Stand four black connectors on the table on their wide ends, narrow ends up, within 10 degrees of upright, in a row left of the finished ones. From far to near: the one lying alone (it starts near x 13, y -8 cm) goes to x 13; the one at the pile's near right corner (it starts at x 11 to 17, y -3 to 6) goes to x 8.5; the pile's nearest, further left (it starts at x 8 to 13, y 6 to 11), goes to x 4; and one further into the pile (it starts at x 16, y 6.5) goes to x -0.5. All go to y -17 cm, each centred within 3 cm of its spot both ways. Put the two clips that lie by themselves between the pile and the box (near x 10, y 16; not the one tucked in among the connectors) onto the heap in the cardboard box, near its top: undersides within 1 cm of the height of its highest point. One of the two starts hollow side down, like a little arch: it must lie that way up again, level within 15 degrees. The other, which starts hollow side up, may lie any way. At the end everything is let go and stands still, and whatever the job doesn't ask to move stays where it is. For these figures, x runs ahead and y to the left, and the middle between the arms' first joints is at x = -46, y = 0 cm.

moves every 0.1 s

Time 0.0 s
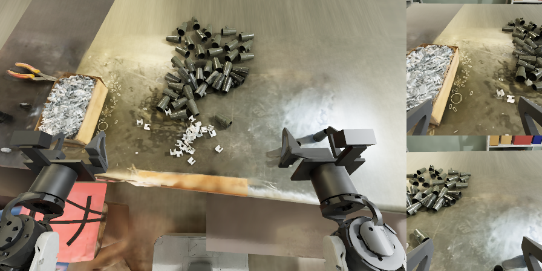C569 R551596291498532595600502502089e548590131 L431602291502536593600500499089e438590132

R499501501e500500501
R492501504500497499500e498502504 L503500500
R486503507499494497500e497504509 L503500500
R481505512498492495500e496506515 L502500500
R476506516498490494500e495508520
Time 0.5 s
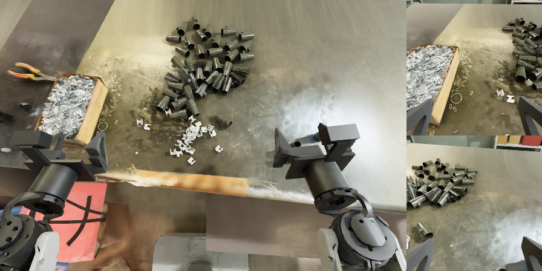C569 R546598293491535593599495511089e548592135 L431602291502536593600500499089e438590132

R472509518497488493500e494509524
R470512519496486491500e493510528
R467514520494485490500e492510531
R467515520493485490500e491510534
R467515520492486490500e491509537
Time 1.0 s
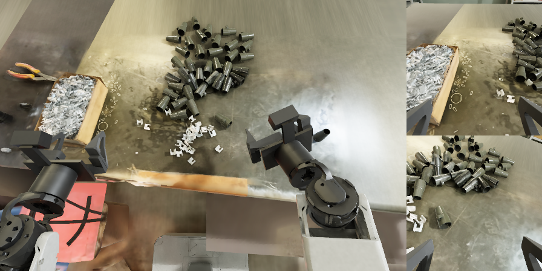C569 R532608301475550583590480539089e546596148 L431602291502536593600500499089e438590132

R470517519491486489500e491509538
R471517518490486489500e491507540
R475516518489488489500e491506541
R478514517488490488500e491505541
R481511516488491489500e491503541
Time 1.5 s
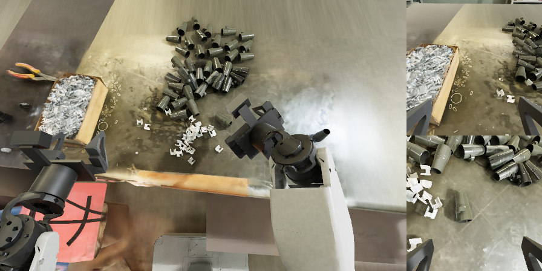C569 R522620306472571565574473561089e544599164 L431602291502536593600500499089e438590132

R484507515489492490500e491502540
R488505515489494490500e491500538
R490502514489496490500e491499537
R490499513490497491500e492498534
R491496512492498493500e492497531
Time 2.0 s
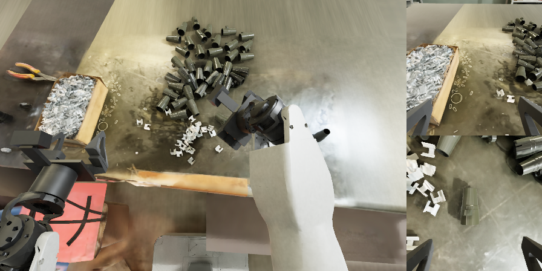C569 R518626310483589542562476575089e541599182 L431602291502536593600500499089e438590132

R493495511493499494500e493497527
R493494510494500495500e494497523
R492493509496500496500e494497520
R493493508498500497500e495497514
R494495505e496498509
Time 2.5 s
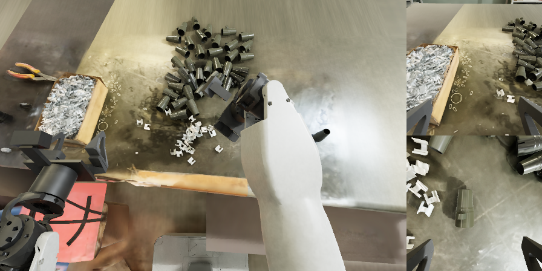C569 R518625313492594534560478577089e540598191 L431602291502536593600500499089e438590132

R494496503e496499505
R494497502
R494497502
R496497501
R498497501
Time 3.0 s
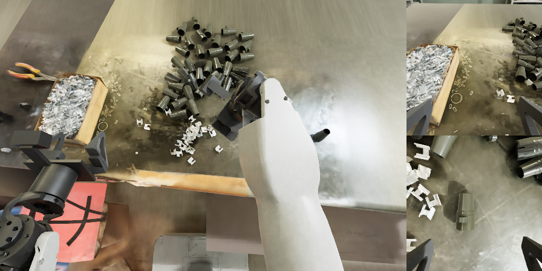C569 R516625313491594533560478577089e539598192 L431602291502536593600500499089e438590132

R499499501
hold
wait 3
R497503502496502495460
R493508504492503490460
R491508507491502489463e477493522
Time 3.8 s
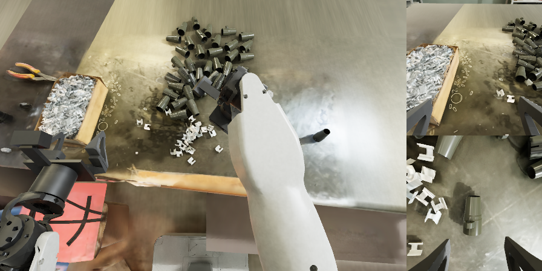C569 R514627313500597526560479577048e538597196 L431602291502536593600500499089e438590132

R496506510493503489483e467492519
R492509506493503490500
R483510502491501492500
R490509504492502492500e467489514
R498508508494503491500e468489514
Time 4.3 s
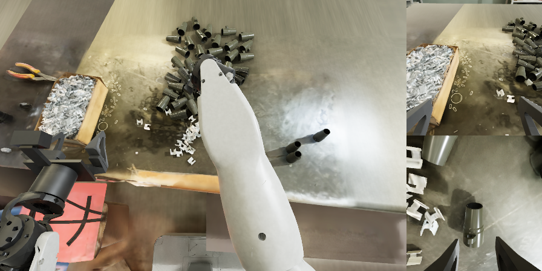C569 R513632316519597513561478576037e527593205 L431602291502536593600500499089e438590132

R494513504495502494500e478492509
R488518499496500498500
R497517498498500498500
R503516499498501498500
R504512499
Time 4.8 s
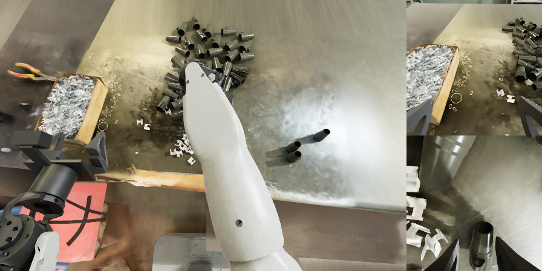C569 R509639316524597507560480578037e521591207 L431602291502536593600500499089e438590132

R503508500499501498500
R502504500
R501503501
R502502501500500500477
R502501500500500500477
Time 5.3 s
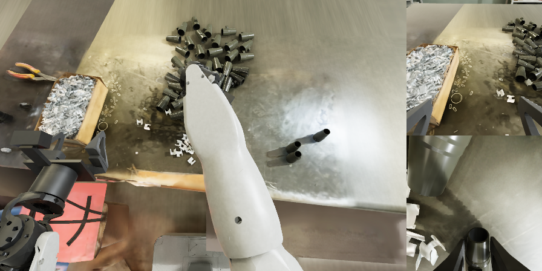C569 R510640317525597507560479577025e521591208 L431602291502536593600500499089e438590132

R502501500500500500489
R501501500500500500491
R502501500500500500491
R501500500500500500491
R501496500
R500492499
R500483500502499502490
R500476501504499505490
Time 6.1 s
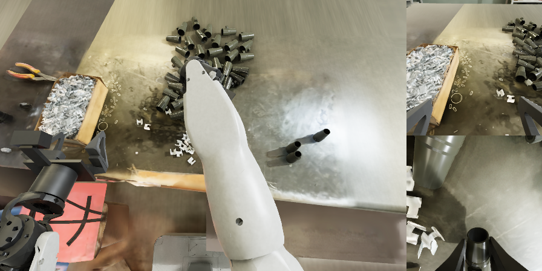C569 R510637317524597508560479577024e521591208 L431602291502536593600500499089e438590132

R501474500506498508490
R501478497507497510490
R504492494503498505490
R505503493
R502505496
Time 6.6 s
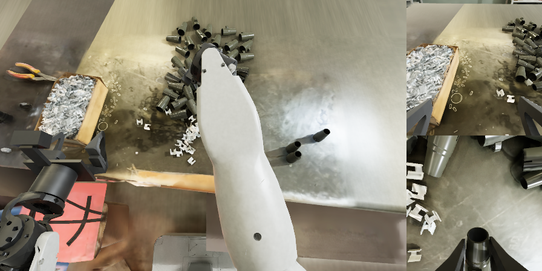C569 R510626319513598518560478577024e523592205 L431602291502536593600500499089e438590132

R500504496
R500504496
R501504496
R501504497
R500503498
hold
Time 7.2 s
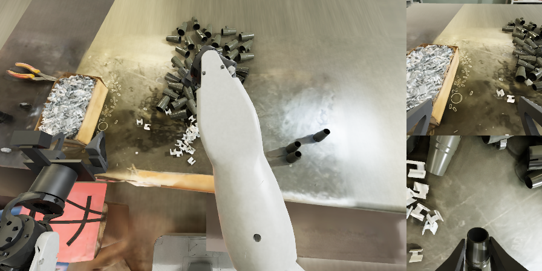C569 R510627318513598517560479577024e523593204 L431602291502536593600500499089e438590132

hold
hold
R503499500502501502490 L504502502499502500500
R505498501503501504490 L508503504497505500500
R508498501505501509490 L513503508495510501500
R508498501503501506490e512504495 L508501507497508501500e478504511
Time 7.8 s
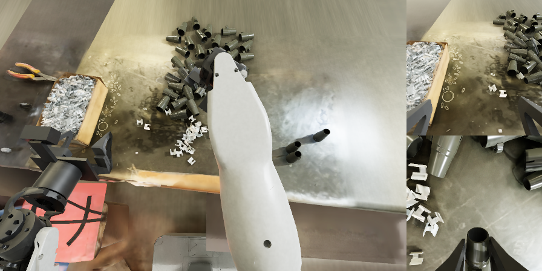C569 R510626318506598520562480576024e523593202 L435603291508540591600499492089e435591134

R510497500504502507490 L507501508496509501500
R506498501503501505490e509503495 L505502505497507501500e482502509
R508497502506502508490 L508503506495511501500
R503497502505501506490e506503492 L504502504497507501500e480501510
R506498499506502509490 L506500506496510502500
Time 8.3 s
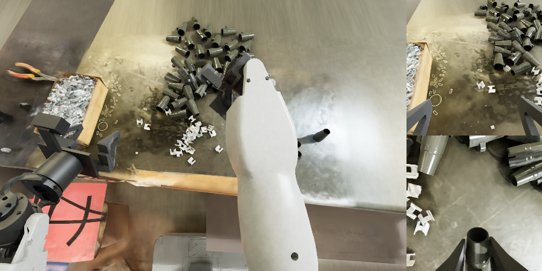C569 R514625319494596529566482573024e527595198 L439604294522547585597499475089e422592140

R509496501508503513490 L508502507494514503500
R508498500506502509490e501503487 L507503505495511502500e470500518
R505498499506502509490 L502499509496510504500
R502495501509502513490 L507502508493514504500
R506497500506503508490e501502487 L508503505495511502500e471497521
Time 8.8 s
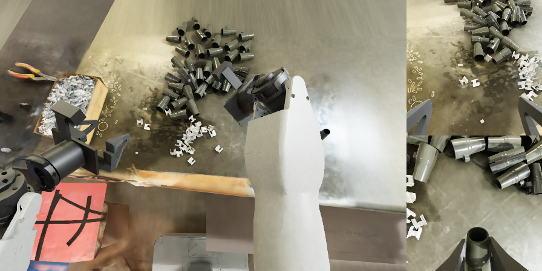C569 R519623320479588542572484567024e526596191 L445606296539558572589497454089e407591151

R504499497505502509490 L500499510497509504500
R504496501509502513490 L505501510495513505500
R514496503512505514490 L514506507492519505500
R508500499511504514490e503503478 L505500513495517507500
R498500498507502509490e517505484 L497497512498509506500e473491529
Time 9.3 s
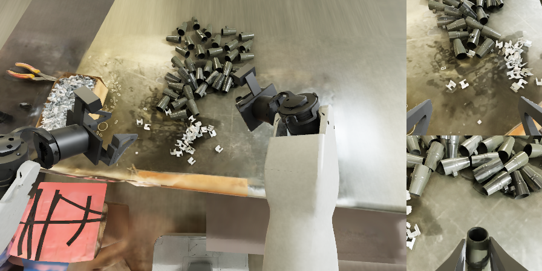C569 R521622321463573557578491562024e525597184 L450607300550567555575498434089e391588167

R504501498507502508490 L500498510498509506500
R515501502510506509490 L510505505495514506500
R515503502512508511490e500501482 L514507506493518506500
R499504498506504508490e513503485 L498497513498509505490e479486532
R500505497505505506490 L494494517500508507490
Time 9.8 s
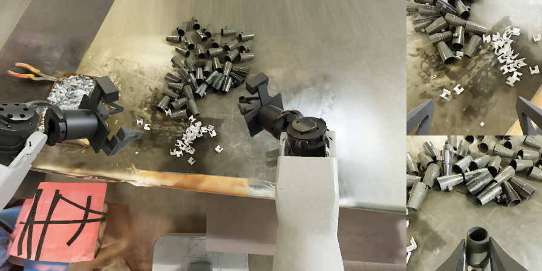C569 R524621321459558570583493555024e527598177 L455609302555574539560498420084e381582182

R515504502508511506490 L504500509497512507495
R510504501505509505490e504501488 L507504503496511505500
R498505497504508506490e506501485 L501498512499511506495
R499502499504504503490e512502490 L498497512500507505495e492490520
R517506501505510502490 L502499509499508505500
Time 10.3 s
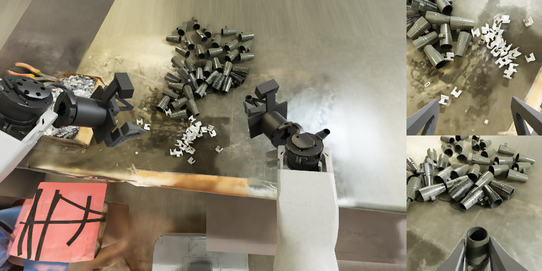C569 R529622323467546583592494540024e527598171 L458610304553581525544499410074e375576197

R508505499503506503490 L501499507500507504500
R506504500506509504490e502500489 L507503505498512505494
R504503501509512506490e502500486 L506501509498513506494
R504505499505508503490 L501496515500510506500
R511509498504510502490 L503494516501511507494
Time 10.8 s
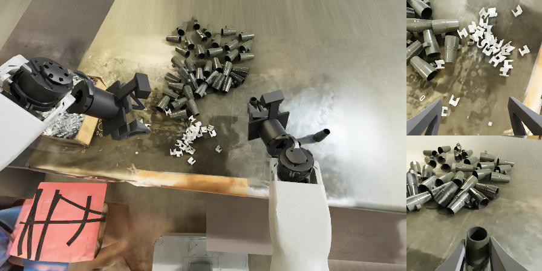C569 R532624323476535591596497526024e527597167 L463613304550586512527497404068e374572208

R512504502509514504490e500499492 L506498513500515508494
R506506504511515505490e502500493 L509503511499517510491
R501515502509512503490 L510499516501517509494
R507518504507510502490 L511496517502518509491
R504517507505508502490e510503507 L513495517502518509495
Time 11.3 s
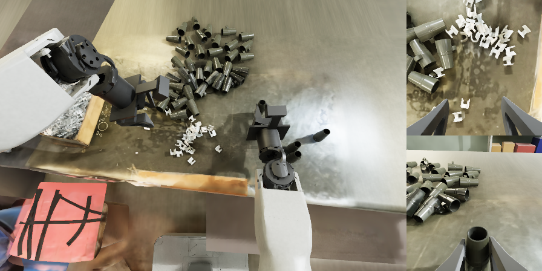C569 R539630324500519598600499500024e525597165 L466615308535593497496498400052e377564226

R497511508503504502490e523505506 L514496516502517508492
R498504508 L514498515502517508494
R510500507 L514499513503517508491
R506497505e523503504 L514499512504517508494
R500497504e527504502 L514499512504517508493
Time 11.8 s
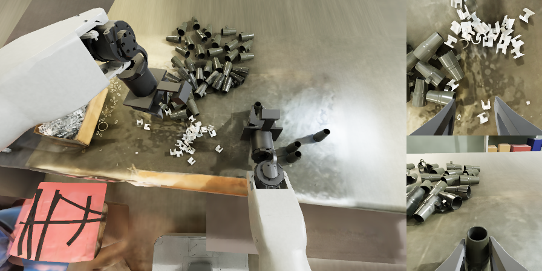C569 R536632325501517599600501498024e533598166 L472616313519598492466499406039e385559240

R502498504 L514500511504517508500
R509497505 L515499512504517507500e515485526
R504497505e516501504 L515499512505517507500e515484525
R498498503e520502503 L513497514506517507500
R497498501 L514497515507517507500
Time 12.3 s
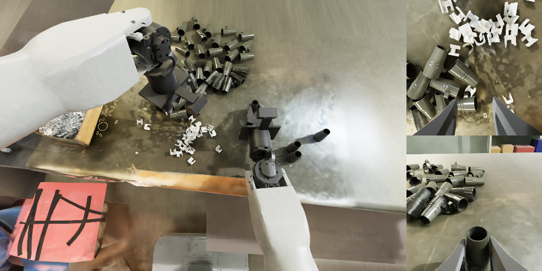C569 R536632326500516599600501500024e540599166 L478618317503600497439499420036e392554250

R507499501 L515501511506517507500
R502500500 L515502509506518506500
R498500500e516501501 L516501510507518505500e512488516
R497499500e517501501 L514502510507517506500e511487515
L517501515508516506500
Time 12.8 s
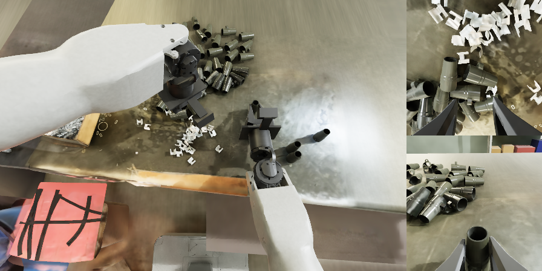C569 R536632326500516599600500500024e544599166 L485622320491599508418498443036e398550256

R505500500 L523501519508516504500
L518501512505510502500
R496500500 L514507506502505501500
R498500500 L511511506502504501500
Re510500501 L508513506502504501500
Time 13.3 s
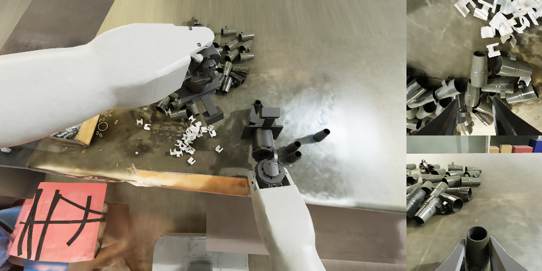C569 R537632326501516599600500499024e544599166 L492623326491598518411500455036e405549260

Re510500501 L505512502
L504510500
L503509500
L501509499
L500508499
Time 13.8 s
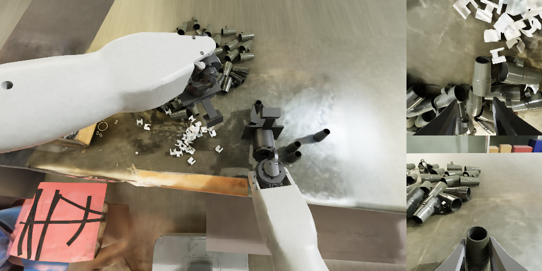C569 R538632326501516599600500499024e547599166 L493628327491598518410500456036e407551260

L501508499
L501509500
L502506499
L502503498
hold
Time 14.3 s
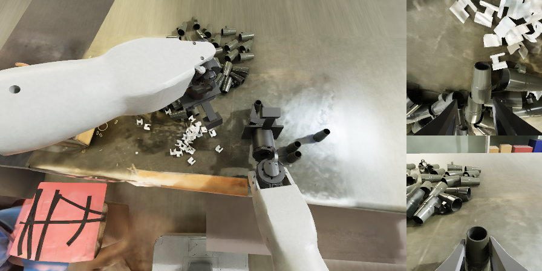C569 R537632326501516599600500499024e547599167 L493630327491598518410500456036e408552259

hold
hold
R500500500500500500517 L499505495
R500500500500500500517 L496509491
R500496498500500500513 L495516492
R500493496 L498520494
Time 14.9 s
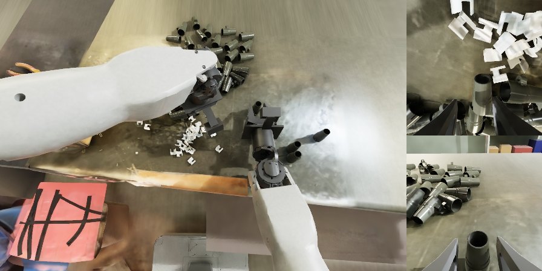C569 R537631326501516599600500499039e548599166 L494634324491598519409500458036e408553258

R500485490499499500500 L497518499
R500480485498498500500 L497515500
R502479481495494499500 L500510500
R505481479491490499500 L502507500
R511481482489487498500 L501504500
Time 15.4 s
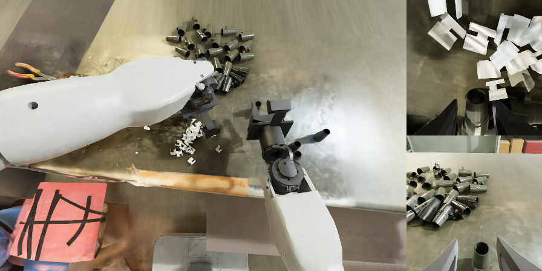C569 R537619321491525597600500509039e555598161 L492640324491598518410500456036e409555257

R517480485489486497500 L500503500
R518482487489485496500 L500502500500500500477
R518483487489485496500 L500502500500500500477
R518483487488484495500 L500497499500500500489
R518481488489484495500 L500492499500500500492
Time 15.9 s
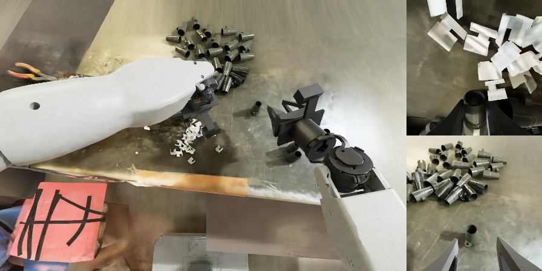C569 R544611314468545583593501536039e577594161 L492640324491598518410500457022e409555257

R521479489490485494500e550484513 L499483500497500499492
R523477490491485493500e552480516 L500476499494500497492
R526481487491485493496 L499472503492499495490
R529486484492486493500 L495473507492499495490
R526491486493490493500e546473506 L495482504493500497490
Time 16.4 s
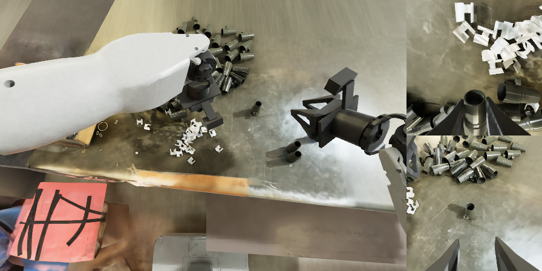C569 R552604308454559566583501556036e600585166 L494630323497600507410500457022e407553258

R525493488495492494500e539475503 L496493501497500499490
R519495489496493496500 L497500500
R515498489496494497500 L497503499
R512499490497495497500 L497502499
R510500492498497498500 L497501500
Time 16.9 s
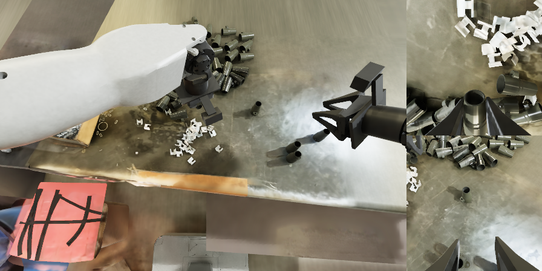C569 R562600304452567557576499565036e615574168 L494628324498600505410500457022e407552259

R508502492498497498500 L498500501
R506503491497497499500e515486499
R507502492497497498500e516485499
R508502493498498498500
R507503493498498498500
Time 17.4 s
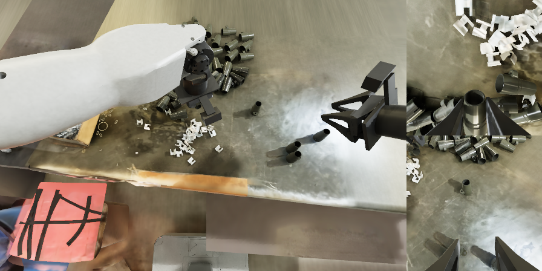C569 R566598302452570553573499568036e620569169 L493628324498600505410500457022e407552259

R503504493
R502503496
R500504497
R500504497
R500503497
R499503496
R499503497
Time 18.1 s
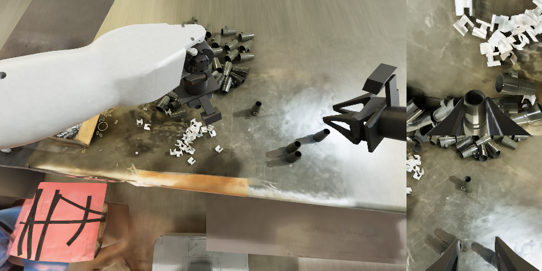C569 R566599301452571552572499569036e621568168 L493628324498600505410500457022e407552259

R500503498
hold
hold
L503500498498498499490
L506499498496497498490
L509499496493495497490
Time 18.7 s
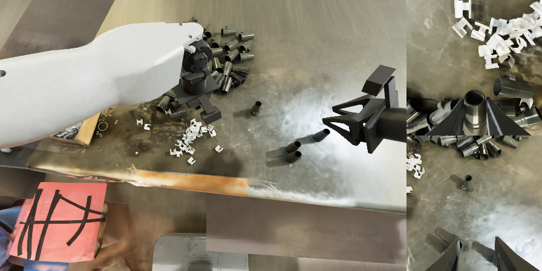C569 R566599300451571551572499569036e621568168 L493628323499600502411500455022e407552259

L513497496491493495490
L518497494488491492490
L517498494487490492490
L513500494487490492490
L513500494488490491490
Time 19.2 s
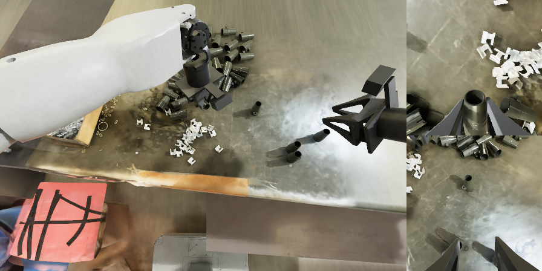C569 R566599300451571551572499569036e621568168 L500626322515597480420500440022e412555259

L514500494488490490490
L513500493488490490490
L514500493488489490490
L514500493488489489490
L514500493489490489490
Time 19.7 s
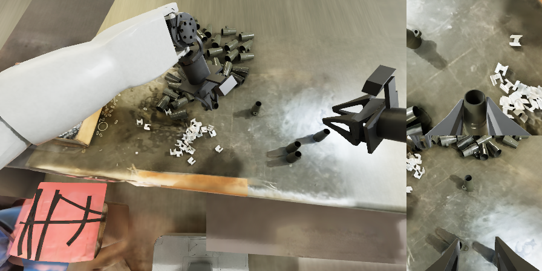C569 R566599300451571551572499569036e621568168 L506624320538586466433500426022e415560256

L514500493490490488490
L514500493490490488490
L514501493490490487490
L514501493492489488490
L514501493492489488490e498513486
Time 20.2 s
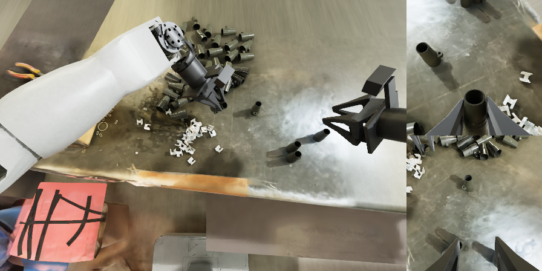C569 R566599300451571551572499569036e621568168 L512622318563568463449500414022e415566250

L513502492493488489490
L512502495495486491490
L511504494497484493490
L509506492497483494490
L510506491497483494490
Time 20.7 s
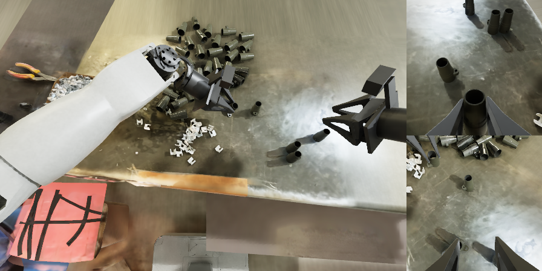C569 R566599300451571551572499569036e621568168 L519622317581555480475500403022e413574240

L510507490498483493490
L511506491499483493490
L512506490498484494490
L512506490499484494490
L513504491500483493490
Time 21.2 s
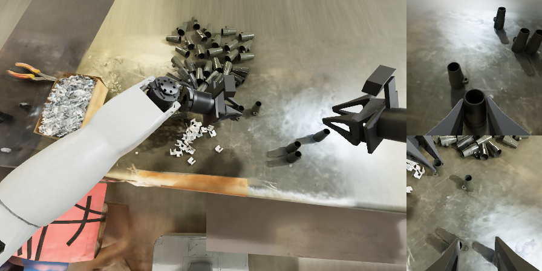C569 R566599300451571551572499569036e621568168 L523624316588546504504501400022e411582227

L514504490500483493490
L514506489500484493490
L517504489500484493490
L518502489501484493490
L518501490502484493490e523518462
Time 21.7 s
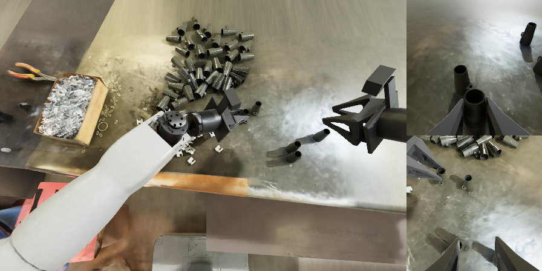C569 R566599300451571551572499569036e621568168 L528626315586536537539501408022e415591209

L517502491502484493490e526517462
L518503490502483493490
L518503489503484493490
L517505492503484494490
L515508496503486495490
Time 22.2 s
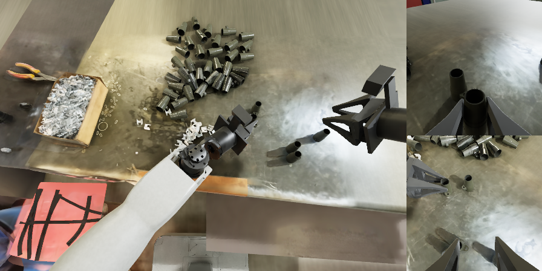C569 R566599300451571551572499569036e621568168 L533629313574524563565501424022e427597194

L510505498502492496490
L507506500501496498490
L503503504502496499490
L502505505501496499490
L503507503501497499490
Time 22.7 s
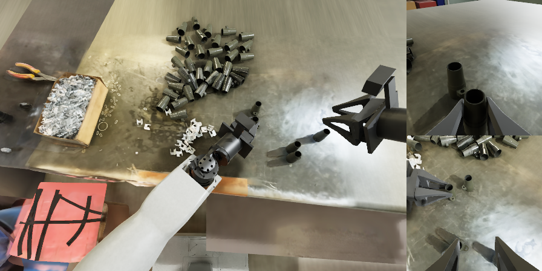C569 R566599300451571551572499569036e621568168 L535633313569521569571500430022e433598190

L505502501
L505503501
L503505502500499500490
L502504502
L501505500
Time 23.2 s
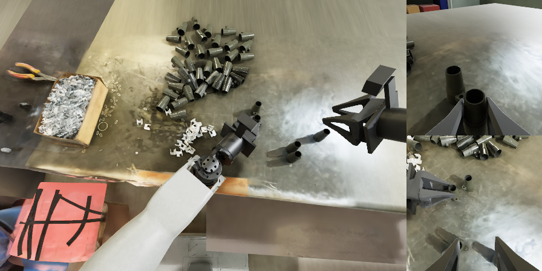C569 R566599300451571551572499569036e621568168 L536633314568518571573500431022e436598191

L500504499
L500503500
L500502500
hold
L500502500
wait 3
L500502499
hold
L499501500500500500518
L499501500500500500518
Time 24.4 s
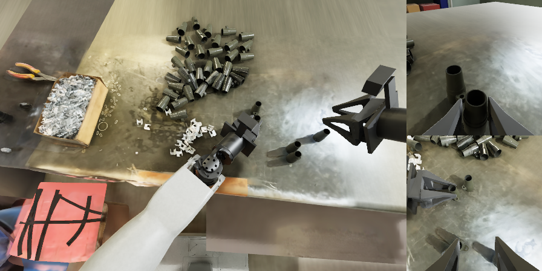C569 R566599300451571551572499569036e621568168 L536634315567520571573500432032e436598191

L500500499500500500513
L502495500
L501496501
L500496501
L500497500
L499494498
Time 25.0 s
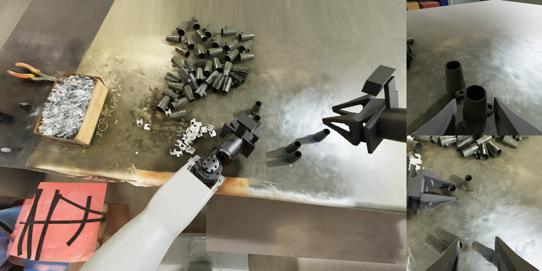C569 R566599300451571551572499569036e621568168 L536634314567520571573500432038e435598191

L497491497
L494483493499501501500
L490479489498502502500
L483479490497506504500
L479483492495510505500
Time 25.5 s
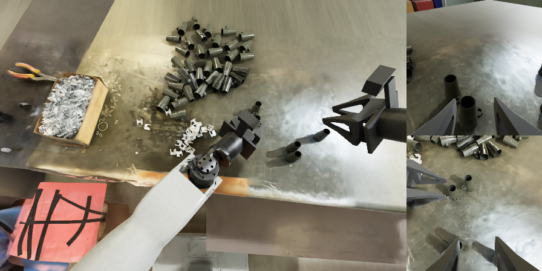C569 R566599300451571551572499569036e621568168 L534625309571525566568499427038e429598189

L471491497493513508500
L465495504493513510500
L462495508495514511500
L463496508495514511500
L463498507495514511500
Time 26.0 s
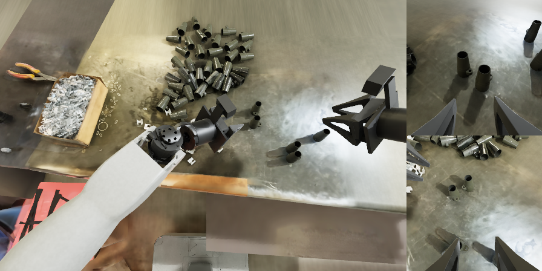C569 R566599300451571551572499569036e621568168 L519623309579544542547499412038e410593200

L464498506495514511500
L465498505496514512500
L464497506497514512500
L463497508498513513496
L462497509498513514500
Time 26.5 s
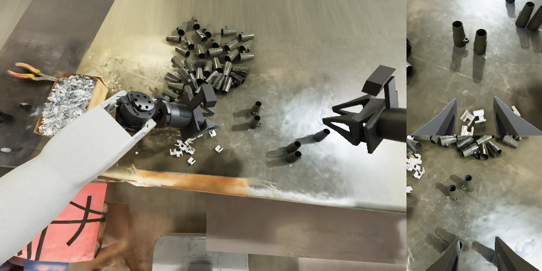C569 R566599300451571551572499569036e621568168 L505623309576563516522499402036e395582214

L462498509498511515495
L462497510498509516500e481477524
L463497509499507517500e483478522
L465498507499507518500
L465498505499507518500
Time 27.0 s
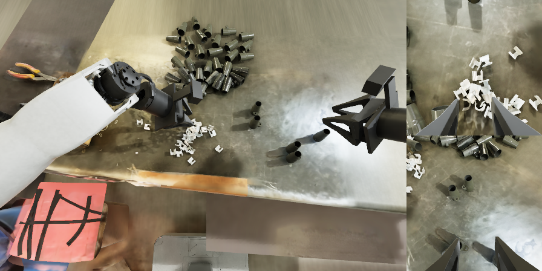C569 R566599300451571551572499569036e621568168 L488624309556583501505498400033e386571227

L464494508500507518500
L463494509501507518500
L464493510501507518500
L465493509502507517500
L466494508502507517500
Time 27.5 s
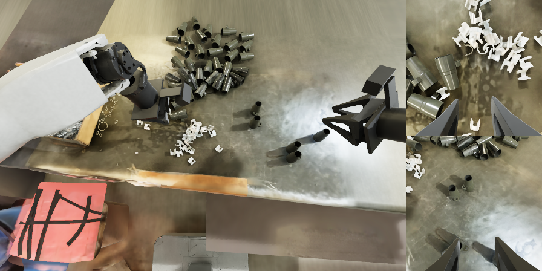C569 R566599300451571551572499569036e621568168 L472624311526596497492499400033e380559236

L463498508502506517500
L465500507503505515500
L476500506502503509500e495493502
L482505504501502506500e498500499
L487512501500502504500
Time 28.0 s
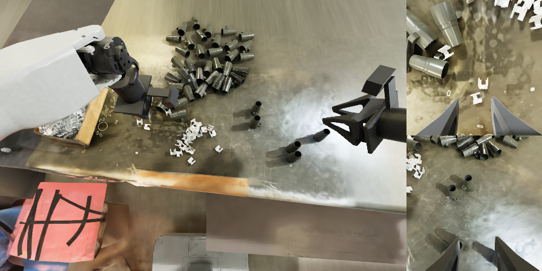C569 R566599300451571551572499569036e621568168 L459624315507600500485501401033e378553240

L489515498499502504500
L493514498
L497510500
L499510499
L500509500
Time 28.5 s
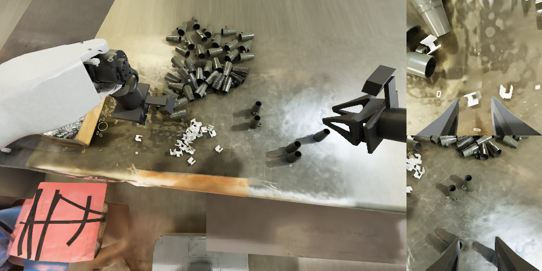C569 R566599300451571551572499569036e621568168 L456629314504600498484499401033e378554239

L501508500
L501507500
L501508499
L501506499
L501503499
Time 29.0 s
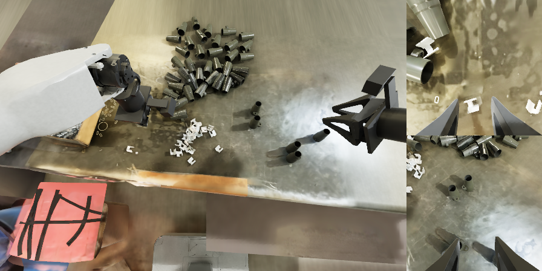C569 R566599300451571551572499569036e621568168 L456632314504600498484499401033e378555238

hold
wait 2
L496498493
L491495485500501500500
L487493474500503500500
L478493470
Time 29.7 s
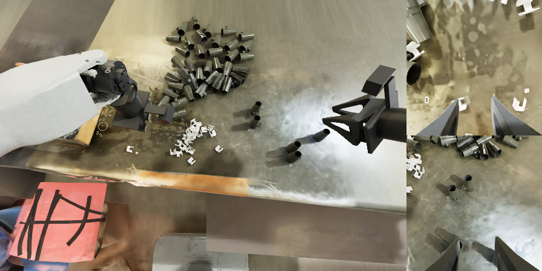C569 R566599300451571551572499569036e621568168 L456631309505600499481500402033e375554236

L476494471500502501500
L484498482
L489500486
L490502487
L491502484500502500500
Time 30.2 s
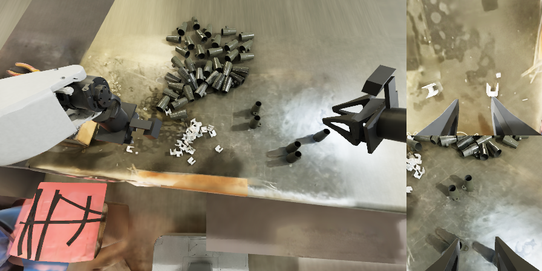C569 R566599300451571551572499569036e621568168 L449629299504600499478500402033e367551229

L490503485
L491502491e494502489
L495503495e498505492
L498506495
L498508494
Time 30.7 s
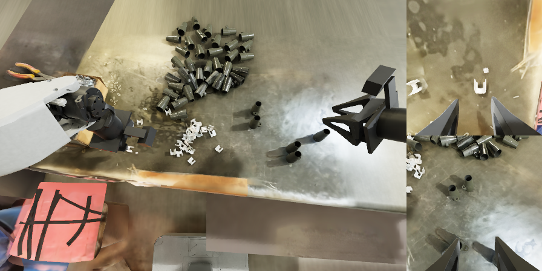C569 R566599300451571551572499569036e621568168 L446631296504600499478500402033e364552225

L498506496
L499506497
L499506499
L498505500
L498502499
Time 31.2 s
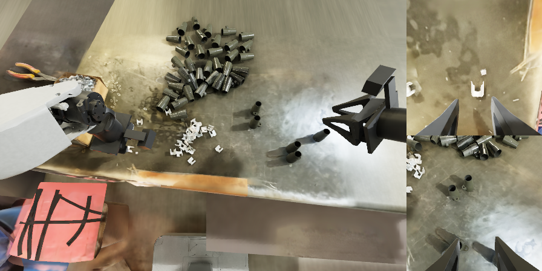C569 R566599300451571551572499569036e621568168 L445634295503600499478500402033e364553224

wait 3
L500502497
L501504494
L501509495
L501514496
L501514498
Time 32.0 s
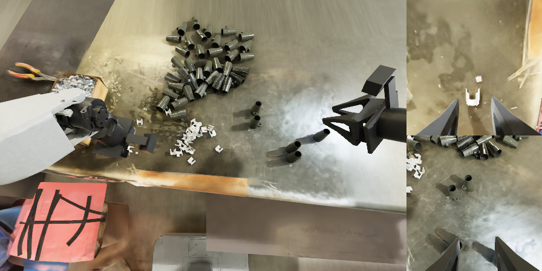C569 R566599300451571551572499569036e621568168 L445637294504600499478500402033e365554223

L500513499
L500509500
L501507500
L501504501
L501503500
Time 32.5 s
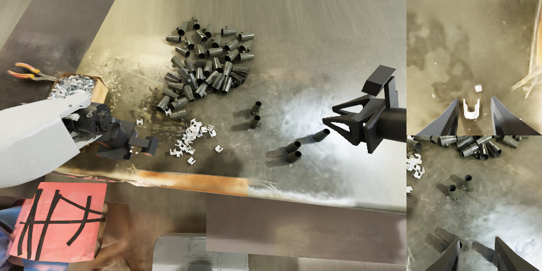C569 R566599300451571551572499569036e621568168 L445641293504600499478499402033e366556223

L500501500500501500476
L500500500500500500476
L500500500500500500488
L500500500500500500494
L500500500500500500494
L500500499500500500494
L500494500500500500504
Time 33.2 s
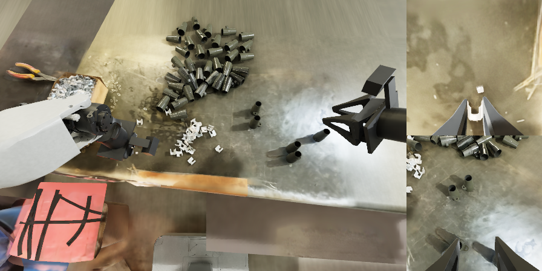C569 R566599300451571551572499569036e621568168 L445641294504600499477500403015e366556223

L500487500
L500473501
L500462501
L497457505e490488500
L496457507e491489500
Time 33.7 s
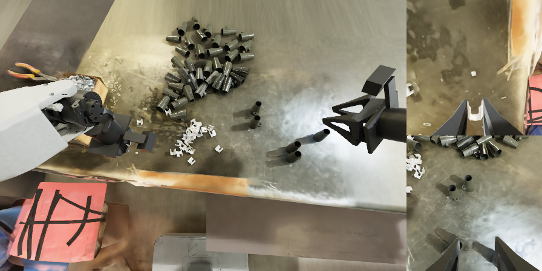C569 R566599300451571551572499569036e621568168 L447630292504600497477498403015e363552223

L498477503
L499494498
L499501497
L499501498
hold
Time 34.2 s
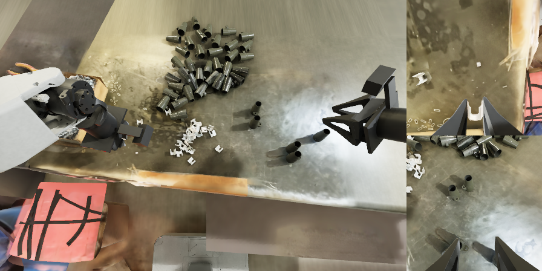C569 R566599300451571551572499569036e621568168 L446623294504600499477500403015e362550224

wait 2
L495498503500502500500
L491496506500504500500
L481492512500508500500
L472488519500511501500
L478491516500507501500
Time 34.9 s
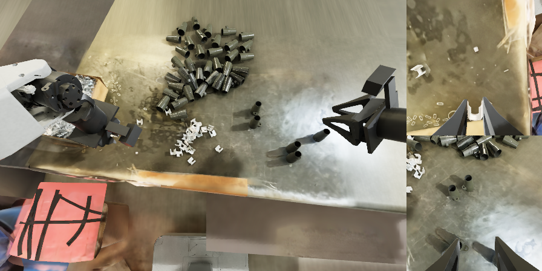C569 R566599300451571551572499569036e621568168 L439621296504600497465499406015e360547223

L477492518501507500500
L475494518501511500500
L473494518500511500500
L469497519500510501500
L468498522500511501500
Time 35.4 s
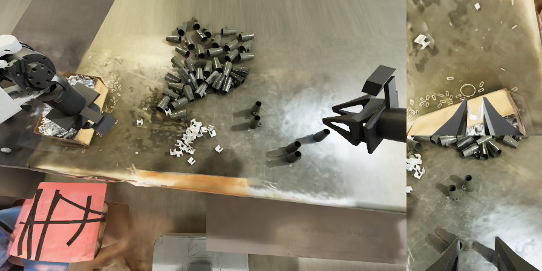C569 R566599300451571551572499569036e621568168 L428619305504600497448499415015e357542224

L471498521501511500500
L470500521501511500500
L469503520500511501500
L472503519500509501500e502501502
L479505516501507500500e503503502
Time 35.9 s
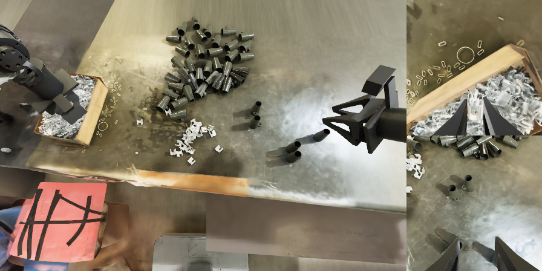C569 R566599300451571551572499569036e621568168 L413619315502600497433499426015e356540225

L486509512501505500500
L489512507499504500500
L495509503499503500500
L500507503
L501508503
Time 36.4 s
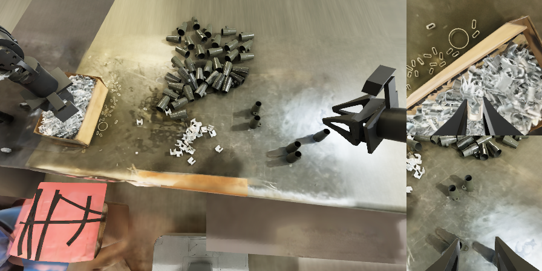C569 R566599300451571551572499569036e621568168 L408623318501600497430499429015e357540226

L502508503
L501509501
L501508501
L501508500
L502509501
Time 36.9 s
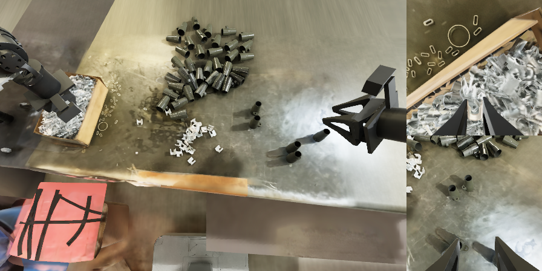C569 R566599300451571551572499569036e621568168 L407626319502600497430499429015e358542226

L503506500
L503503500
L503501500
L503500501
L503500501
L502500500
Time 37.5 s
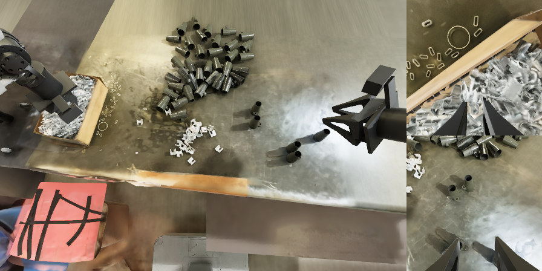C569 R566599300451571551572499569036e621568168 L407627319502600497430499429015e358542226

hold
hold
hold
L500500500500501500515
L500500500500501500515
L500500500500500500510
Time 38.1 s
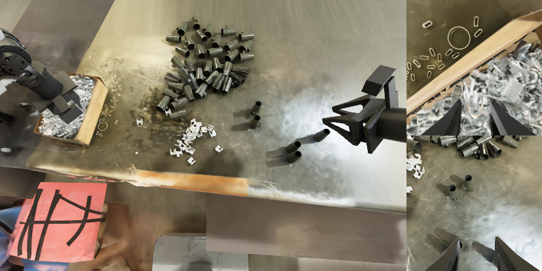C569 R566599300451571551572499569036e621568168 L408627319502600497429499430028e358542226

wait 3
L500496500
L500493500
L500484501500501500500
L502476501
L510473506501506500500
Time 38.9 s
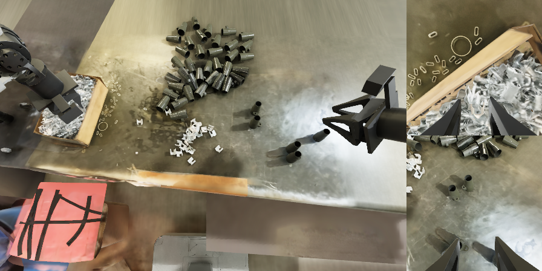C569 R566599300451571551572499569036e621568168 L410623318502600496427498432028e359542227

L516472511501510500500
L528482510501513500500
L536492508501514499500
L535497505501511498500
L533504498500510499500
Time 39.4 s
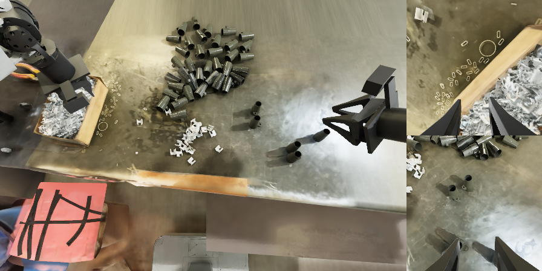C569 R566599300451571551572499569036e621568168 L423616322502600497415500447028e363542233

L532509495500512500500
L531509495500512500500
L533509495500511500500e516514507
L537510494500512499500e518516507
L536512491499512499500
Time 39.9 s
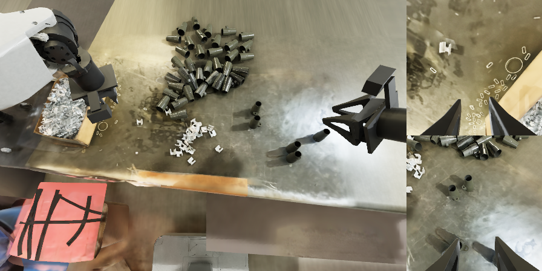C569 R566599300451571551572499569036e621568168 L438621319501600497406500465028e369547237

L533513491499512500500
L529512494500511500500
L524509496500508499500
L517511497500505499500
L509513498500504500500
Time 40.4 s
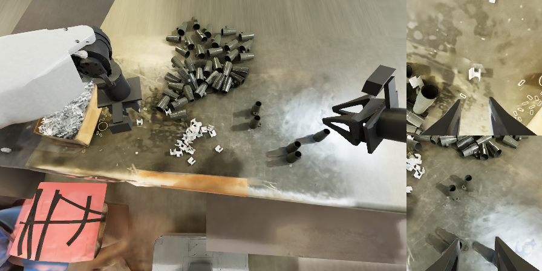C569 R566599300451571551572499569036e621568168 L449625316501600497402500480028e375551239

L504513498
L502512498
L501509499
L500509500
L499509500
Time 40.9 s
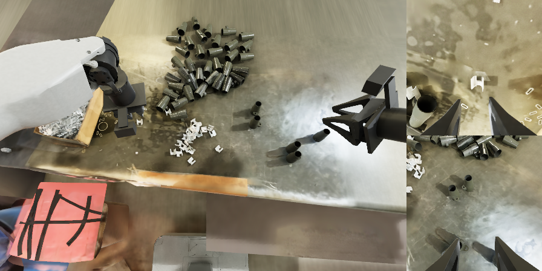C569 R566599300451571551572499569036e621568168 L450630316500600497402499481028e377553239

L500507500
L500506499
L500506500
L499504500
L499502499
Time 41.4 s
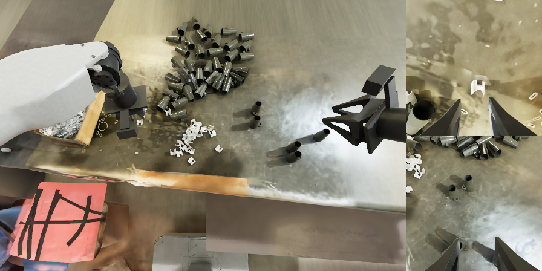C569 R566599300451571551572499569036e621568168 L451633316500600497402499481028e378553239

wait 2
L498502497500499500500
L497504493500497500500
L497510494
L499515497
L497515500
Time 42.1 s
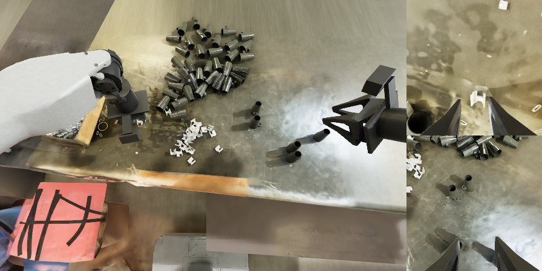C569 R566599300451571551572499569036e621568168 L451636314501600497402500480028e378555238

L497514500
L501509499
L502506499
L501504500
L499503501
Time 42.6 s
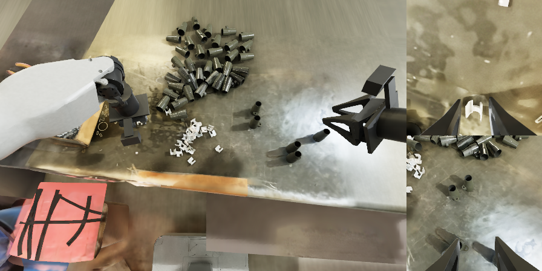C569 R566599300451571551572499569036e621568168 L450641314500600497402499479028e379556238

L500502500500500500480
L500501500500500500480
L500501500500500500490
L500501499500500500494
L500501499500500500494
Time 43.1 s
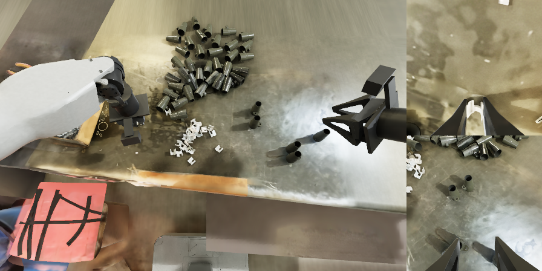C569 R566599300451571551572499569036e621568168 L450641314500600497402499479016e379556238

L500501500500500500493
L500494499
L500487499
L500473500
L500463501
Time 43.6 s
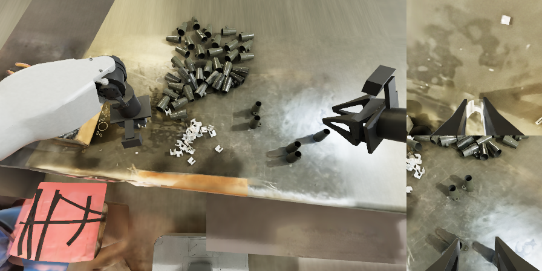C569 R566599300451571551572499569036e621568168 L452639311500600495402499481016e378556238

L495457505
L495455508
L496472505
L498490502
L498498500
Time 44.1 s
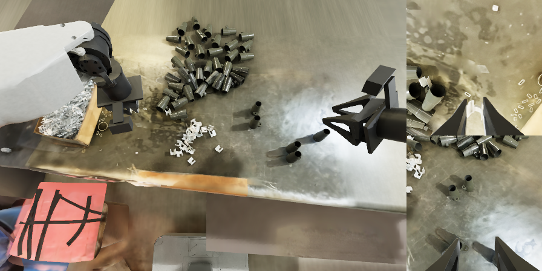C569 R566599300451571551572499569036e621568168 L451622314501600497402500480016e374550239

L498502498
L498500499
L498499501
L498499501
L498499501
hold
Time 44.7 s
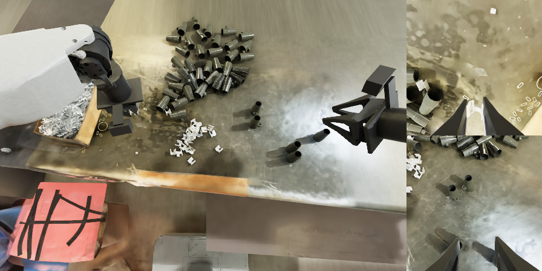C569 R566599300451571551572499569036e621568168 L451623313500600497402500480016e374550239

hold
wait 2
R493501501499497499500 L495498501500498500490
R487503502498495498500 L490496502500496500490
R475503507497490497500 L477493504500492500490
R471499514498488495500 L468490507500489500490
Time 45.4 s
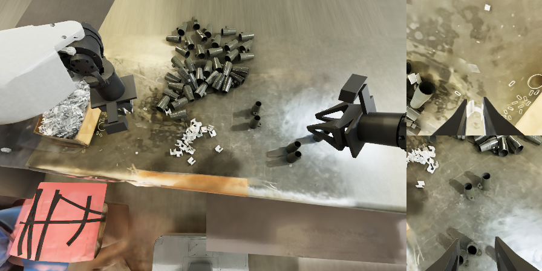C569 R558604298448574542565502576036e622568173 L446621315501600496404500473016e372549237

R481495517500491495500 L473492505500491501490
R480495516500490495500e504493536 L472495504500491501490
R477499513498489494500 L469495505500489500490
R477498514499489494500 L468495505499489500490
R475496517500488494500 L463498506500488500490
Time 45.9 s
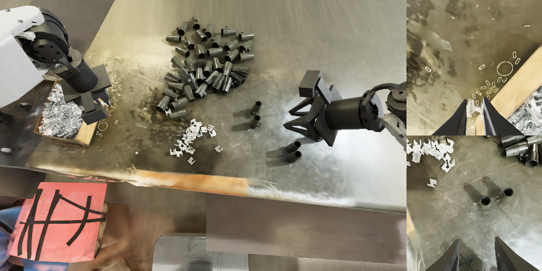C569 R546607301448580528549501587036e622566189 L432618318501600497410500456016e365545234

R474496517500488495500 L461500508500487500490
R475496517500489495500 L463503505499488500490
R472496517500488495500 L463505505499488501490
R470496516500488494500 L464505506500488500490
R473496516500489495500 L467504506500489500490
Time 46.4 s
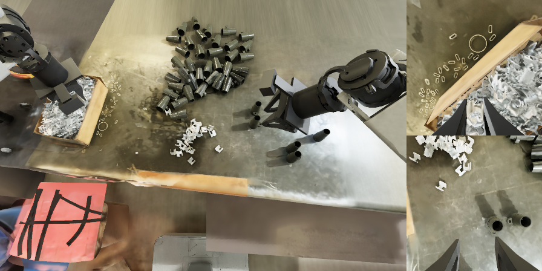C569 R533611304452587513529501596036e618565206 L414619322502600497421500438016e361542230

R470495518501488495500 L471508504500491500490
R467498518501486494500 L475512504500492500490
R473495516502489495500 L483512502499495500490e501507495
R470494516502490495500 L490513500e504509497
R468499515501489492500 L496518499500499500490
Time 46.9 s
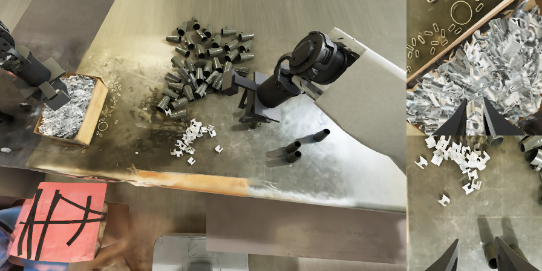C569 R520614308461592502509501600036e609564222 L402622324502600498429500430016e360543227

R475498515501492493500 L500517498
R468494515502493493500e470501530 L504513498
R467498514502493489500e465500533 L503509499
R473499515502495490500 L502506500
R466497511502495490500 L502503500
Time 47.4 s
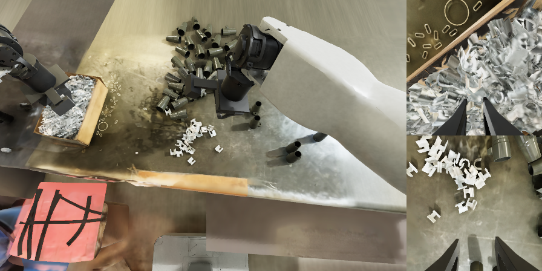C569 R506618311478597498496501600036e595564237 L402627324502600497429500430016e360545227

R466498513502495487500 L502502500
R473496517503497489500 L502502500
R467494516503496490500e463492528 L502502500
R465498514503495487500e457490529 L502502500
R472500513503496489500 L502502500
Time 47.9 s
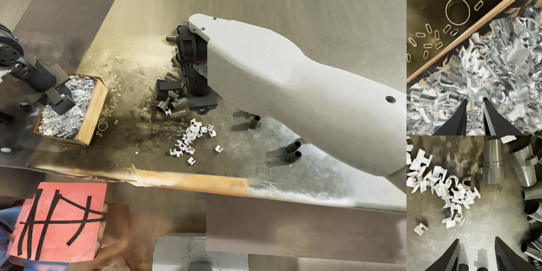C569 R494621316501600499489501599036e579560250 L402627324502600498429500430016e361545227

R466498510503496490500
R467499512504496489500
R474499516504497490500
R475500510502497493500
R481504508502498494500
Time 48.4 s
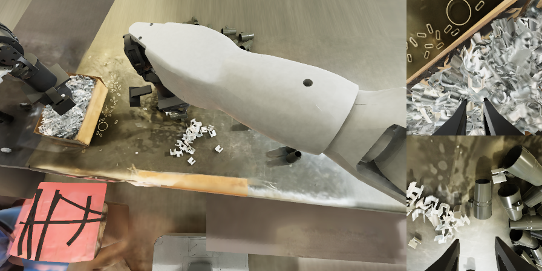C569 R482624318516599502483501599036e563556258 L403627324502600498429500430016e361545227

R487506508503498495500
R492502505
R496502504
R499504505
R500506504
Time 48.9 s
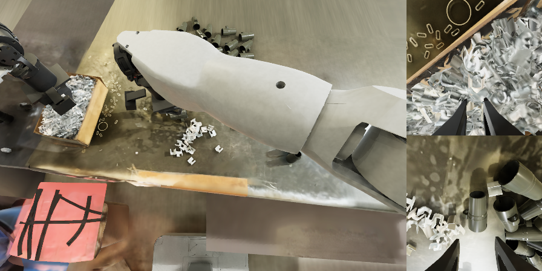C569 R479628320521598504482500598036e557556259 L403627324502600498429500430016e361545227

R500506503
R499506501
R498507499
R498508499
R498504500
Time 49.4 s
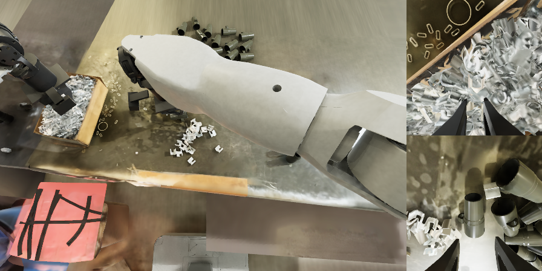C569 R480631320521598504483500598036e556557259 L403627324502600498429500430016e361545227

R498501500
hold
hold
hold
R494504494 L500500500500500500514
R489509488500499500500 L500500500500500500514
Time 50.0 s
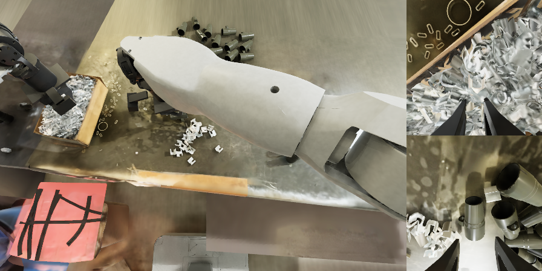C569 R478631320521598504482499598036e555558258 L403627325503600498429500430022e361545227

R491515490 L500496500499500500512
R495520493 L498491499
R500519497 L499482500500498501500
R501516498 L499473503501497500500
R501511499 L506470504501493500507
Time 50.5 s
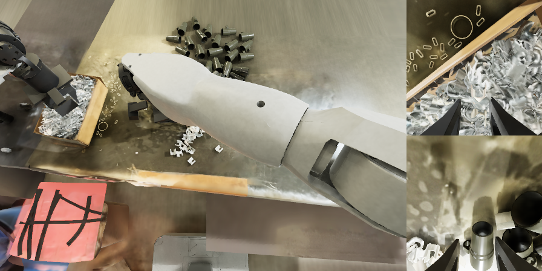C569 R477639318521598504482499598036e552561256 L406625322503600495429499430029e361545227

R499508498 L505471506502488501507
R498505499e496508493 L514476508502485500510
R499503499e497508493 L523482506501483500507
R500504497499500500479 L528487505501483500507
R500504496499500500479 L536489506501485499500
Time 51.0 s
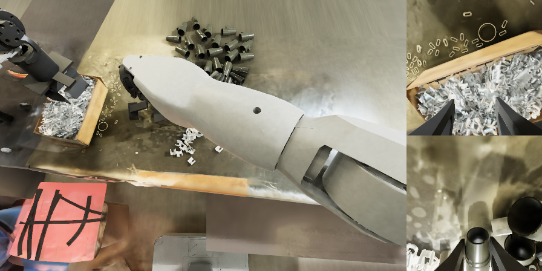C569 R477640319521598506482498598024e551564254 L413616324502600497454499411042e362545229

R500497498500500500490 L530491505501490499500
R500493498499500500492 L521493505501494499500
R500486499499500502492 L509493504501497500500
R500481501500500504492 L501493503
R503482502499500505490 L497493503
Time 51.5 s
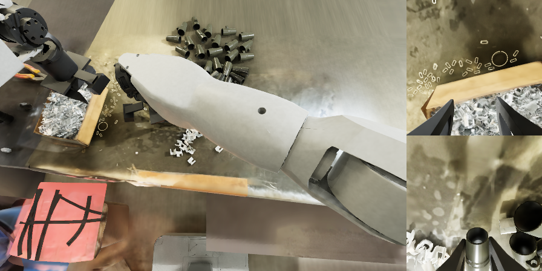C569 R474636316516599504480500598023e553564254 L422616324504600497461499408043e366548231

R506488505 L496494503
R505491504500501503490 L497493503
R503490503500500504490e507503497 L497494503
R502490501499500504490 L497495503
R502493500499500504490 L498497502e497493503
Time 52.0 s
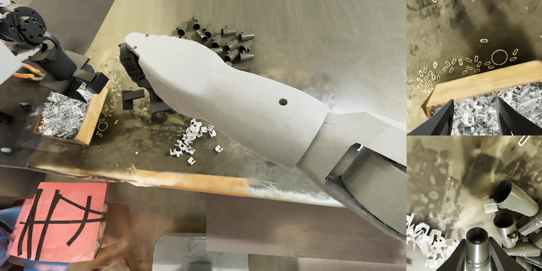C569 R475630319510599504481498598023e556563254 L421616324504600498461499408043e365547231

R503497497499500503490 L499498501e497492503
R503497497499500504490 L499496502
R503497499499500503490 L500498502
R503499500 L501502499
R502501500 L501502499
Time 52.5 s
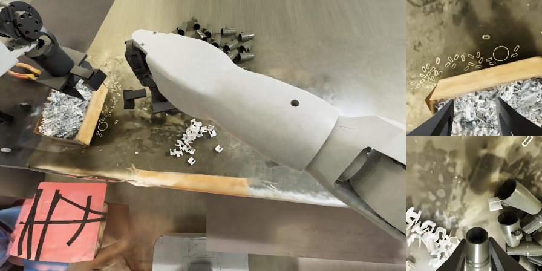C569 R476628318505600502481499598023e559564253 L421614325503600498461500408043e365545232

hold
hold
hold
hold
hold
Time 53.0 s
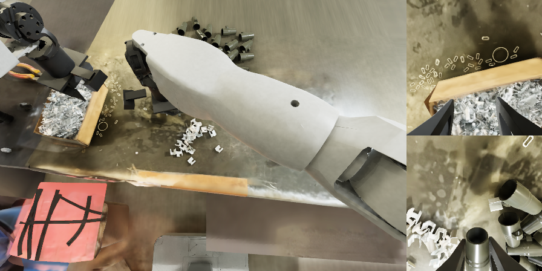C569 R475628318505600502481499598023e559564253 L421614325503600498461499408043e365545232

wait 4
R504499498499501502490 L502500500500497500500
R507498497499503504490 L504500500500495499500
R515499495499506508490 L509502500500490499500
R521500494498508511490 L513503501501486499500
R524502491497510513490 L515503501501484498500
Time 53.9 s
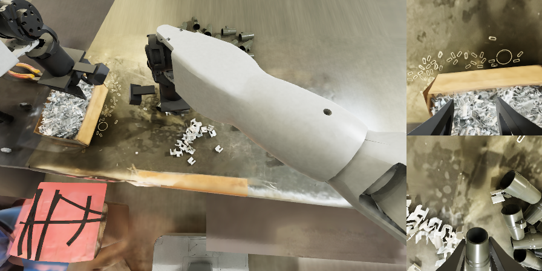C569 R479625316490600500488498599023e567568246 L421614326504600500479501402043e365546232

R523504490497511514490 L520505499501484498500
R521504489498511515490 L520505498501484498500
R519504487498510516490e517529455 L520504499501484498500
R519504487499510516490e512529452 L519504499501484498500
R518505486499511517490e511528449 L519504500501484499500
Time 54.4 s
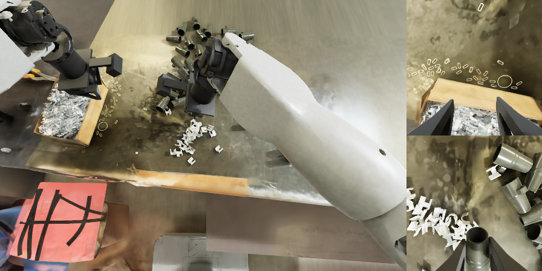C569 R489624315465594504508498600023e577579229 L428615327505600504510504401043e368551232

R519503485500511518490e511527447 L520505499500486499500
R520504485501512518490e509525445 L521504499501488499500
R521504486502512519490e507524442 L522503500501492499500
R521502486502512519490e503522442 L522503500500496499500
R521502485503512519490e500520441 L522503501500498500500e516515503
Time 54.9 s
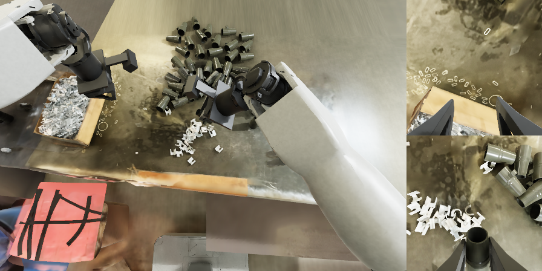C569 R497623312443580516525498597023e579588208 L436616328505600507527505404043e373555233

R520502485504513520490e497518440 L522503501501498500500e517515502
R519502485504514519490e494517440 L523505499
R518502485504515518490e489515441 L522506498499499500500
R517504485504516515490e484513442 L521504500500498501500
R517505486504518512490e480511444 L521503502e528526496
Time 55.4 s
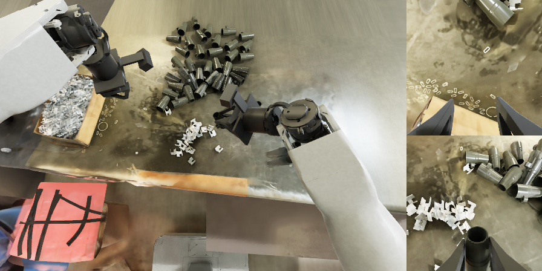C569 R507622309431563535544498590023e577594187 L443617328502600508530507405043e380560235

R515507486504519509490e476510446 L525505499500499499500
R513507486503519508490 L526511494498499499500
R511507486503518508490 L524510495499498500500
R511506489503517507490 L524507498
R511505490504517506490 L525506498500499499500
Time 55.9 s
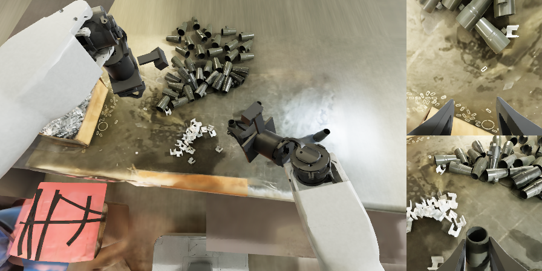C569 R517624305442550564573498568023e564597163 L453618329501600510534509406043e395573232

R513504491504518506490 L524506497499498499500
R512504490505518506490 L523503500
R511505490505517505490 L524506498499499500500
R512505491505517505490 L523506498499498500500
R514504492505518505490e464494476 L523506499
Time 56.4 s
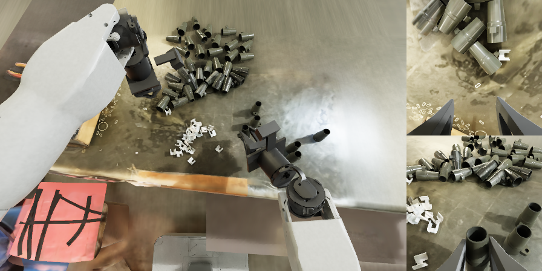C569 R526625302463538585591498541023e548596148 L461619330500599511537510408043e408579231

R515503492505518504490 L524505498500498500500
R513504491506518503490 L522504498e533512495
R514504492506518503490 L524504499500498500500
R514506492506518503490e487494487 L526505497
R511509496506517502490e496497493 L523504499500499500500
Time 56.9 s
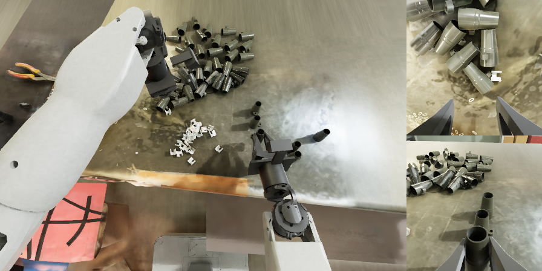C569 R535625300493525597600500507023e534593140 L470620331498599512540512409043e421583229

R509513498505514500490 L521504500500498500500e534508495
R508517502503512500490 L521504499e536508494
R502517506503509501490e504504510 L525505497499498499500
R496513507502504501490e519506510 L524507497498498500500
R498506509 L519507500e532503497
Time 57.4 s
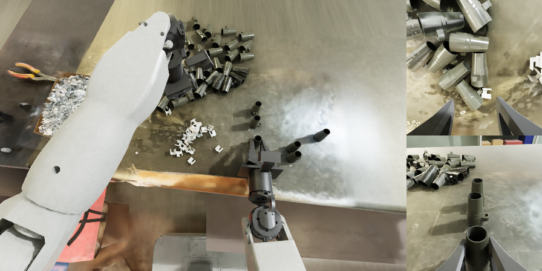C569 R535633299507519598600501492023e535593140 L477622331496599512543512411043e433586228

R508502507 L514510501498499502500e534503495
R502500505e516503505 L514513499498499502500
R498500503e519503504 L512512496
R499500504 L507510497e525503492
R503500504 L502509499499500501500e529503490
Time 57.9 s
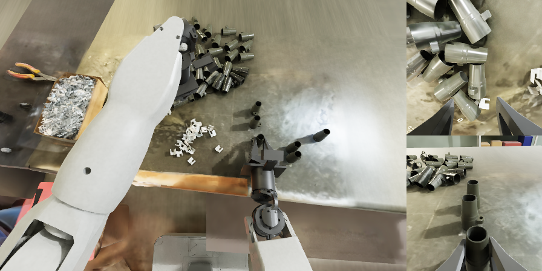C569 R537633300508519598600500492023e542594142 L479626333492599511546513412043e445586226

R501500504 L507511497
R499500502e513501503 L513512493497502500500
Re515501503 L507508496e521500494
L501507498499500501500e523500494
R503500501 L506508498499500501500
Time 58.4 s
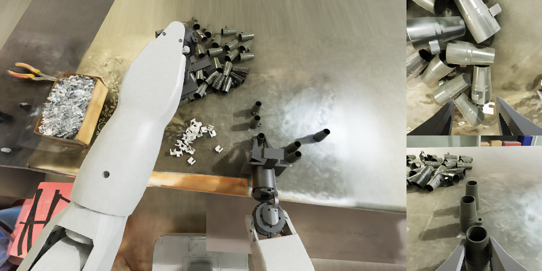C569 R538633301508519598600500492023e544595143 L479630333490599509546513412043e454587224

L510507495
L506504497
L502501498e508500497
Le508500497
L504501498
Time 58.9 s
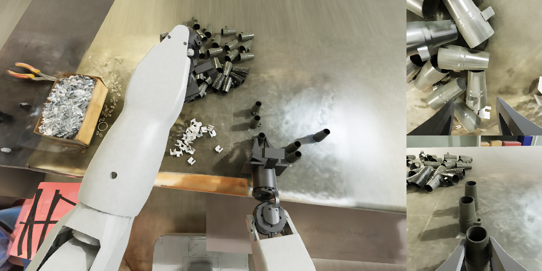C569 R538633301508519598600500492023e545595143 L480631332489599508545512412043e456587223

L505501497
L502500499
hold
hold
hold
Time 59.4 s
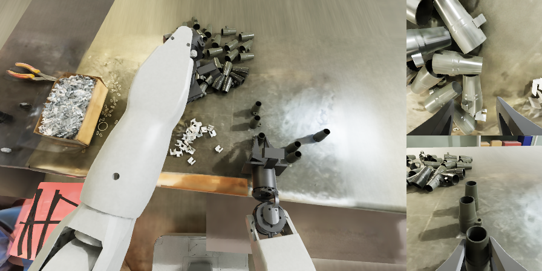C569 R538633301508519598600500492023e545595143 L482631332490599508544512411043e457587223

hold
hold
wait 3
R500500500500500500518 L504502500500504500500
R500500500500500500518 L509503500500509500500
R500496498500500500513 L507509500499506501500
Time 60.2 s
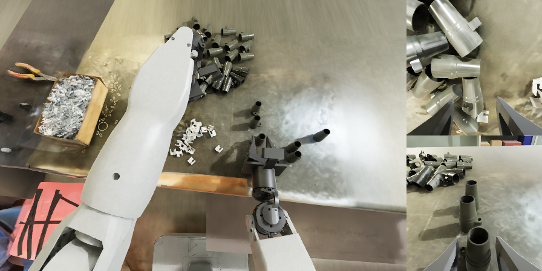C569 R537633301508519598600500492038e545595142 L483632332490599508538512408043e457587223

R500492496 L503515499498502503500
R500484491 L500514500
R500477487e507494483 L500510500
R505475482497499500500e511492478 L501505501500499501500
R511473481496498500500 L502504500
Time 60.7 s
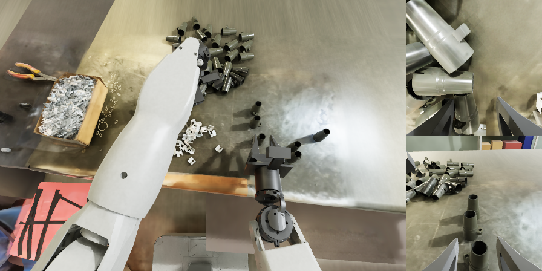C569 R538623297507521598600500493039e548593138 L483638331487599507537512408043e458586223

R510481487 L501502500
R515483491498500499509 L500500500500500500482
R520482492496499500509 L500499501500500500482
R520476492497498500506 L500499501500500500490
R527476493498499499508 L499501500500500500513
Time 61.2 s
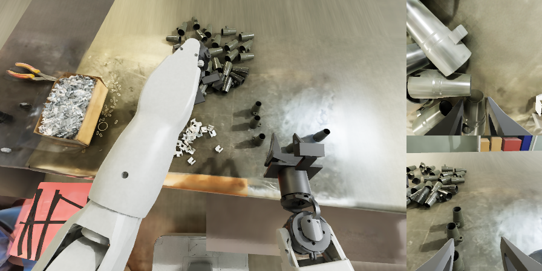C569 R547612295506525597600500494048e553591133 L483639331487599507537511408027e458586223

R527480492496498500508 L498502500500500501513
R525482492497498500505e509495492 L497503499500500501508
R529485492497499499506e508496492 L498504499
R531489492496499500505 L498504499
R526492492497499500500 L499503500
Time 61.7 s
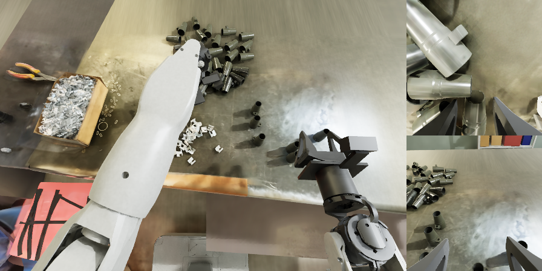C569 R562603292504530595600500496058e560589131 L483639331486599507537512408036e458586223

R529494492497498499500 L499502500499500501500e505499501
R532495491496498500500 L499502500e505499501
R524497493497499500500e509496495
R515498494e503498496 L502501500500500500477
R508499495498499500500 L501501500500500500477
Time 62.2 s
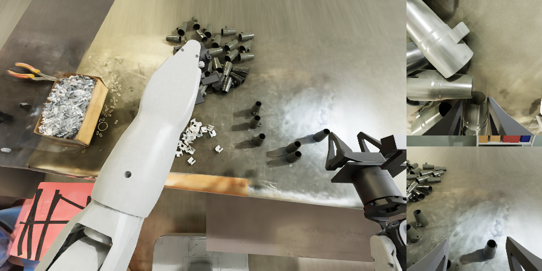C569 R574601290502534594600499498058e566588130 L482640331485599506537512408024e459586223

R505501495 L500496500500500500488
R503500496 L500492500500500500491
R500501497 L500485500501500498491
R500501497 L499481502502500496491
R500501497 L499482502502500496490
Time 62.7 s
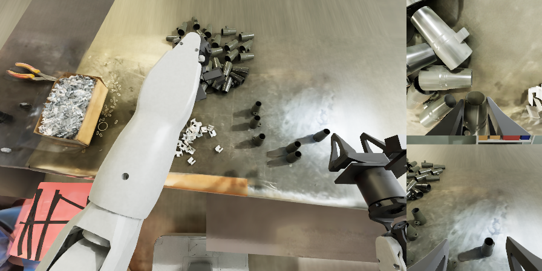C569 R575601290503535594600499497058e567588130 L485635331488599507537511408023e459586223

R500501497 L498490501
R500501498 L496494499502500497490
L497494499502501496490
L497494499502500496490
L496493501502500497490
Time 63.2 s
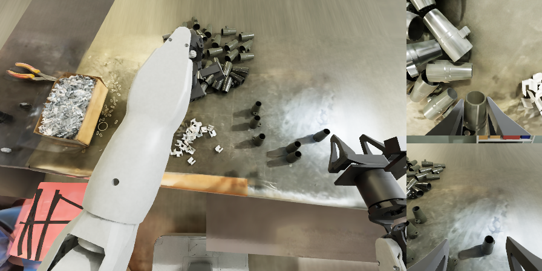C569 R575601289503535594600499498058e567587130 L485630331496599510537510408023e458587221

L497492501502500497490
L498492501502501496490
L498495500501501497490
L496499500
L497500500e493501500
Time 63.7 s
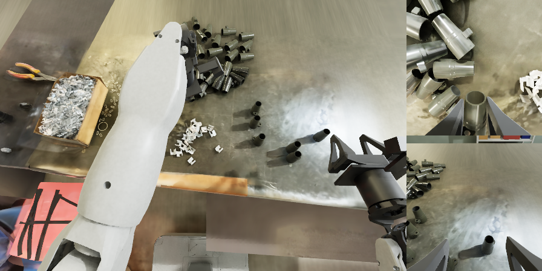C569 R575601289503535593600499498058e567587129 L485627331501599511536510407023e458588220

L497500500e493501501
L495500501
L497499501
hold
hold
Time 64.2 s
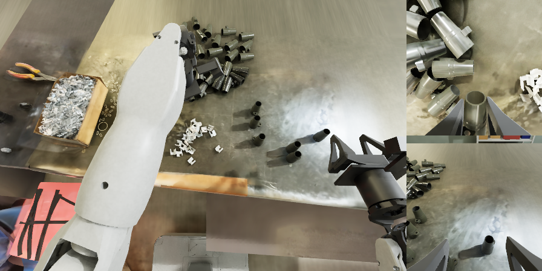C569 R575601289503535593600499498058e567587129 L484628331501599511536510407023e456588220

hold
hold
hold
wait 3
L503500496501501498490
L505499492502503496490
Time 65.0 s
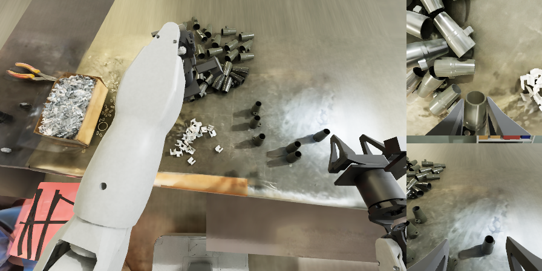C569 R575601289503535593600499498058e567587129 L485626331502599513536511407023e456589219

L512498483502506492490
L516500475502509489490
L518500471502511486490e482513472
L520499469502512484490e475513473
L513499470502512485490
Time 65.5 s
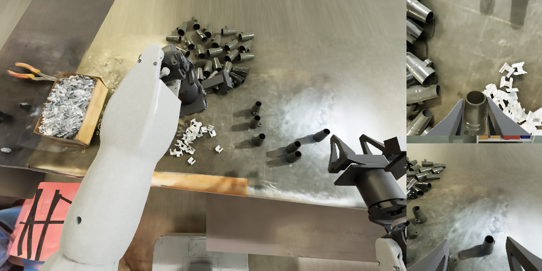C569 R575601289503535593600499498058e567587129 L495624318529595514520508402023e450594208

L512498472502511485490
L518498469501510484490e483508475
L521498469500509483490e479507477
L518500471500506484490
L515502477501501484490
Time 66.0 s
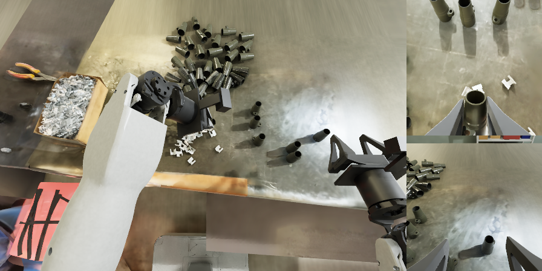C569 R575601289503535593600499498058e567587129 L502622306556582511509507401023e445597196

L525504476500498482490e505505468
L534505475499497480490e507504468
L534506477500497481490
L530507481501495482490
L534507480501495481490e513500469
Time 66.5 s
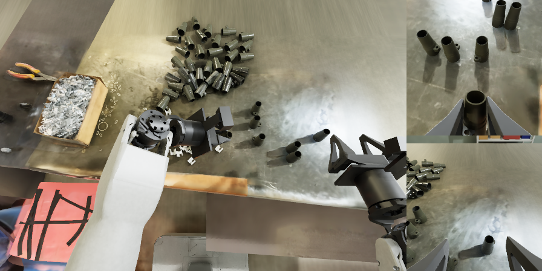C569 R575601289503535593600499498058e567587129 L516623297579559518518505402023e450599181

L536506479501496480490e506500472
L533509479501496481490
Re500500500 L514509489500496490490e497500486
Re500500500 L505507494499499497490e483502498
L512503492501500494490
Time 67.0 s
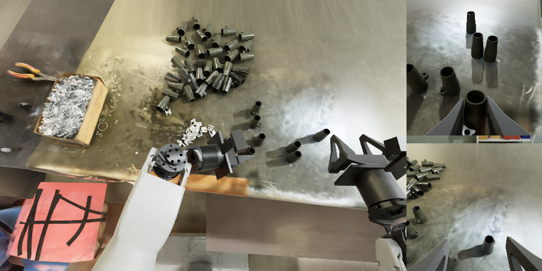C569 R575601289503535593600499498058e567587129 L528626288589539521523501403023e450599171

L506500501502497493490
L512507495501496491490e498500493
Re500500500 L515507491500499493490e488501498
L512510491500499493490
L505511497502498493490
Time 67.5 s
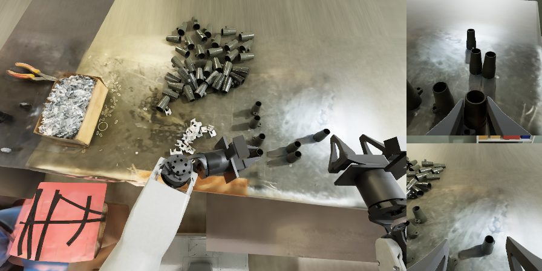C569 R575601289503535593600499498058e567587129 L533627288593526527527501404023e449599170

L503508500501497495490
L507507497500499497490e491501503
L510505498500500496490e489501506
L507508499501500497490
L498510505501498498490
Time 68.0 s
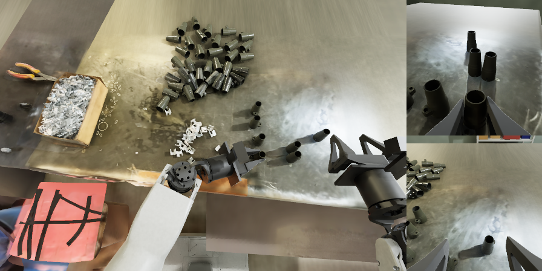C569 R575601289503535593600499498058e567587129 L536630287594519529530500405023e448599170

L501507503500499497490
L504506501e491501507
L505506501e489501509
L502504502
L496503504
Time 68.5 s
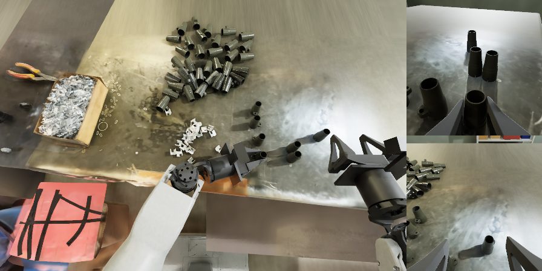C569 R575601289503535593600499498058e567587129 L538632287594517529529499404023e446599172

L498502502
hold
hold
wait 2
L500501500500499500517
L500501500500499500517
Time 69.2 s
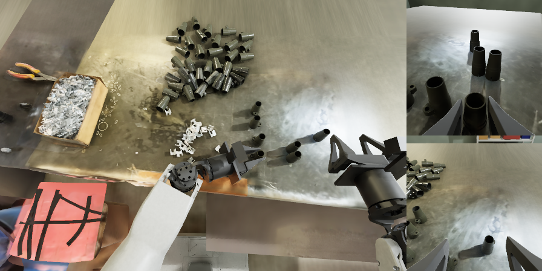C569 R575601289503535593600499498058e567587129 L537632288594517530531500405031e445599173

L500501499500500500513
hold
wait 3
L499496499
L497493499
L493486498
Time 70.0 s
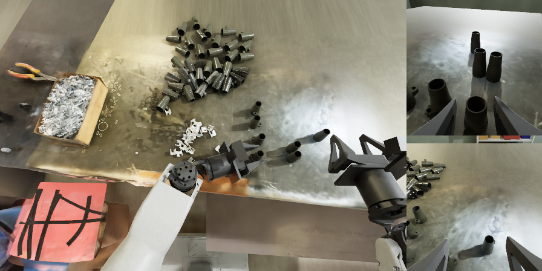C569 R575601289503535593600499498058e567587129 L537631288594517530531500405038e445599172

L489481496500499501500
L483475495499498503500e480500488
L480471495499496505500e478500487
L474467498498495507507
L474464497497494508507
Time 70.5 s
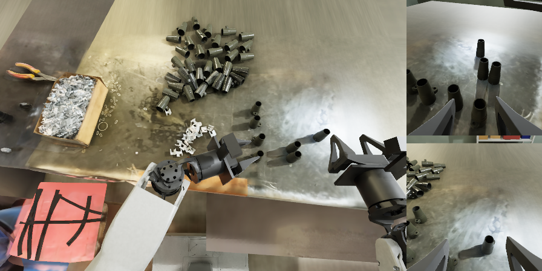C569 R575601289503535593600499498058e567587129 L528617287590526535536499407042e437599167

L470466497497493509507
L465469498497493509500
L469481498498495506500
L478490499499497504500
L486497498498498503500
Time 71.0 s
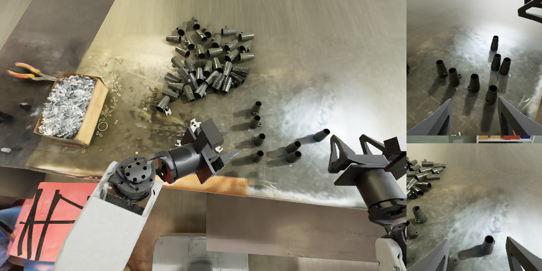C569 R575601289503535593600499498058e567587129 L514606287583537542545500411047e431598162

L490497498498498503500
L491495499
L493496499500499501500
L492498500499499502500
L492499499
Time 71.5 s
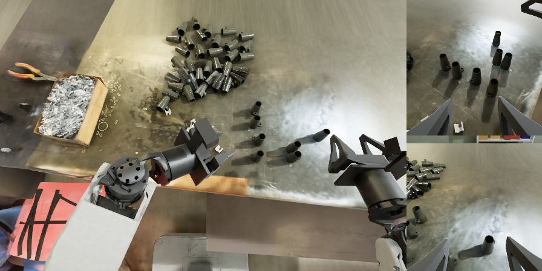C569 R575601289503535593600499498058e567587129 L511605287581540543547499412047e429598162

L492497500500499501500
L493498500
L497499498
hold
hold
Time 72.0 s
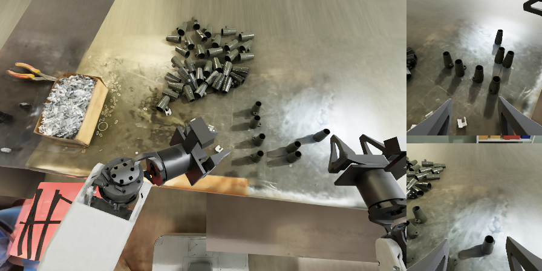C569 R575601289503535593600499498058e567587129 L509605287580541544548500412047e428598161

hold
hold
hold
hold
hold
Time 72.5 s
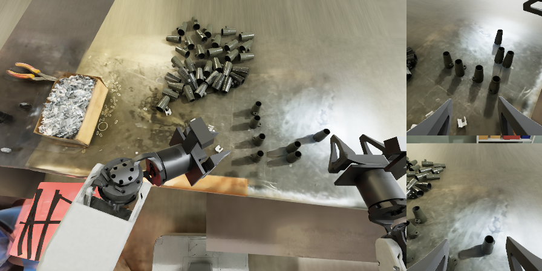C569 R575601289503535593600499498058e567587129 L509604286580541544548500412047e428598161

hold
hold
hold
hold
hold
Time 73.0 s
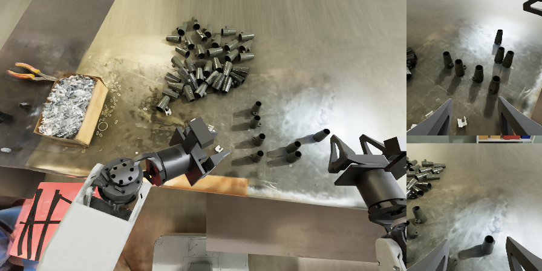C569 R575601289503535593600499498058e567587129 L509604286580541544548500412047e428598161

done
